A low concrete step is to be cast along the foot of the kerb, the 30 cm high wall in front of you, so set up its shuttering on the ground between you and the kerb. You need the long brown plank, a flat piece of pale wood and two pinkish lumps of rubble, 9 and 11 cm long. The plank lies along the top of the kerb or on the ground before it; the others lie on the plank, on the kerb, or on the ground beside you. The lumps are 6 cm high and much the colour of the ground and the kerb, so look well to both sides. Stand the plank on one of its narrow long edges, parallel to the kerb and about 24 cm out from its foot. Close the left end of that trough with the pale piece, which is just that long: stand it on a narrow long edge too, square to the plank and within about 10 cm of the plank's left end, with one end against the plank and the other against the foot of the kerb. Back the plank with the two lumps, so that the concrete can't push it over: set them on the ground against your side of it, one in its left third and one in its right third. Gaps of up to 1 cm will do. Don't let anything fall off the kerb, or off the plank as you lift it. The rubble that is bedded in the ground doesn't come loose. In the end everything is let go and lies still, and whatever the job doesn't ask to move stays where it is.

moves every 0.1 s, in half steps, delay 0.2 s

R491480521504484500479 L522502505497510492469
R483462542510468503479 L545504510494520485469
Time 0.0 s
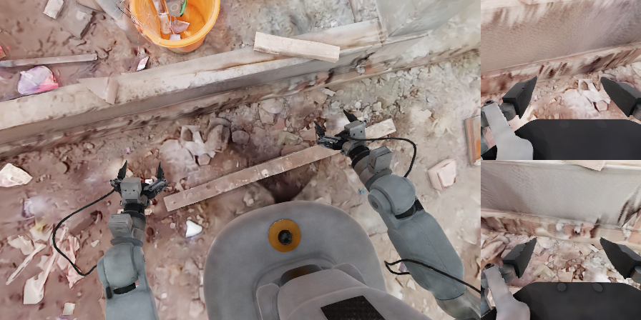C586 R575715296470557577593499537092e643661161 L442719262496555584600502503093e469653115

R491448559514464502484 L549506514492524483476
R491454557512464501494 L551510512492524481491
R489454559512462501500 L549510512492522483500
R493454560512462501500e554474599 L549510512492522483500
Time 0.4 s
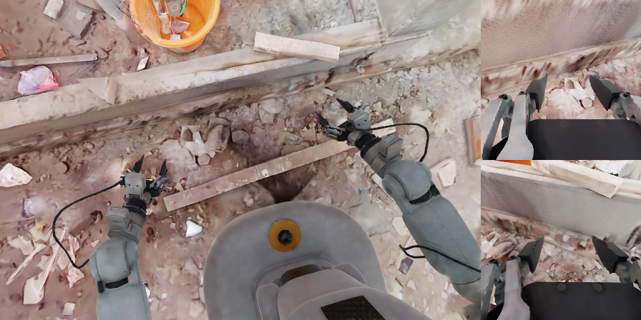C586 R571707302452551571582499557072e652658172 L452720264514557581599491489063e462653119

R492458562508464497500 L551508512492524481500e446490542
R488462561505464495500 L547510512492524481500e446488546
R486464563501464492500 L547512510492524483500
R490468565498464488500 L549512510492524483500
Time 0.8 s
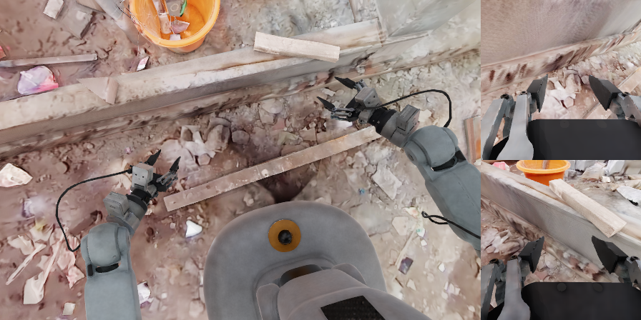C586 R567698312433547558563495577072e662654192 L463720266535558574594477473062e453652127

R490474563494466481500 L549510510492522483500
R492478564493470477500 L547510512492522483500
R491484557489474476500 L547510512492522481500e470500565
R493488554489478478500 L539510511492520485500e472498563
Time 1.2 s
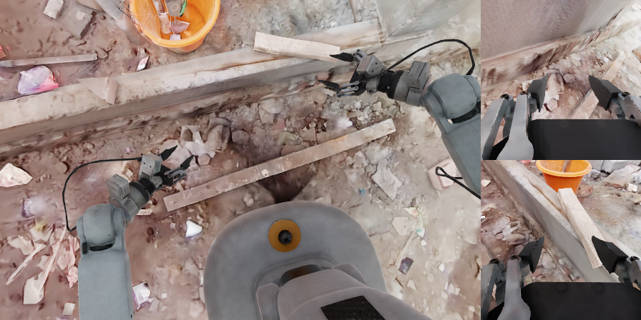C586 R564692323425555537540493591072e663648216 L474721268554555563584464459062e447652137

R495492540492486485500 L524510505493514491500
R496494532494488487500 L522508505495512491500
R495498524494488487500 L522508505495510491500
R495494526494490487500 L521506507497508494500
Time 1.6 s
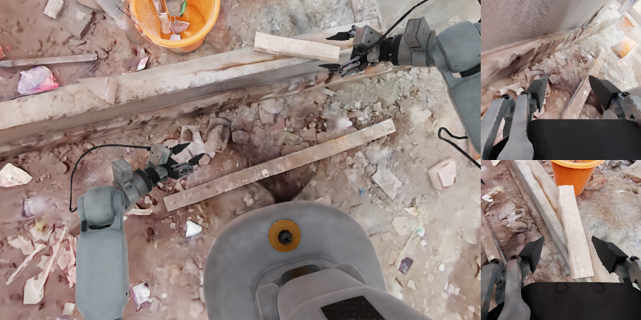C586 R562690331429567522525495597072e657642236 L482722269568551553574454451062e443653148

R498498518495494491500 L514506504499506496500
R498498516497496494500 L512504501499506496500e489494521
R500500514497494494500 L512504501497506496500e487494523
R496496516497492494500 L510504501497506496500
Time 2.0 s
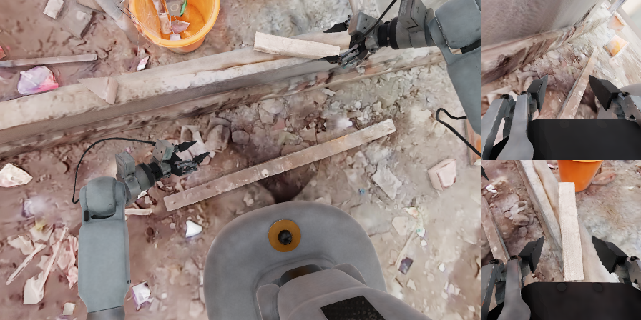C586 R561689335433573514518497598072e652638245 L486722270573549548569450447062e442654153

R498496516497492492500e483470536 L512504503497506496500
R498498514497494494500e488470533 L512506503499506496500
R501498508 L508502501
R501502504 L500504500
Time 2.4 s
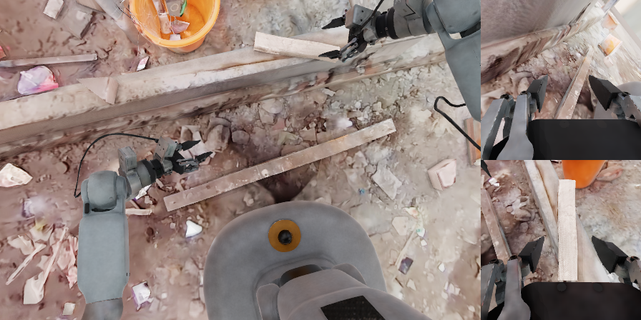C586 R560689337436576509512499599072e649635251 L489723271576547544564447445062e441654157

hold
hold
hold
hold
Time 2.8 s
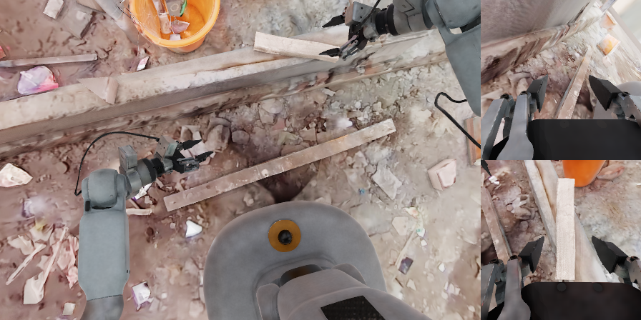C586 R561689338437577508512499599072e648633253 L489723271577547543564446445062e441654158

R486514500500502500500
R472530499
R468540496498502500500
R474542499
R479538503
R480536502
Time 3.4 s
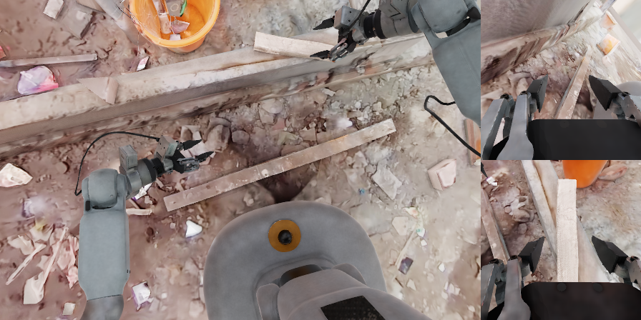C586 R555694338437577509513499599072e645635253 L489723271577547543564446445062e441654158

R482532502
R484528502
R488526502
R488524501
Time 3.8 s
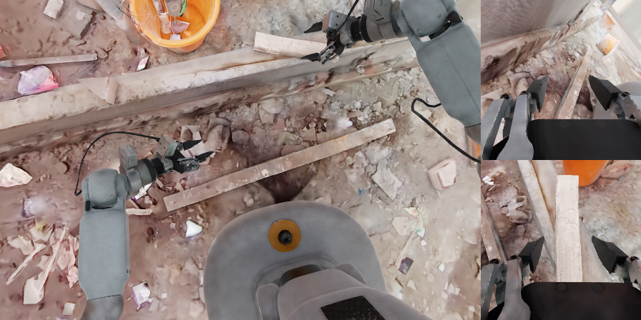C586 R551700339437577509513499599072e641638254 L489723271577547543564446445062e441654158

R490520501
R492518501
R496514501
R498510502
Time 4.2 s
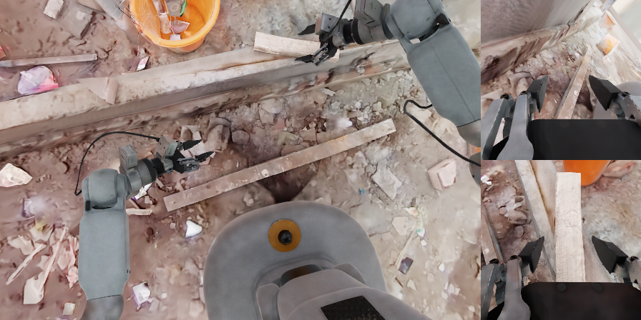C586 R548703339437577509513500599072e638639255 L489723271577547543564446445062e441654158

R500508500500502498460
R502506500500502498460
R500502498500500500460
R502502500500500500460
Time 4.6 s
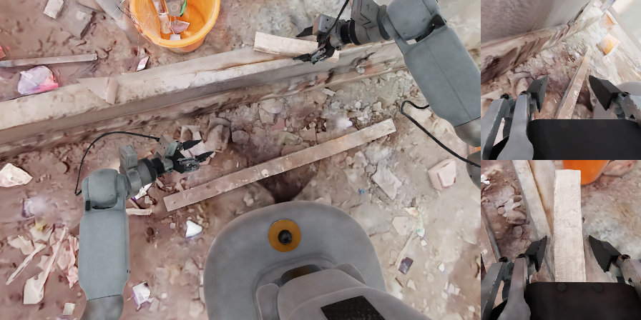C586 R547705339437577509514499599054e637640255 L489723271577547543564446445062e441654158

R502502498500500500460
R502502500500500500460
R502502500500500500460
R502480500
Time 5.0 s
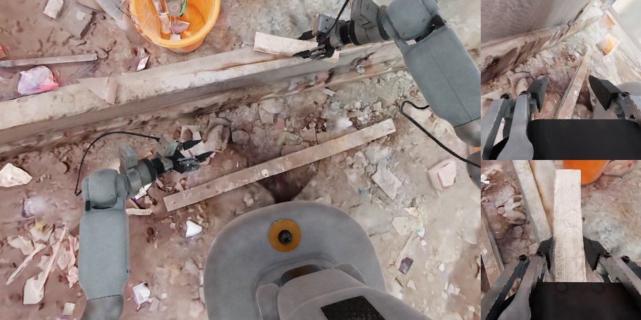C586 R547705339437577509514499599042e638639255 L489723271577547543564446445062e441654158

R502458500
R500438502
R498434504
R498458504
R498482504
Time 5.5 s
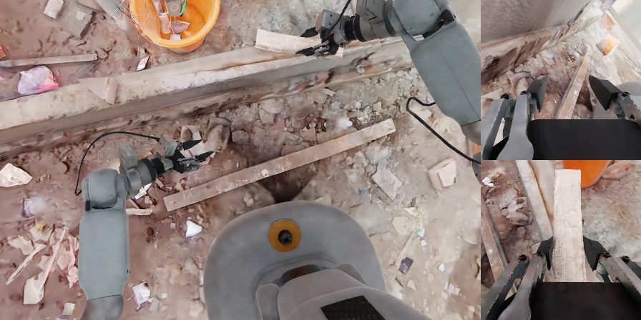C586 R548698339437578509514500599042e639638255 L489723271577547543564446445062e441654158

R500496502
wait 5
R499496472508492501490 L501500504
R497496441514484502490 L501500506
R493500423518480504490 L499500508
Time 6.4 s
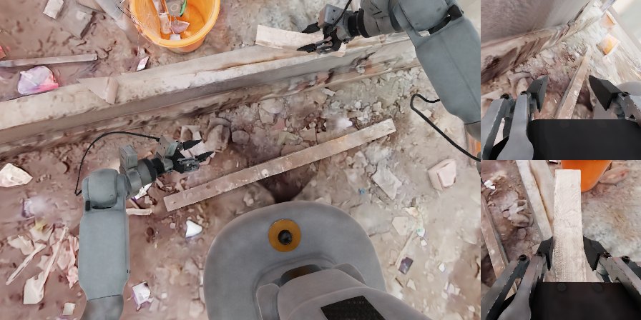C586 R547694339437577509513498599042e641637255 L489723271577547543564446445062e441654159

R492498420518478504490 L497502510
R494500421518478504490 L499502510
R491498422518478504490 L499502510
R490502422518478504490 L499502508e492494513
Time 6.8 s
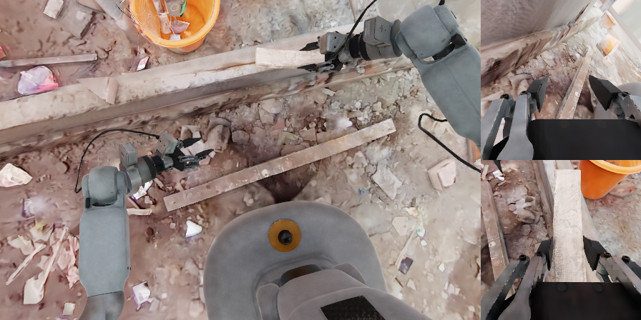C586 R547694325434575510500487599042e650639246 L489723273577546543564446444062e442654160

R487504424520478504490 L499502508e490492513
R483512423520478504490 L495504509
R479516423518478504490 L495502511
R475520424518478504490 L497500510
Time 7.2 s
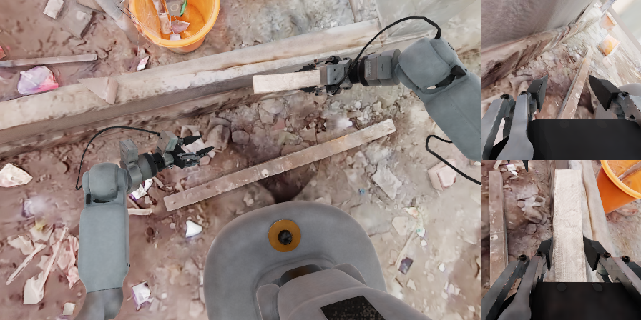C586 R546694310430571509486473595042e658639238 L489723274577546543563446444062e441654162

R475524426518476504490 L499502508
R471526428518476504490 L499502510
R470528432518478502490 L499502510
R466532431516478504490 L499502510
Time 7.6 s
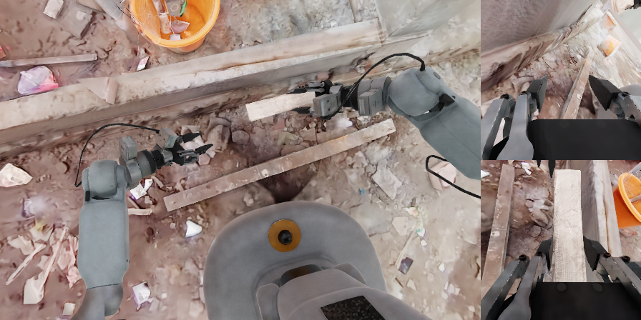C586 R541698296427568508472460587042e663639232 L489724277577547543564446445062e441654164

R464532433516478504490 L499502508e492494513
R461536437516480504490 L501502510e492492513
R458534436516478504490 L497504510
R458538436516478504490 L499502510
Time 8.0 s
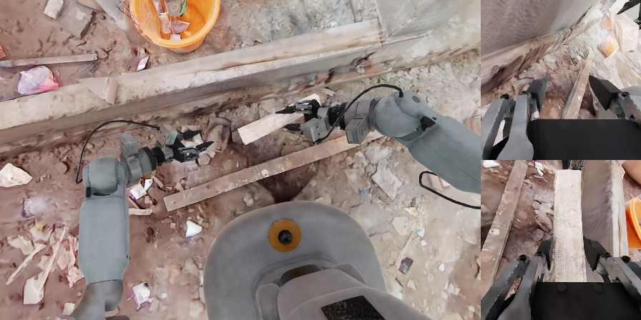C586 R535705285424565506461448576042e663641229 L489724279578546543563446444062e441654167

R457538440517478506490 L501502510
R457540442517476506490 L503504508
R458544448518476504490 L503506506
R455548460518476504490 L506506503
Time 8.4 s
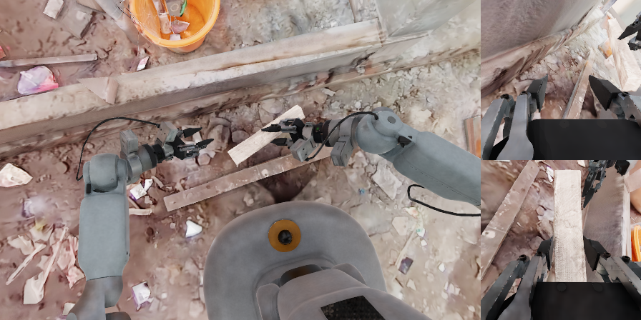C586 R528712274422562502452437562042e660645227 L489724280577546543563446444062e441654168

R452550466520474504490 L506506501
R451552488522474505490 L506506497
R451552504522474505490e443534517 L509506495
R458550527518478504490e440528525 L511506493e492494497
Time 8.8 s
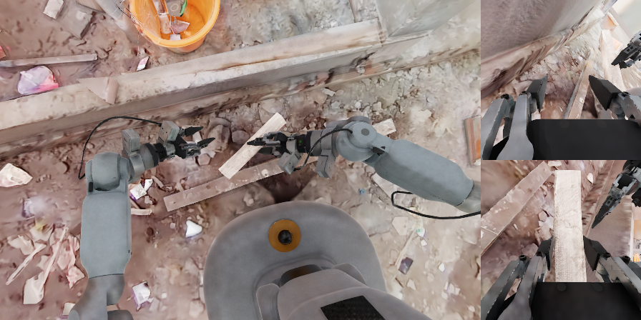C586 R519722267420560497445428542042e654651228 L490725281577546543563446445062e441654169

R461548539516480504490 L511504493e490492497
R473540543514484502490 L507504491
R480534532510488501490 L505500495
R483528524508490501490 L516508484
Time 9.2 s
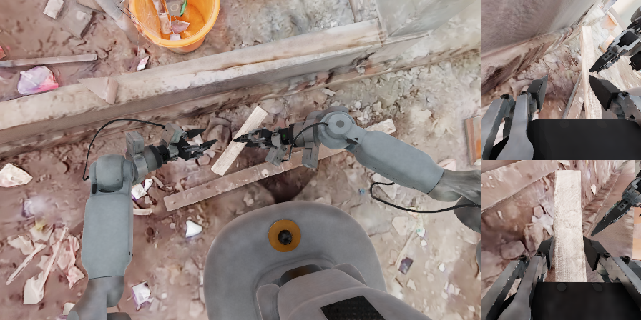C586 R510731273419558492442422522042e642655234 L492726280577547543563446445062e441654168

R483524520508490501490e471490537 L527512477
R491514511504494500490e486484534 L546522486
R500508504 L557526499
R500504498 L565532512
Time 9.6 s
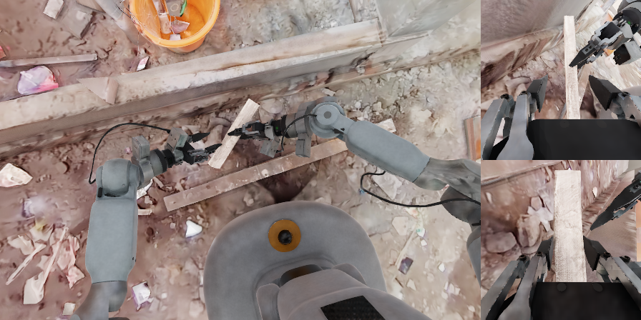C586 R507735278419557490442420513042e636656239 L496728277577547543564446445062e442654166

L560536520
R499500496e504486515 L544528522
R499500496e504484519 L528520518
L511512509500500500460
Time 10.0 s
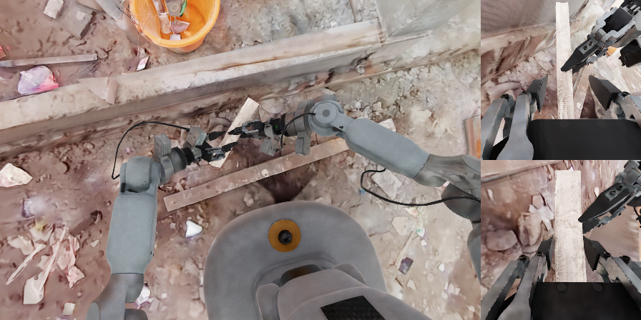C586 R507736278419558489441420513042e635654241 L508734280578546543563446444062e447659169

R500500496 L504504502500500500460
L496502500500498502460
L498502500500498502466
L502498496498500498477
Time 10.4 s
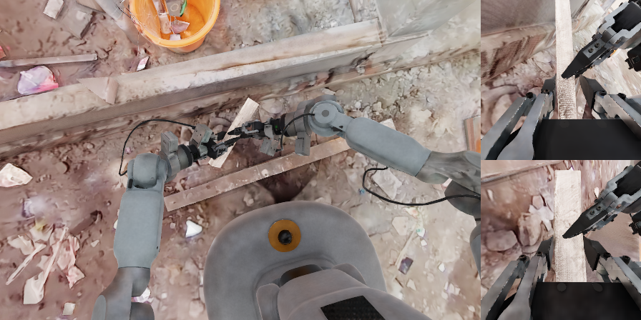C586 R507736278419558489441420513042e636652243 L511737281577546543564446444029e449661171

L502498496498502498478
L502498496498502498478
L504498499500500500478
R502502500500500500529 L504498499
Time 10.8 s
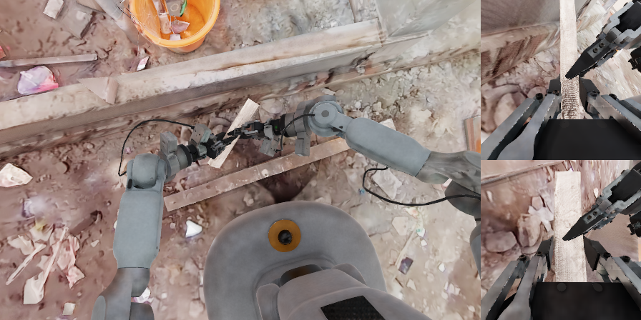C586 R507736278419557489442420513042e636652243 L510737282577547543564446445022e449661171

R500502500500500500529 L504498497
R500502500500500500526 L502498498
R500500498500500500511
R498500498
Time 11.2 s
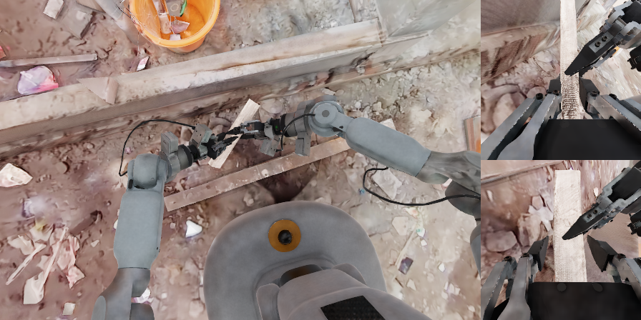C586 R507736278419557489442420513063e636652243 L511737281577547543564446445022e449661171

hold
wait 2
R516488498
R534474500
R546468504 L473504487498492504490
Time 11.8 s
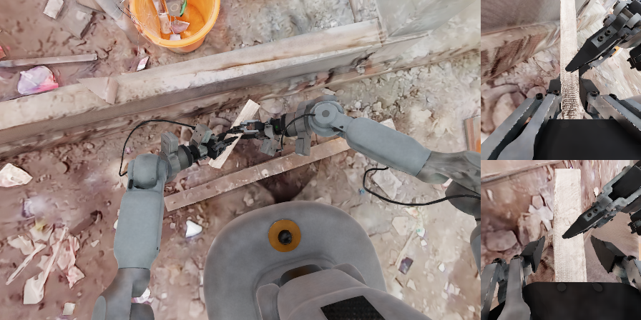C586 R507736278419557489442420513069e637652243 L511737281577547543564446445022e449660170

R544466501 L447510473497486510490
R548462500e550458506 L434516464496482516490
R554462501e554452507 L440512464498482514490
R559484495491508495500 L446508465499484512490e475474442
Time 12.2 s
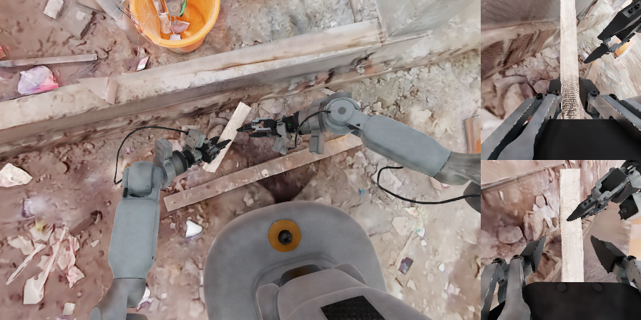C586 R516730279419557489442420513069e645647243 L503739278571551548570449451022e447659164

R559506483481516492500 L440512466496482514490e476470447
R554528474475518489516 L440510466498482514490
R547536476473520487516 L444512463497484512490
R543538477471522486512 L440512464496484514490
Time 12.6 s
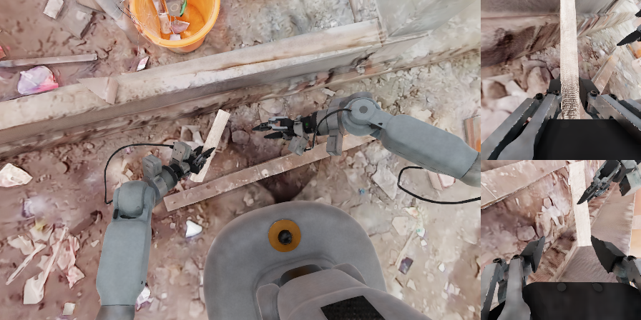C586 R528728278421560490440424525071e653641241 L490741272559559555581455462022e443654152

R543538475471522486500 L437512468498482514490
R545540477473520487500 L440512466498482514490
R545540477473520487500 L440514466496482514490
R547544478471522486500 L437512470496482514490
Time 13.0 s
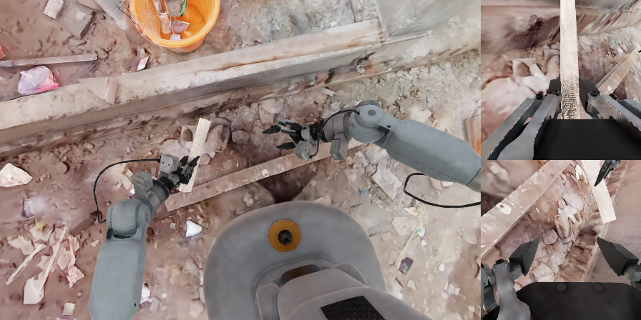C586 R536735274425566490439438549084e657640238 L477745265545566561589463474022e441649142

R549544478473522487500 L437512472498482514490
R549544480473522487500 L437514472498482514490
R547542480471522486500 L435516474496482514490
R547542480471522486500 L432516477496482514490
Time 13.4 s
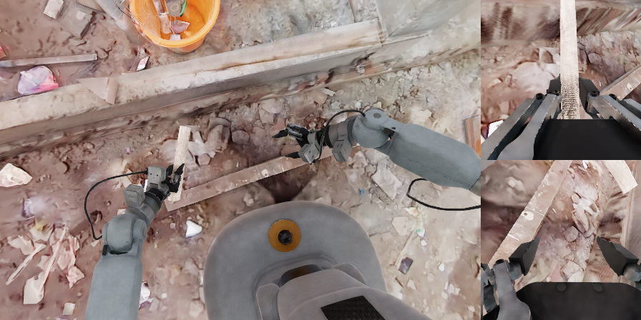C586 R545743269430570488443455569084e659641236 L464748259530571564595472487022e441646135

R549542480473522487500 L432516479498480514490
R549544480473524487500 L432520481498480514490
R549544480473524487500 L435524484496482514490e505502493
R542538483477518487500 L431526491496482514490
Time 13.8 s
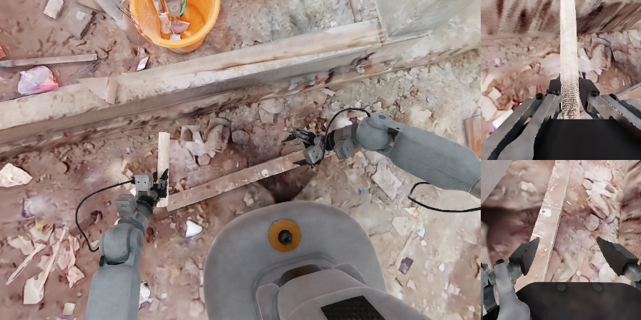C586 R553750265434574484452476584084e659641234 L450752254514575565598481501022e442644130

R534532486481514490500 L430528493496480514490
R526524487483514492500 L429528501496480514490
R526524487483514492500 L429526503496482516490
R515516492490508497500 L453516502499490510490
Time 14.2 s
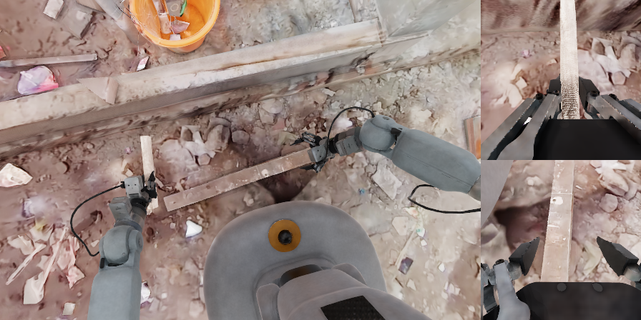C586 R561757262438576481462493592084e659642233 L436757252498577564598491515022e444646130

R504506499 L465520504499490506490
L461524507499490508490
L461524507499490508490
L475516503498494504490
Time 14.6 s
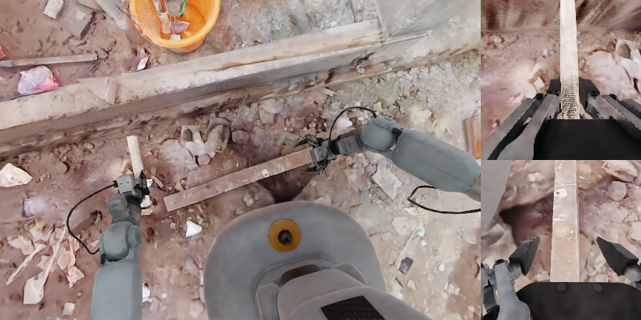C586 R563759261439577479467499594084e659643232 L427761253487577562597498523022e447650132

L489518507
L493522509
L495524507
L495518505500500502490
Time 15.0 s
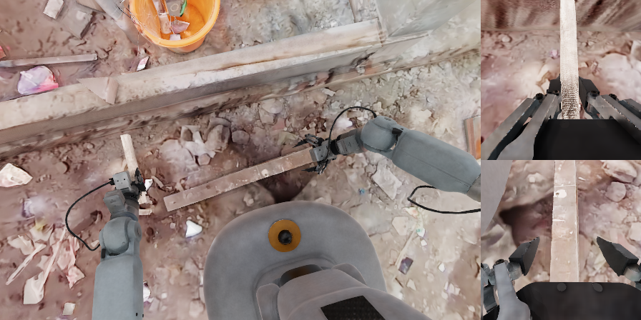C586 R563759261439577479467499594084e659643232 L422765255483577561596500527022e448653136

L495514507
L497514508
L495516507
L495516505
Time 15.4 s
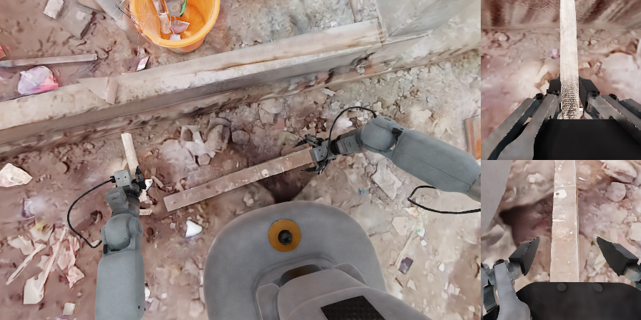C586 R563759261439576479467499594084e659643232 L422768256482577561596501527022e449655138

L498510502
L500504500
hold
hold
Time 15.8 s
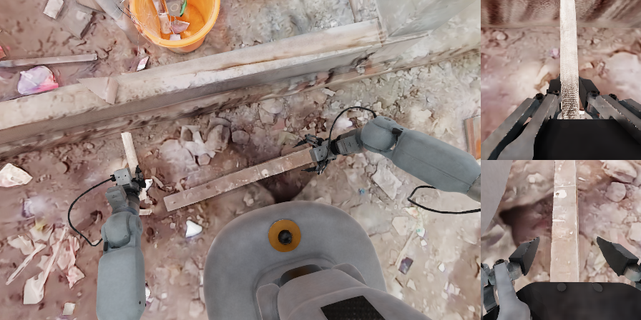C586 R563759261439576479467499594084e659643232 L421770257482577561596501527022e449656140

hold
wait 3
R489516495 L497508508
R475532489 L494514515
R472540482 L496518520
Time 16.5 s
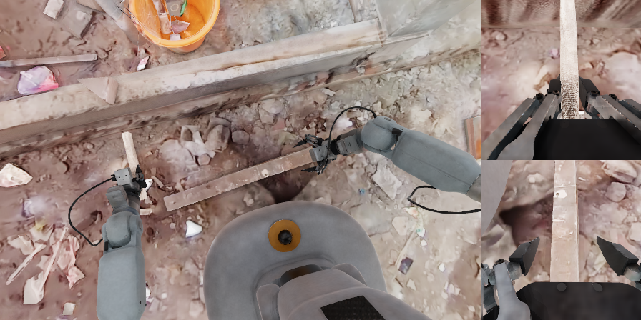C586 R563759261439576479467499594084e658644232 L421770258482577561596501527022e449656141

R476540483 L496518518
R481536488 L497518510
R481534488 L498518504
R483532490 L498516500
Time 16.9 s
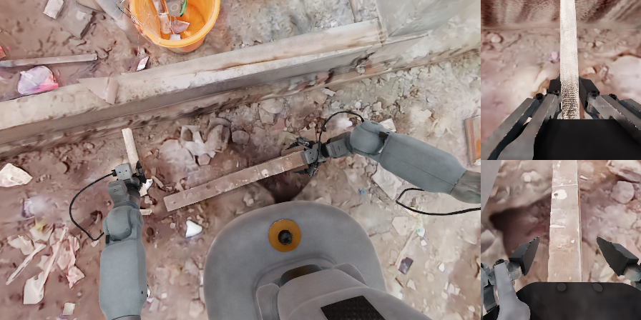C586 R557766259439576479467499594084e653649232 L420773261482577561596501527022e450658145

R485528490 L502514500
R489524493 L500510500
R491522491 L502510498
R493520491 L500506498500500500528
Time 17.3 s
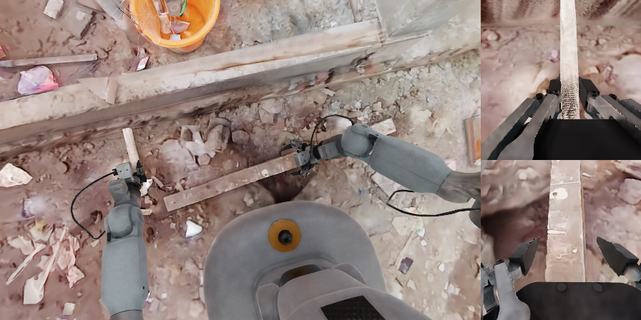C586 R553772258438576479467499594084e648652232 L420776262482577561596501527022e451659147

R493516493 L502502500500500500528
R495514495 L500500500500500500525
R497510496 L500500498500500500510
R500506496500500498460 L502470498
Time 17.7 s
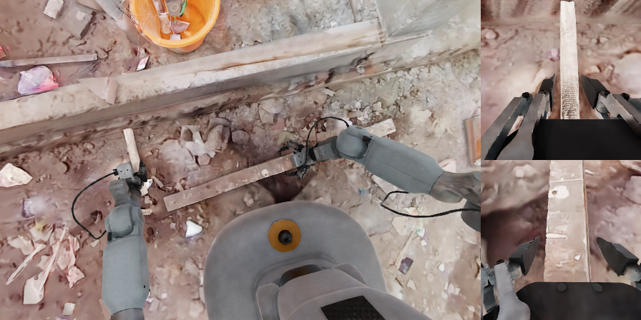C586 R550775257439576479467499594084e646654232 L420777262482577561596501527043e451660148

R502504496500500498460 L502442498
R502502496500498498460 L500432504
R502502496500498500460 L505432505502504502500
R503502492498498500460 L514430500502506502500
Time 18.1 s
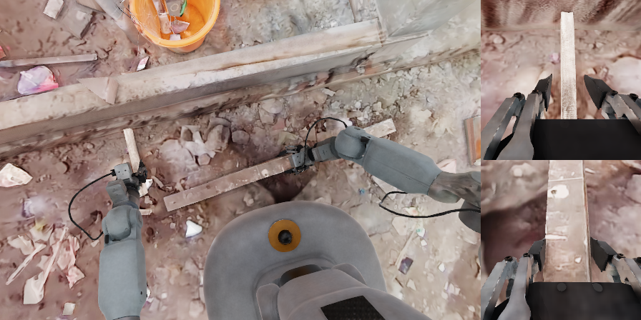C586 R550775257439576480468499595056e645655232 L420770261482577561596501527048e449657144

R503502492498498498460 L514434500502506502500
R503502492498498498460 L530442502507514509513
R503502492 L546450502510522515513
R503502492 L561458497510526517510
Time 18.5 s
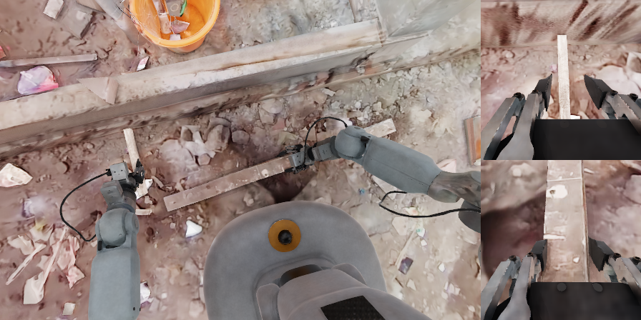C586 R550775257439576480468499595053e645655232 L422757262482576563597504523050e446652138

R503502492 L565462498510526517500
R503480492 L565464498510528517500
R503458492 L565464498510528517500
R496440500 L561462497510526517500
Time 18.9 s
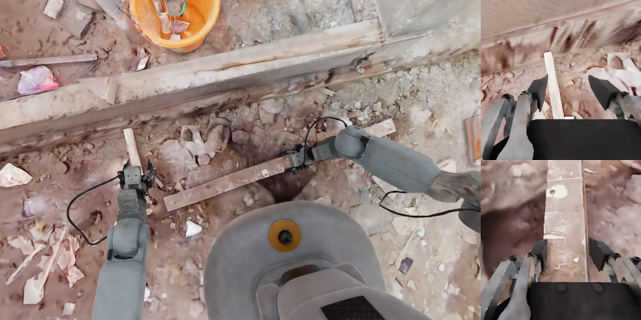C586 R550775257439577479467500595053e646654232 L432748262484568572599516507061e443646132

R483428508503500506490 L565464496510526517500
R476446511503500506490 L565466498510528519500
R480470512 L565466496510528517500
R485486510 L563466496510526517500
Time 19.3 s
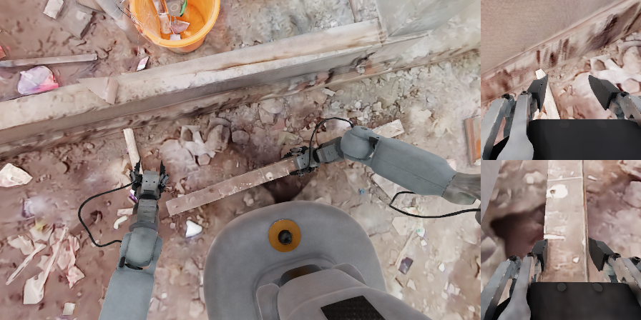C586 R553768255441578478467501594053e651650232 L443740263490560579595530490061e441641128

R487486510 L563468496508526519500
R487486510 L567468496510528517500
R487486510 L567468498510528517500
R487486510 L565474496510526517500
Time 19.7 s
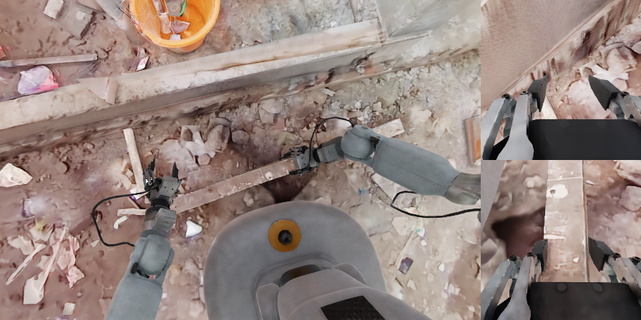C586 R552766255441578478466501594053e652650232 L456733263498553585586544475061e438637128

R487486510 L565472498510526517500e498494498
R489490511 L565474496510526519500
R493494507 L567476496510526519500
R496496503 L567480496510526517500
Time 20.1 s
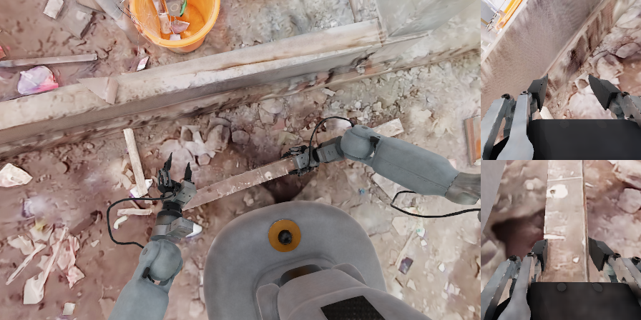C586 R551765255440577479467500594053e652650232 L468727264508546588573558463061e436635128

R496496501 L564478500510526517500
R496498501 L567478498510528517500
R496498501 L567478498510526519500
R496498501 L567482498510526519500
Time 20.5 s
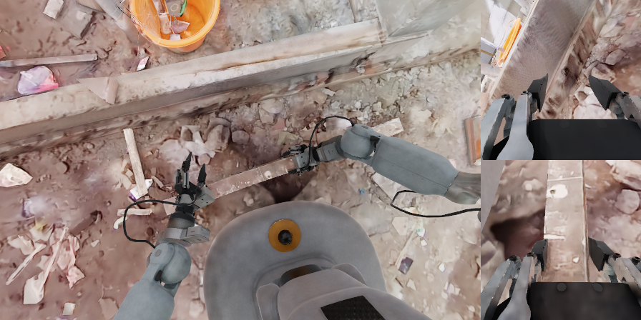C586 R551765256440577479467500594053e652650232 L482722263519541589556570456061e435635129

R496498501 L569482498510526517500
R496498501 L563484500508524517500
R496498501 L554486501508520515500
L542488501507516511500
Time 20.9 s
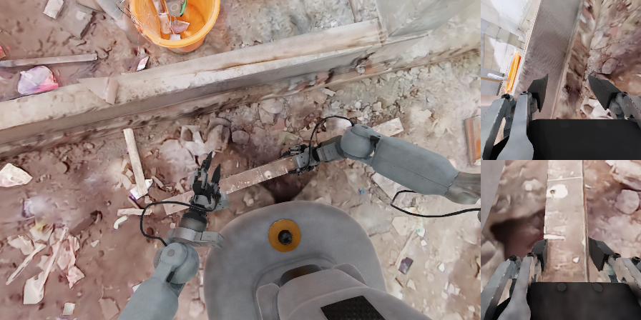C586 R551765256440577479467500594053e652650232 L495718263531538587536580453061e435636132

L532492498503514508500
L526492499503512506500
L522494499503508506500e504506500
L516498498501506504500e506506497
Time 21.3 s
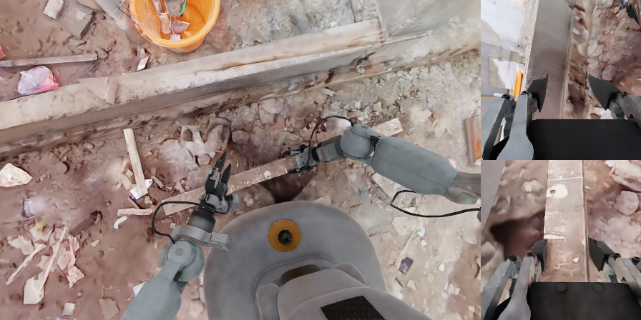C586 R550765256440577479467500594053e652650232 L503716264538537585524585453061e434637134

L514496500502504502500
L512496499501504504500
L514496498501506504500
L516496500503506504500
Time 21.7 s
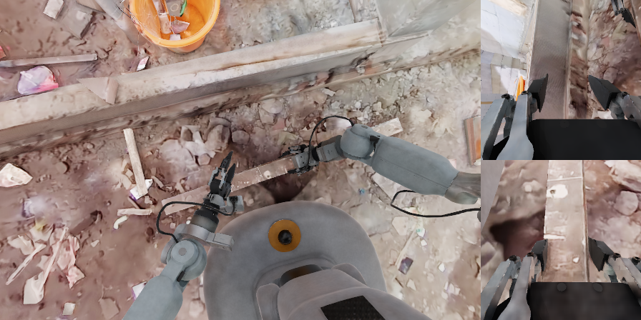C586 R550765256440577479467499594053e652650232 L507715264541536584519587454061e435638134

L512498499501504504500
L506500499
hold
hold
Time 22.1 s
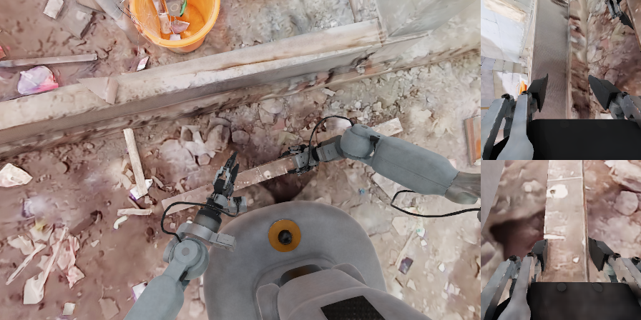C586 R550765256440577479467499594053e652650232 L509714264542536583515588454061e435638134

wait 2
R485480510494502499490 L502502500
R470462518488502497490 L502502502
R458450529486502496490 L501502504
R454448529486502496490 L501504506
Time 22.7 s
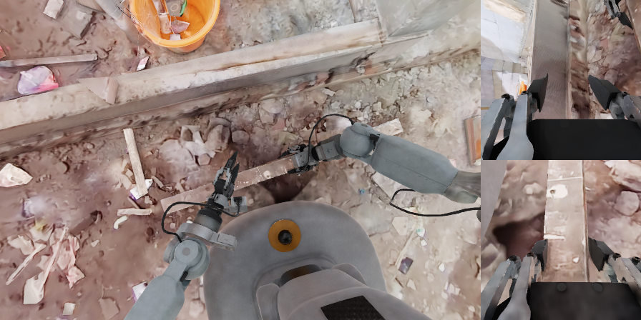C586 R549763256440577477467503595053e651650234 L510714264542536583515588454061e435638134

R459452523487502494490 L501504504
R463454524487502494490 L501504504
R463454526487502494490 L501504504
R462454528487502494490 L501506504
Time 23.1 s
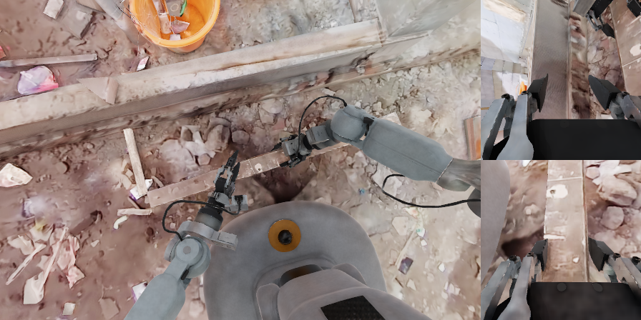C586 R540753261442576470469514594053e645649240 L510714265542536583515588454061e435639135

R463454526485504494490 L500506504
R463454526484504496490 L500504504
R463454526484502496490 L501504504
R463454526485502494490 L503504504
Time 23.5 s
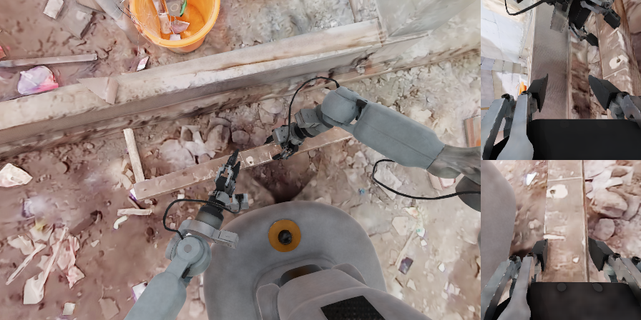C586 R531742267444574462472526592053e637648247 L510715266542536583515588454061e436640135

R462454528487504494490 L501506504
R463454526487504494490 L501504506
R465454524485504494490 L501504504
R463452524483502494490 L501504504
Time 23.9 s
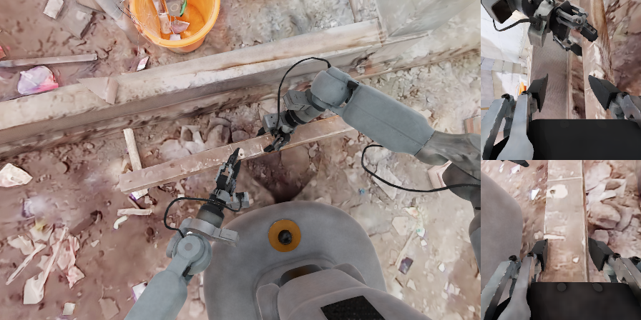C586 R524734271446572457474535590053e629647253 L511715266542536583515588454061e436641136

R469458522487502494490 L501506504
R475468519489504495490 L501504504
R482476512489502495490 L508510517
R483476510490502497490e472472527 L514516530
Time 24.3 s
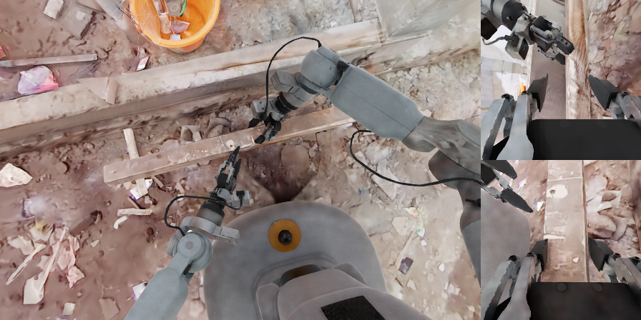C586 R517725276448570451476543587053e620644259 L511715267542536583515588454061e437643137

R489484505494502497490e487472525 L521524545
R504498502 L523530555
R510506497 L527532560
R506502497 L525532560
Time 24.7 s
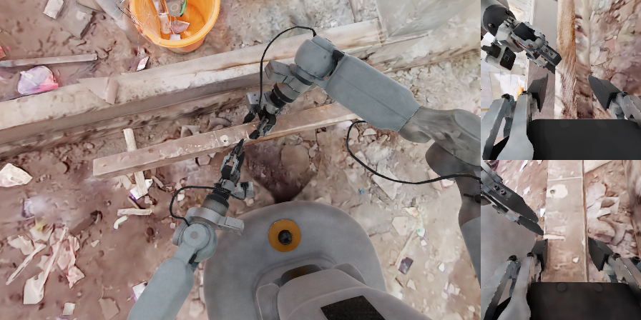C586 R513720278448568449478547585053e616640262 L515719274542536583515588454061e441649141

R504502497 L518528547
R504500497e501482512 L512522536
Re501482512 L506514517500500500460
R503502504 L501506504500502500460
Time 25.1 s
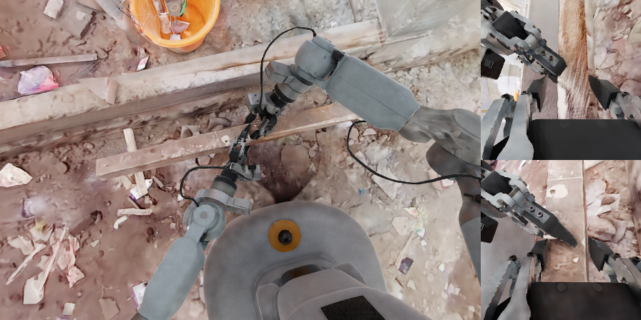C586 R514721278448568448479548585053e616639263 L520723285542536583515588454061e447657148

L500504498500500500460
L498500500500500500466
L500500500500500500465
L500500500500500500465
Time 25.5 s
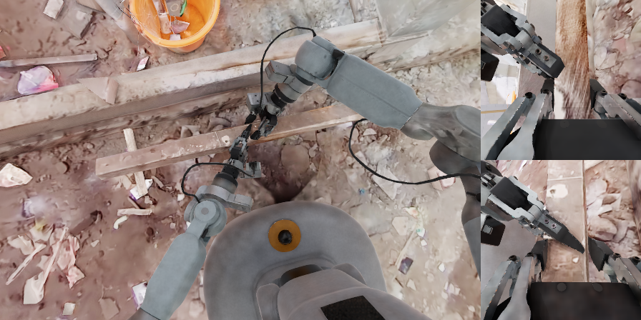C586 R514721278448568448479549585053e616638264 L520725286543536583514588454035e449658150

R500500500500500500529
R500500500500500500529
R502502500500500500526
R506510499500500498511 L501484510
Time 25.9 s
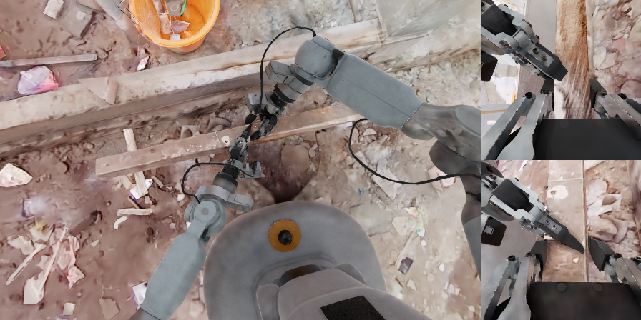C586 R514720278448568448478549585062e616637264 L520726286542538582514587453035e449658150

R506512499 L503482510
R506512499 L503484508
R508512499 L503484508
R508512499 L503484508
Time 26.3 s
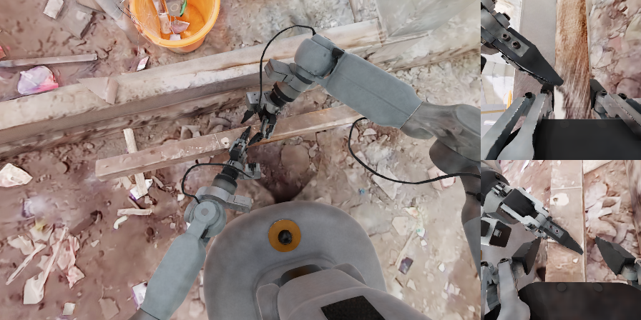C586 R513719278448567448478548585081e616637265 L520727285542538582514587453035e449658150

R521496511 L503484508
R532480522 L503486508
R534470532 L507510489487500494490
R532468532 L512536467471500490490
R531470530e516462518 L514550453465500492490
R529472530e516458518 L512550453465500492490
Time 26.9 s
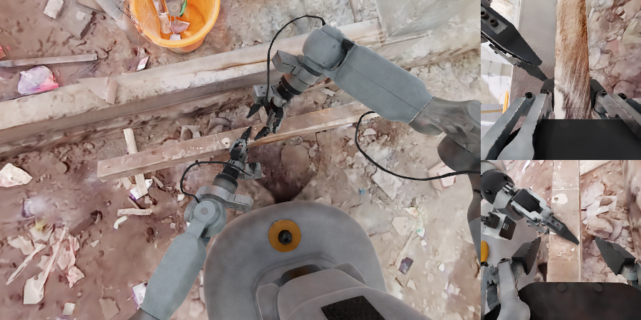C586 R518714282448568448478549585081e619634266 L521729283543542580516583447035e448658150

R533478528 L514550453465500490490
R533478526 L514548453463500489490
R522490517 L512546455463500491490
R511504507 L510546453465500492490
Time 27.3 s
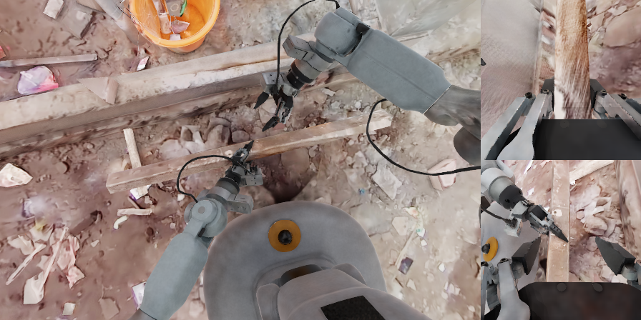C586 R522707288448567448478549585081e621627269 L524740273547558566522565427035e448658150

R508510499e501480508 L512544449463500491490
R506510499e499476510 L513544443461500491490
R514514502 L515536441463500491490
R510512501 L516532437463500489490
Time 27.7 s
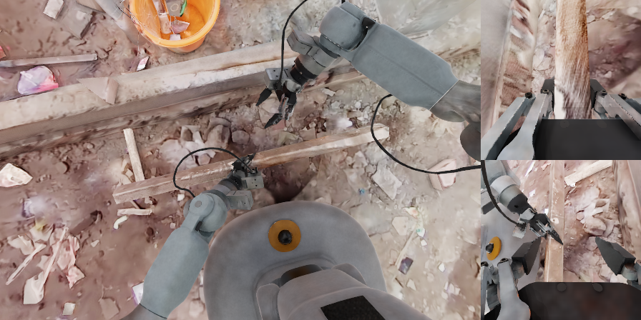C586 R523705289447567447478549584081e622624270 L527748262551571549525542413035e449659152

R508510501 L516528434461500489490
R506508501 L517526432461500491490
R506508501e497484508 L509516459476502495490e512508503
R506508501e497480508 L507530479484502496490e517514508
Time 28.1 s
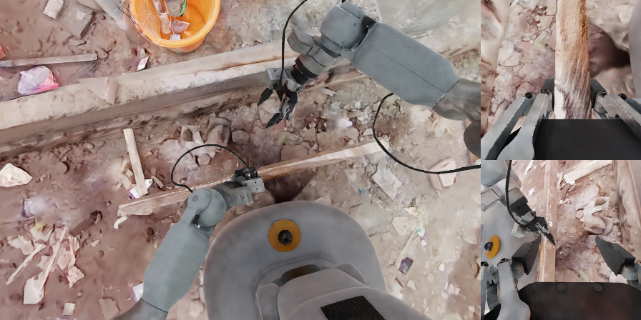C586 R524705289448568448478549585081e622622271 L530754249556577529528516405035e450660155

R510510501 L506542485485500494490
R506508501 L502548480484500496490
R504506500 L502540486490500497490
R502506500 L503530494494502497490
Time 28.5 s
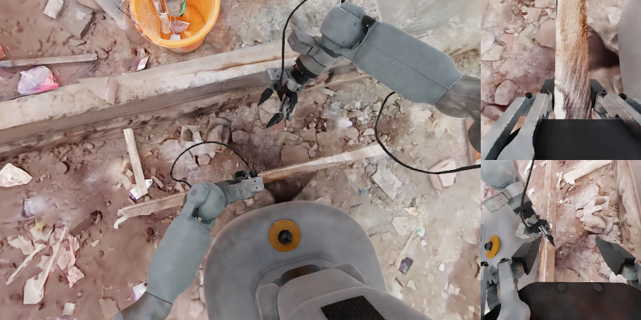C586 R524705289448568448478549585081e622620272 L531759246558578521528505404035e453662157

R504506500e497486506 L502524498
R504506500e495484507 L500520496
R506508501 L501520492
R504506499 L503518492
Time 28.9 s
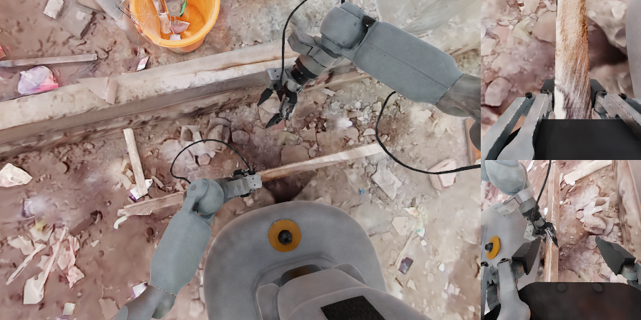C586 R524705289448567448478549585081e621619272 L531765247559578520528503404035e455664160

R502506498 L502518496
R502506500 L502518496
R504506500 L503514492
R504506500e496490503 L503508490
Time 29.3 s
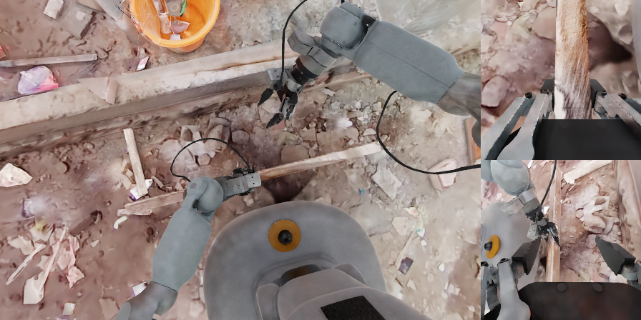C586 R524705289448568448478549585081e621618273 L531767248559578519528503404035e456665161

R504506500e496490503 L505504491
R506508501 L505502491
R504506500 L505502489
R502506500 L505502489
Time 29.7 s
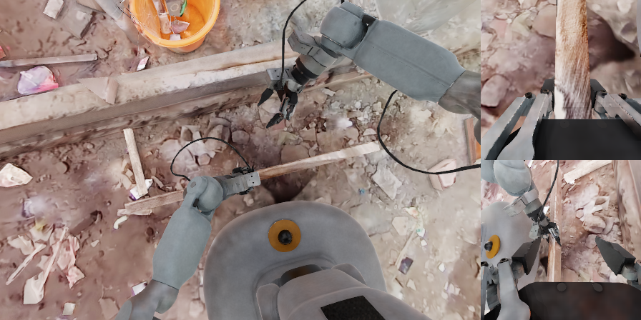C586 R524705289448568448478549585081e621616273 L530768248559579519528503404035e456665162

R502506500 L505502489
R502506500 L505502489
R504506500 L505502489
R504506500 L503502490
R502504500 L503502494
R502504500 L500502496
R502504500 L500502496
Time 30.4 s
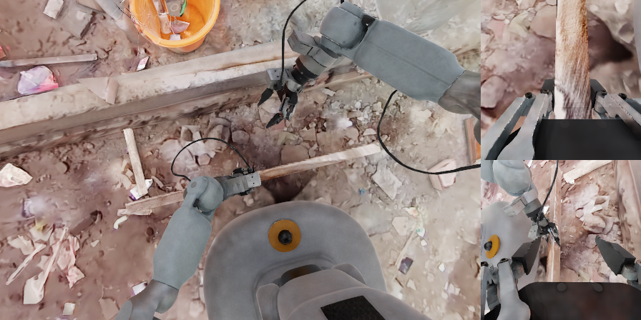C586 R524706289448568448478548585081e621616273 L531769247559578518527502404035e456665162

R502504498 L500502496
L500502496
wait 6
R529508494500506496511 L499508506
R556514487501512494511 L500516514
R569516482501514494509 L497520522500498502490
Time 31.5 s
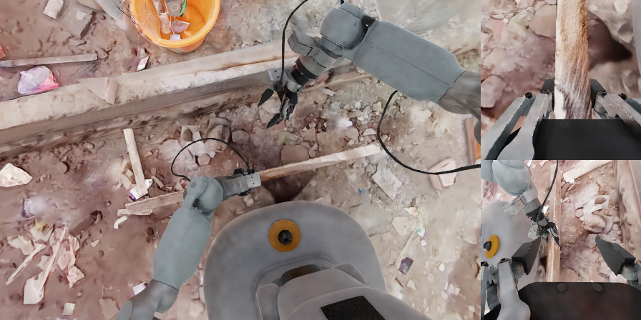C586 R525706289448568449479548585082e623616273 L531769247560578518527501404035e457665162

R563512478501514494500 L495522524
R561510475501514494500 L494522517
R561510477501514494500 L495522511
R561512477501514494500 L495518505
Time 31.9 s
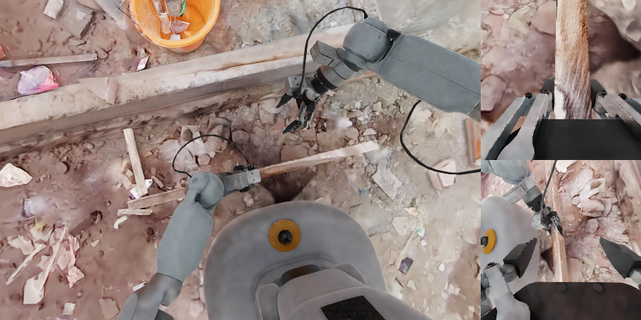C586 R540711286447573456493548588091e639615267 L531773250559579518528501404035e459667165

R559510479501514494500 L496514503
R561512479501514494500 L497510506
R561510481501514494500 L497510506
R563512480501514494500e553478466 L497504506502500502526
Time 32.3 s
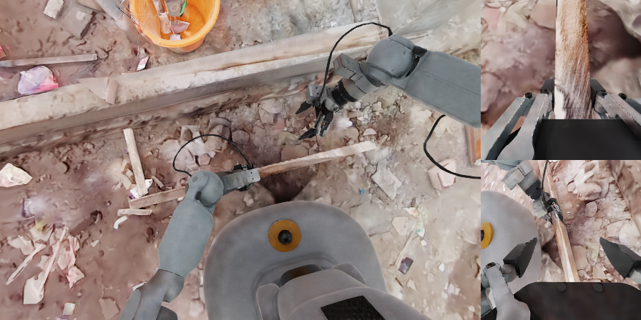C586 R552714283447576462504547588091e650613261 L531776250559579518528501404035e460668167

R561512481501514494500e549476466 L498502504500500502526
R563514480501514494500 L497500506500500502523
R563512482501516494500 L488508497500500504509
R559514479501514494500 L487482492
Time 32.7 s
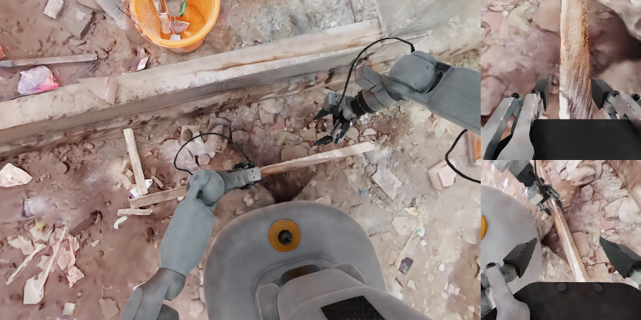C586 R565717280447579468515546588091e661610254 L532776252560578518527502404054e461668167

R551510482501512494500 L487452492
R540508487500508496500 L491444495
R540508487500508496500 L488442499
R544510487500510496500 L482438496500500504500
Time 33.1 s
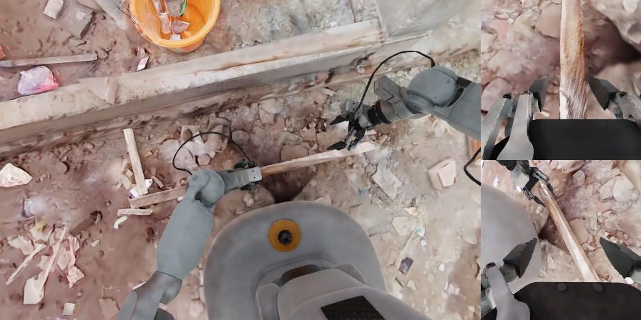C586 R577720278448581474526544586091e669607247 L532769252559579518527502404059e458666166

R542510487500510496500e521480478 L480444500499500506500
R548512486501512494500e521478474 L469454506501504510528
R556512485503514494500 L450460512502508516528
R564514484503516494500 L435464520503510521521
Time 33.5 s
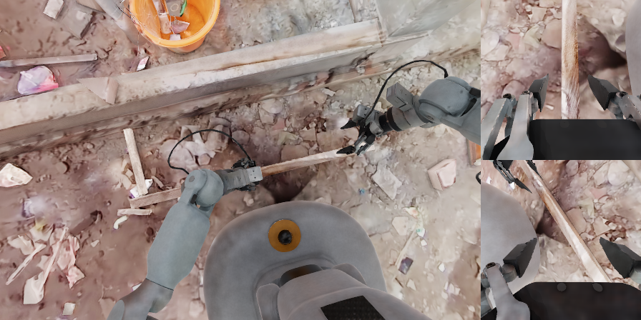C586 R587723275450584479535542584091e674604240 L529755252558580517525503403065e452662164

R565516480501516494500 L437468518502510518508
R563514482501514492500 L438472516502510518500
R565514482501514492500 L434472516503510521500
R563514482501516494500 L436470516503510521500
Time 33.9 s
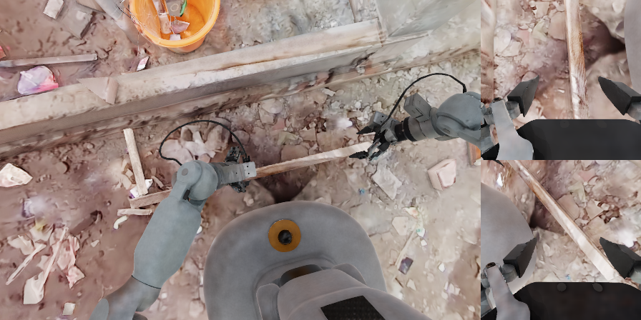C586 R599726272452586485545539581091e679600233 L519748256550585515518507402087e446658168

R565516482501516494500 L435470518502510520500
R565516482501514494500 L435470520502510518500
R565516482501514492500 L433470520504508519500e480478516
R566516484501516492500 L433470518503508521500e478478513
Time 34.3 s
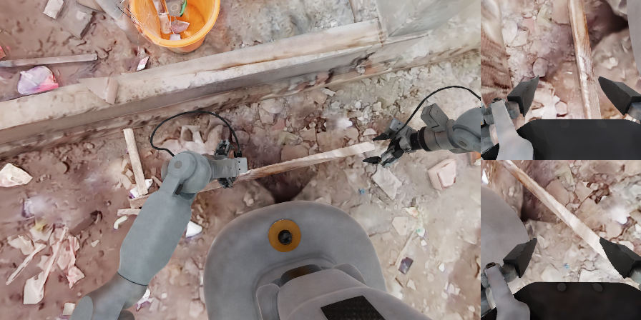C586 R613729269455589491555535576091e683597226 L508740260541590514509511401087e440653172

R564516484503516494500 L435468520504510519500
R567518482503516492500 L433468522504510519500
R571518483501516492500 L431470518502508520500
R568516484501516494500 L435468518503508521500
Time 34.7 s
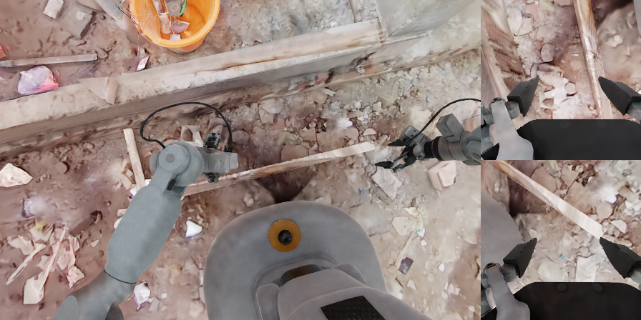C586 R626733266459591497565531570091e685594220 L496733264531594513499514401087e436648176

R570516487501516492500 L437468520504510519500
R573518483501516492500 L435468518502510518500e469452522
R568518484503516492500 L433468520503508521500e467448524
R573518483501516490500 L431468520503508521500
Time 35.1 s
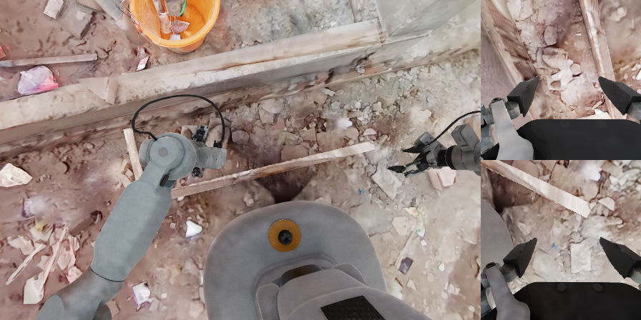C586 R639736263464593502574527562091e687591216 L485725268520597513489516402087e432642180

R571516483501516492500 L435468518502508518500
R570516487503516492500 L433466520504508519500
R573518483501516492500 L431466520504508519500e476452513
R571518483501514492500 L433468518504508519500e476448515
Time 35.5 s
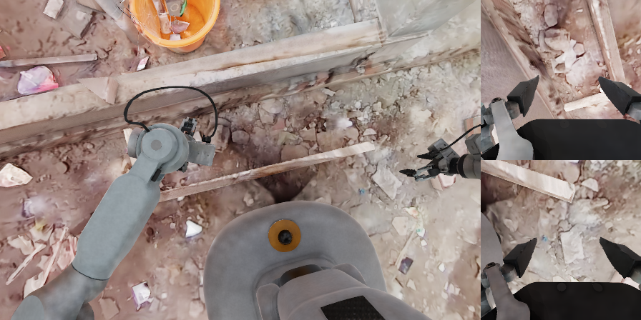C586 R653739260470595507582522554091e687589213 L473718272509598515480516403087e427634184

R572518485503514492500 L431466522503508521500
R572516485501516492500 L433466520503510521500
R575516483501516490500 L435466520504508519500
R574516485503516490500 L433466520504508519500e483456508
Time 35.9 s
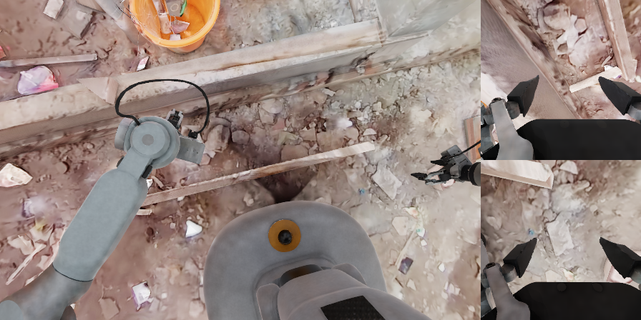C586 R667743257475596511588517545091e688588212 L461710276498599517470516406087e423626186

R573518483501516492500 L435466520504508519500e483452510
R573518483501514492500 L431464522504508519500
R572518485503514492500 L433466524504508519500
R573518483501516490500 L433466524503506521500
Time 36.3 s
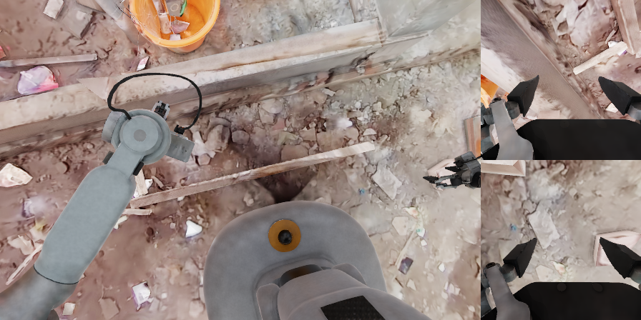C586 R681746253483597515593511535091e688589213 L450702281488597521460514409087e421619188

R573518483501516490500 L433466524503508521500e491464509
R568516486503514492500 L436466528504508519500e491460509
R573516483501514492500 L434464530503508521500
R560514487501510494500 L443468535504508519500
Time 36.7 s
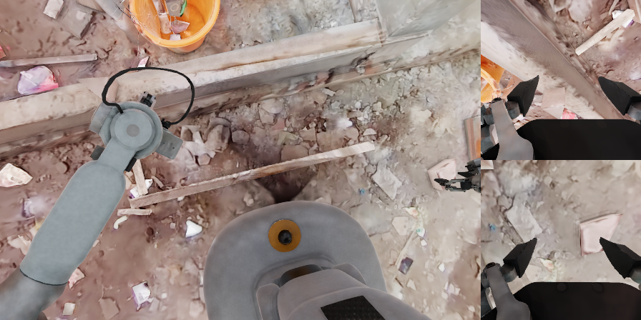C586 R695750250490598518597506524091e687591215 L440694286478594524451511413087e420614189

R541510493501506494500 L456476533502506516500
R527506495500506496500 L464482528502504512500
R523506497500506498500 L475488525503502510500e500476518
R522506499502504498500 L479490524503500508500e502474520
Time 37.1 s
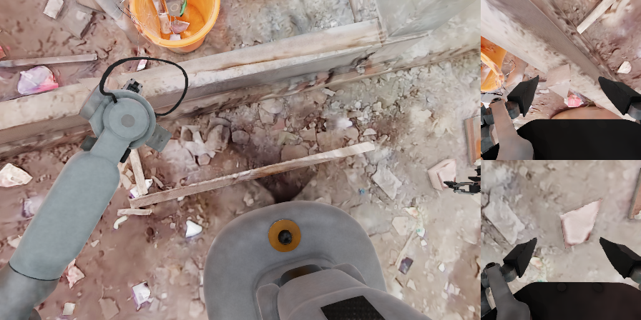C586 R705752248495598519599501517091e686593217 L431688293469591528444507417087e419610192

R520504498502504498500 L483492522501500508500
R514504498 L482496514
R508502501 L484498512501500504500
R501500504e503502490 L482498512e499480510
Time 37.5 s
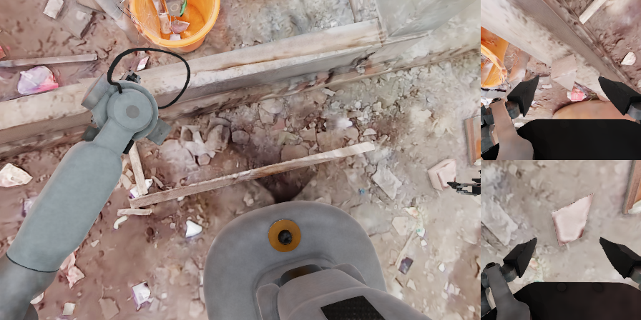C586 R709753247497598519599500513091e686594218 L430685298466589530442505419087e420607196

R500500504e503500490 L484496512501500506500e501476512
R501498506 L482494514501500506500
R500500504 L484498512501498504500
R501500504 L485498506
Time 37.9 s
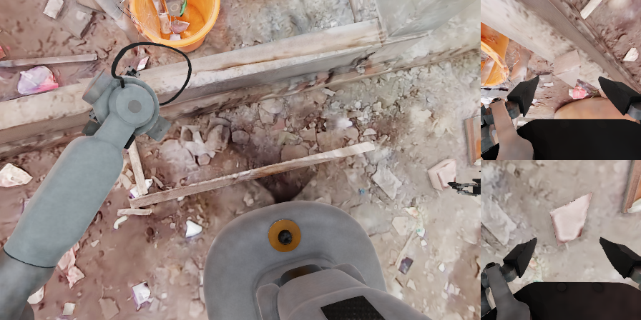C586 R709754247497598519599500513091e686595217 L429684301464588531440504420087e420604198

R500500504 L486500502
R499500506 L486500498
R499500506 L486502498
R499500506 L486502498
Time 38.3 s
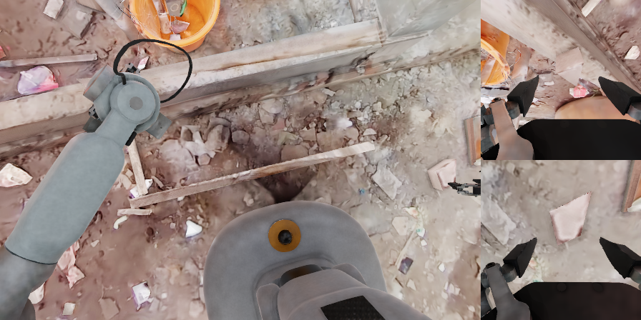C586 R710754246497598519599500513091e686595217 L429684302464588531440503420087e421604199

R499500506 L486500498
R499500506 L486500500
R497500506 L486500500
R498500504 L486502498
L488502499
L488502499
L488502499
L488502499
R499522506 L475522507
R501544510500498500500 L466544514
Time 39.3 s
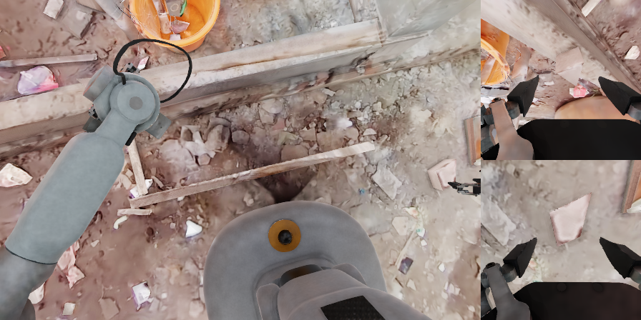C586 R710754247497598519599500513091e686596217 L429684302464588531440504420087e421604199

R503556506 L462558513
R511554505 L464558514500498502500
R512548503 L464556516
R508544503 L466558516
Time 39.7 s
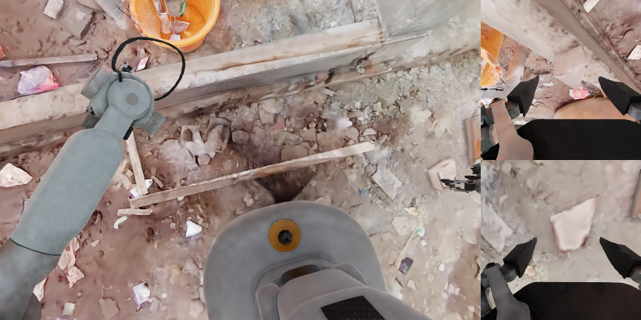C586 R709762249496598520599501514091e684604221 L424692305463587532440504420087e422606200

R508540501 L468548512
R508536503 L473540509
R508530503 L481530508
R508526503 L483524506
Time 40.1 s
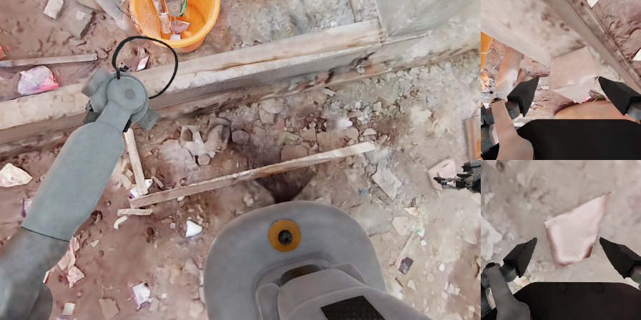C586 R709771251497598520599501514091e680614224 L418702308462587532441504420087e424610203

R506522503 L488514502500500502460
R504518502 L492506499500500502460
R504514502 L498502498500500500460
R504510500 L498502500500500500460
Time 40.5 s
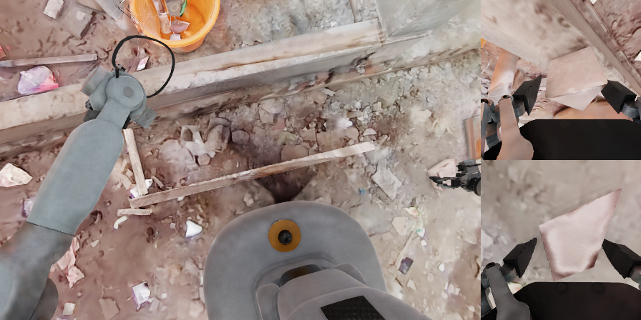C586 R709776251497598519599500514091e678620224 L416705309462587532441503420071e425611204

R504504500500500498460 L498502500500500500460
R504502499500500498460 L498502500500500500460
R502500500500500500460 L498502500500500500460
R500500500500498500460
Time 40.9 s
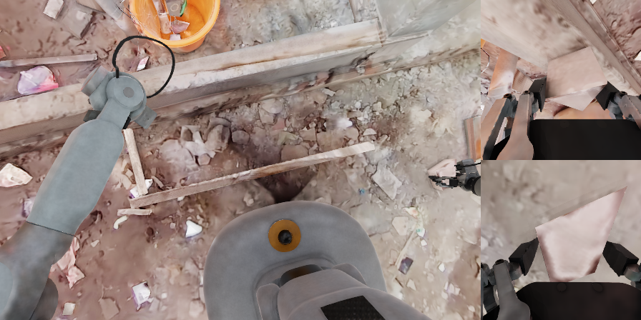C586 R710778252498598520599500514078e677623224 L416705309462587532441503420059e425611204

R500500500500498500460
R500500500500500500460
L498480500
L498456500
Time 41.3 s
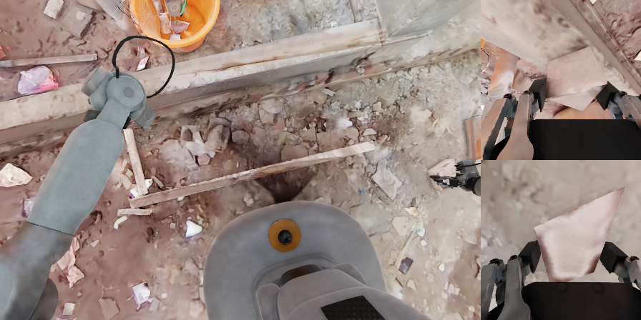C586 R710778252498598520599500514071e677623224 L416705309462587532441503420059e424611204

L498438502
L499430510
L501454508
R500482500 L499476508
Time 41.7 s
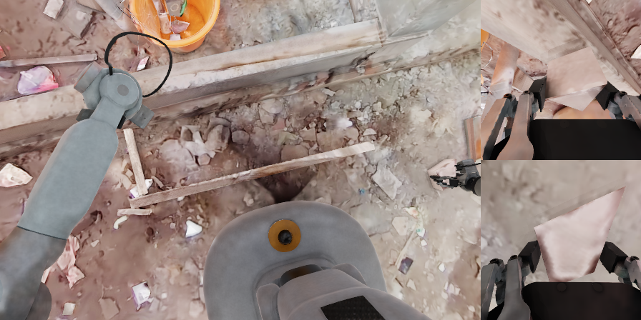C586 R710778252498598520599500514071e677622224 L416699308462587530441502420059e423609203

R500468500 L498490504
R506462503 L498492504
R512474501 L498492504
R506480499e512478487 L498492504e500486504
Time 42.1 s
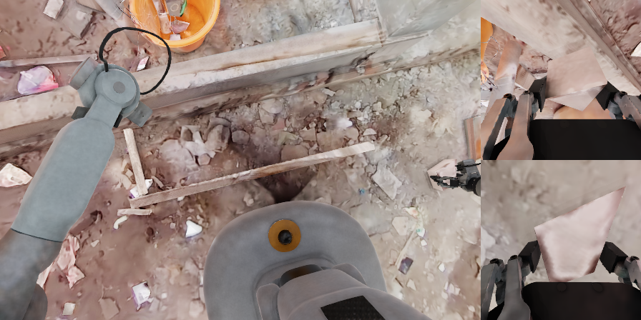C586 R708775252497598520599500515071e678619224 L416695309462587531440503420059e423607203

R504480499 L498492504e500484504
R510476503 L496492503
R510478503 L498494502
R507480505 L498494504
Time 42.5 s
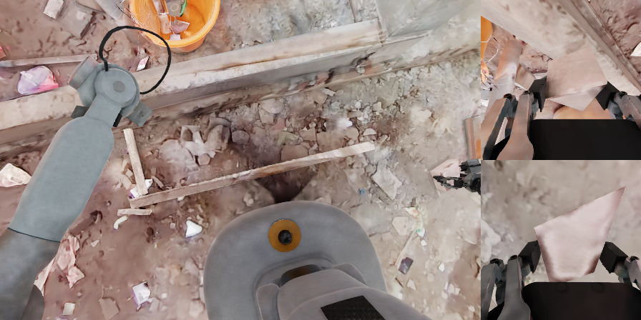C586 R708771251497598519599500515071e681614223 L416695309462587531440503420059e423606203

R507480505 L500494504
R507480505 L500494504
R507486505 L500494504
R507492505 L500494504
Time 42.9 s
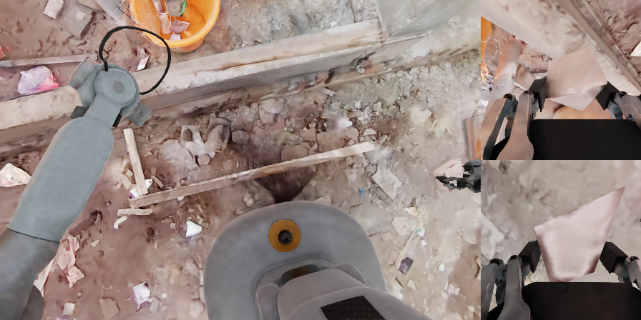C586 R709768251497598519599500515071e682611222 L416695309462587531440503420059e423605203

R508496503 L500494504
R508496503 L500496502
R508496503
R508496503
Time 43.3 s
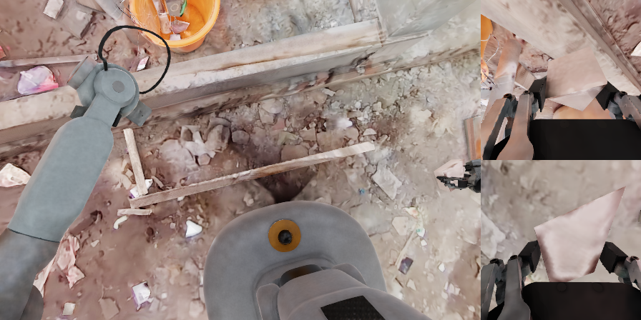C586 R708768251497598519599500514071e682610222 L416695309462587531441503420059e423605203

R508494503
R507496505
R507496505
R507496505
R508496503
R508496503
R506496503
R506496503
R506496503
R504496502
R504496502
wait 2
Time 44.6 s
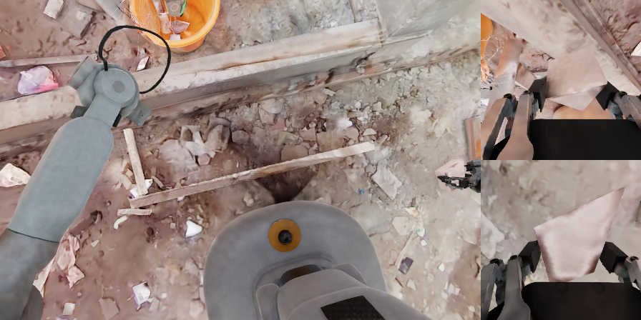C586 R709767251497598519599500514071e682609222 L416694309462587531441503420059e422605202

hold
R474492501 L511498475500508500490
R448484500500504500490 L523496448500514500490
R424482499500506504490 L532498433498518500490
R416484498500506504490 L541502432498522498490
R420482498500506504490 L541506432498522498490
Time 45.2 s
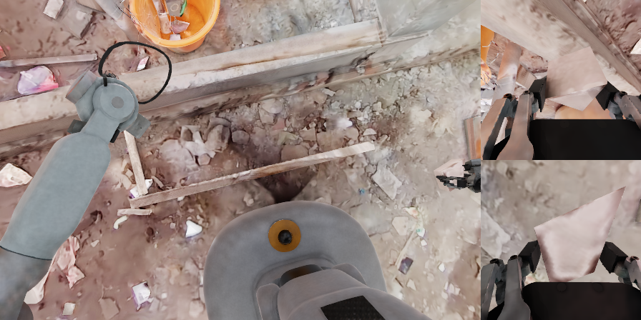C586 R705765252499598520599498513071e684605221 L417693303463587534436503423059e420604196

R420482498500506504490 L537512430498520498490
R422482498500506502490 L540522434498522498490
R420482498500506502490 L536528434498522500490
R418484498500506504490 L536534434498522500490
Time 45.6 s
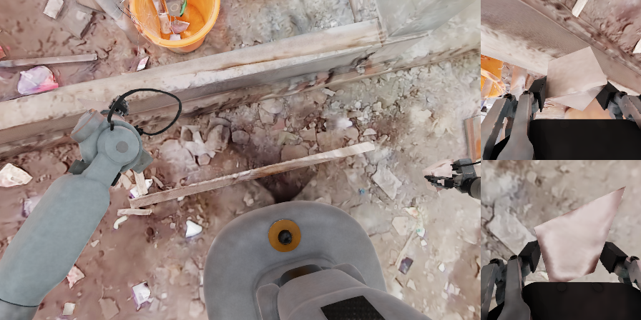C586 R691761251500598519600499508071e685599219 L423693290469587539426503432059e415601183

R418484498500506504490 L536536434498520498490
R420484498500506504490 L534540436498520498490
R420486498500506504490 L532540437498520498490
R420488498 L532544435498520498490
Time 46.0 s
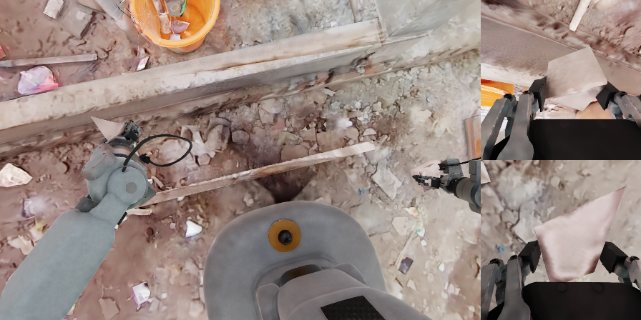C586 R677758251500598519600499503071e686596217 L429699279474586543417503444059e414599171

R418490498500504502490 L532544437498520498490
R416492498500506502490 L532548437496518498490
R413492499501506504490 L530546439498518498490
R411494499501504504490 L528548439498518498490
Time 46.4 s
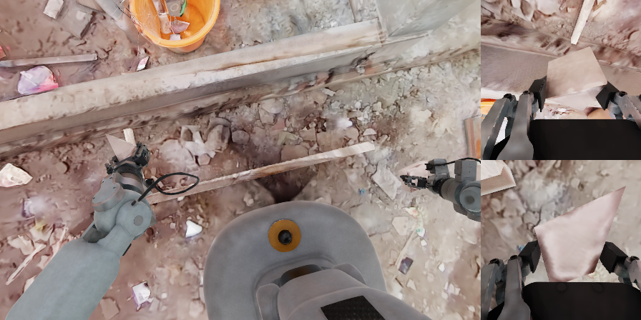C586 R664755251502598519600498499071e686596217 L434706268481586547410504456059e413598162

R416496498500504504490 L528548437496518500490
R411498499500506504490 L528548439498518500490
R413498501501506504490 L530548439498518498490
R413500499501504504490e493536505 L526550437496516498490
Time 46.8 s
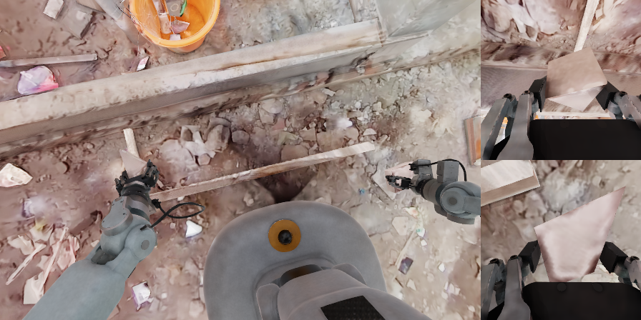C586 R650754250502598519600499495071e685599219 L439714257487586549405504469059e414596156

R416502498500504504490e491540505 L526550439498516498490
R416504496500506504490 L526550439498518498490
R414504493 L522550436496518500490
R414504493500504504490 L520550438496516500490
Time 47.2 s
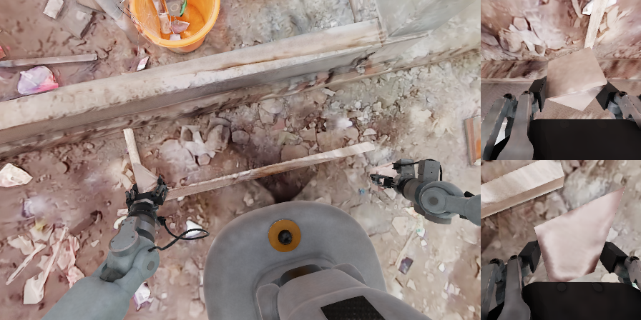C586 R636755251503598520600499490071e683605221 L445723247494586551402505481059e414596153

R414504493500506504490 L522550438498516500490
R415506500500506502490 L522550436498516500490e503512492
R413508501 L526550437496518498490e503514492
R428528509500502504490 L524548440498518498490
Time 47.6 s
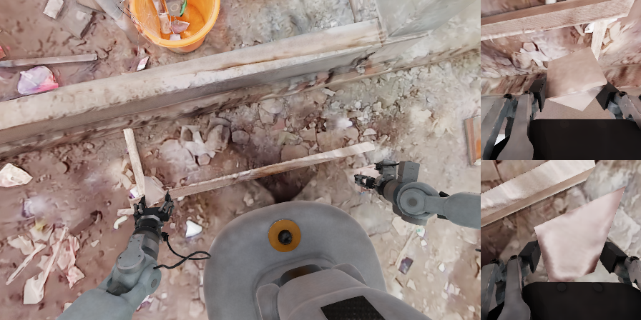C586 R622756250504598519599499486071e680614225 L450732236500586551400504494059e414596152

R446548513e469562506 L521548444498516500490
R475564521e470560500 L522550436496516500490
R488570517 L524548436498518500490
R495544509 L522550436498518500490
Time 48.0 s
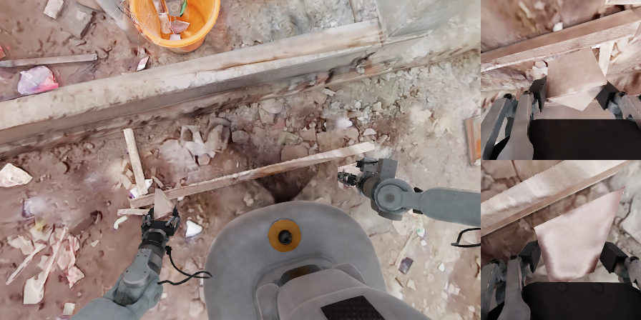C586 R610763252503598519599501484071e674625228 L454740226507586550400504507059e415599152

R496516501 L524550434496518498490
R492502499 L522552438496516498490
R488500497 L520554440498516500490
R488500497 L513560459498512500490
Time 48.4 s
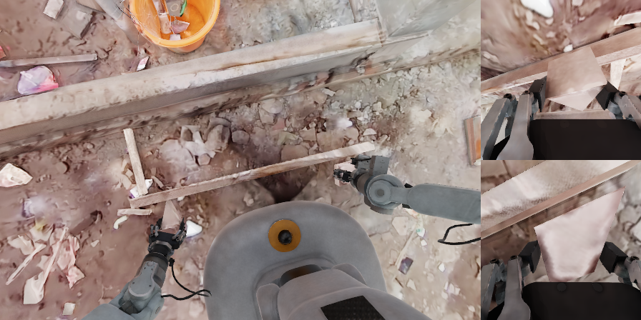C586 R611770254503598519599500484071e671630229 L460749216514586549402505520059e415604154

R488500497 L505560476496506500490
R488500497 L499550492
R488500497 L499528490
R490500497 L499524492
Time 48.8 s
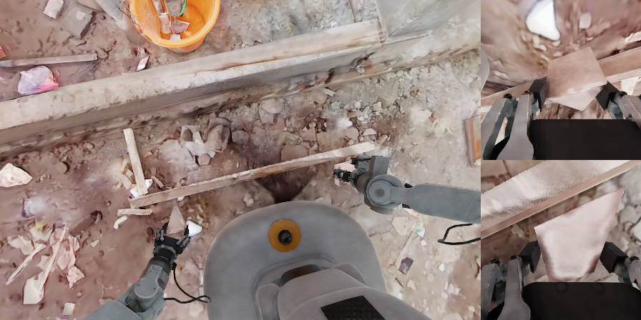C586 R610770254503598519599500484071e671630229 L462760211518586548404505527059e416611158

R494498499 L500526496
R496498500 L502526496
L500520496e504516497
L499518496e505514495
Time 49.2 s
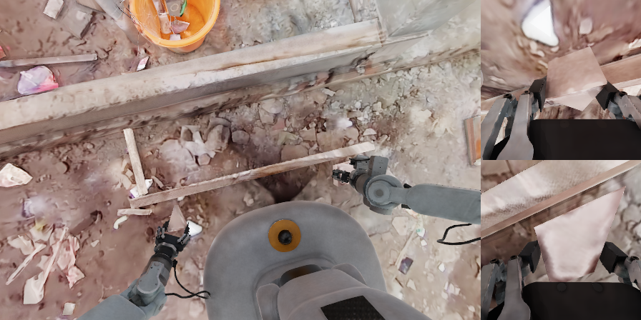C586 R609770254503598519599500484071e671631229 L462764211518586547404505527059e417616160

L500518496
L500518496
L502518498
L500512496
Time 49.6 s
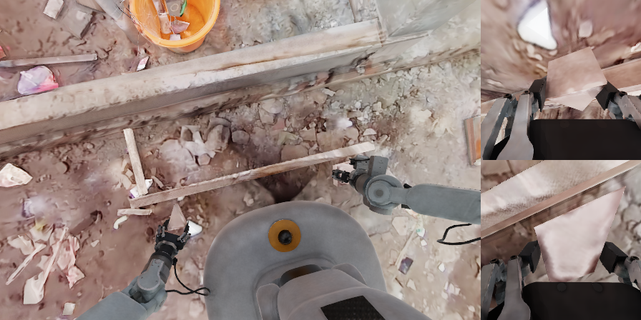C586 R609770254503598519599501484071e671631229 L461767212518586547404505527059e418618160

L503506494
L503504492
L503504494
L503504494
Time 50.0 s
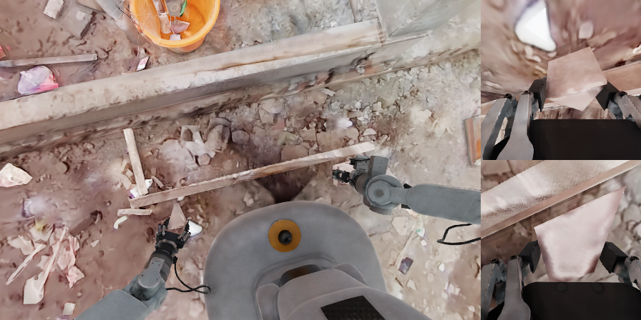C586 R609770254503598519599501484071e671631229 L461769212518586547404505527059e418619161

L503502494
L503502494
L503502494
L503502494
L503502494
L503502494
L502502496
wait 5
R497506508 L497506506500502502490
R496514516 L494514513500500504490
R495518522 L493516521
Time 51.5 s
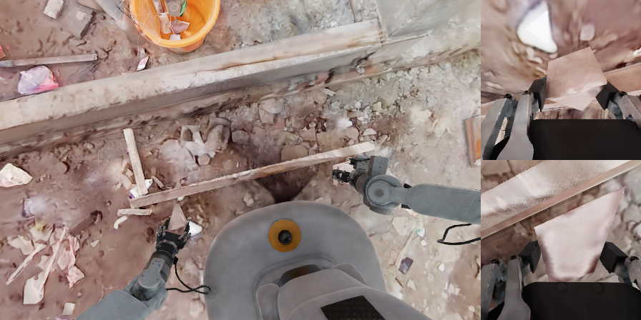C586 R609770254502598519599501484071e670631229 L461769211518587547404505527059e419620161

R497518522498502500490 L491514525501500504490
R500518514 L490516517
R501520508 L493516509
R502518500 L496514503
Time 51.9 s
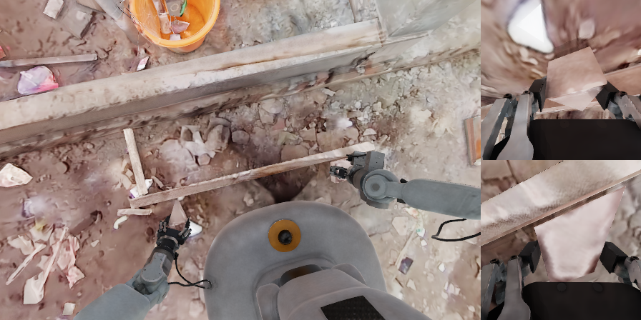C586 R608773257502598518599501484071e669633230 L461773214516587547404504527059e419623163

R502514496 L498510502
R505512495 L498508502
R505512495 L498508502
R503510494498500500521 L500506502500500500525
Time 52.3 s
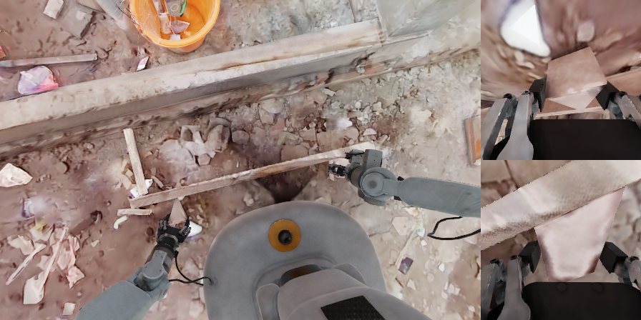C586 R608775259502598519599501484071e667635230 L460775215516587547404503528059e420625164

R503506494498500500521 L500502500500500500525
R503504494500500500519 L498500502500500500522
R505504493500500500508 L498500500500500502509
R505506491
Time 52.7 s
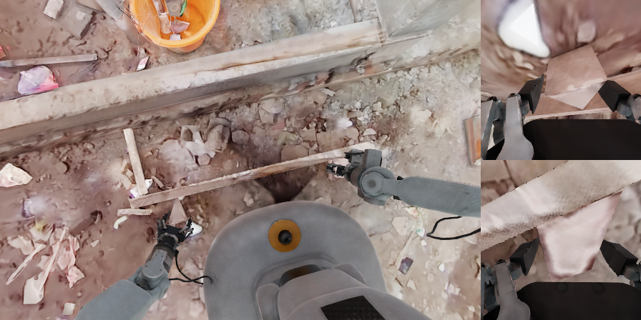C586 R607776259502598519599502484087e667635230 L461776215516587547404503528077e421626164

R507506489
R505506491
R505506491
R505466491 L500462498
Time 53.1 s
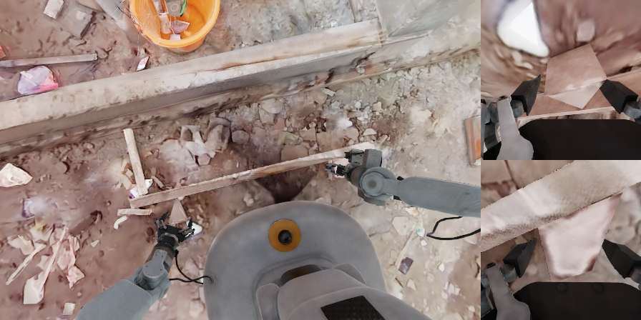C586 R607776259501598519599502484091e667634230 L460776216516587547404502527082e420625164

R505426491 L500422498
R501402494 L500398498
R495398491 L508396499
R496410485e533454478 L508402497
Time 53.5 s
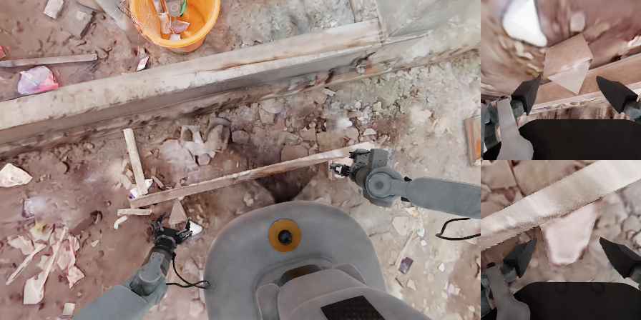C586 R609766259502598519599501484091e671629229 L459766215515587547404501527082e418617161

R494420485e527462477 L509408495
R496436481 L504432484
R498446484 L501456474
R499472488 L500480480
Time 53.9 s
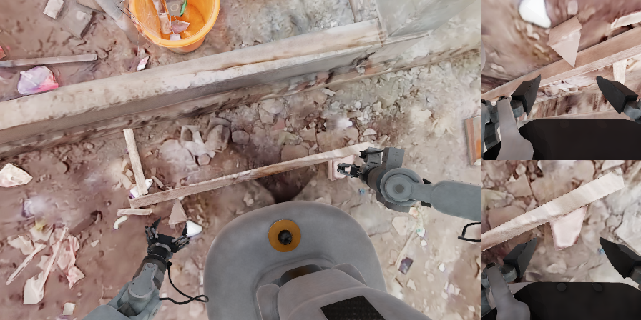C586 R608748258502598520599501484091e677619226 L459748214515587547404502527082e415602152

R501492492 L501496488
R505504493 L502500496
R505504493
R505504493
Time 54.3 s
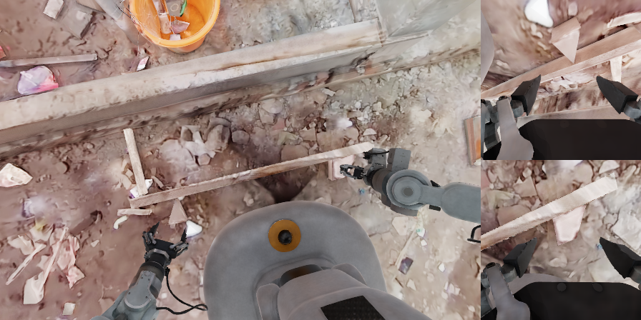C586 R607743258501598520599502484091e679616225 L459743211515587547404502527082e415597149

R505506493
R505506493
R505504493
R505504493
R505506493
R505506493
R505506493
R505506493
R505506493
R505504493
R503504494
R502502496
R502502496
R502502496
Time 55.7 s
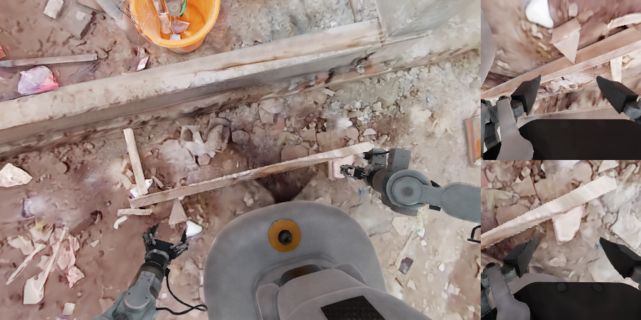C586 R608743257501598519599502484091e679616225 L459744211515587547404502527082e415597149

R502502496
R502502496
R502502496
hold
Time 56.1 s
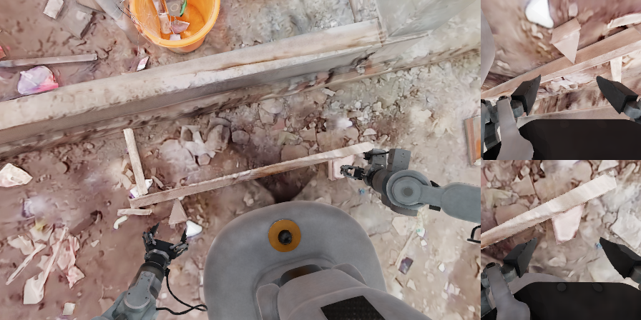C586 R608743257502598519599502484091e679616225 L459744211515587547404502527082e415597149

done
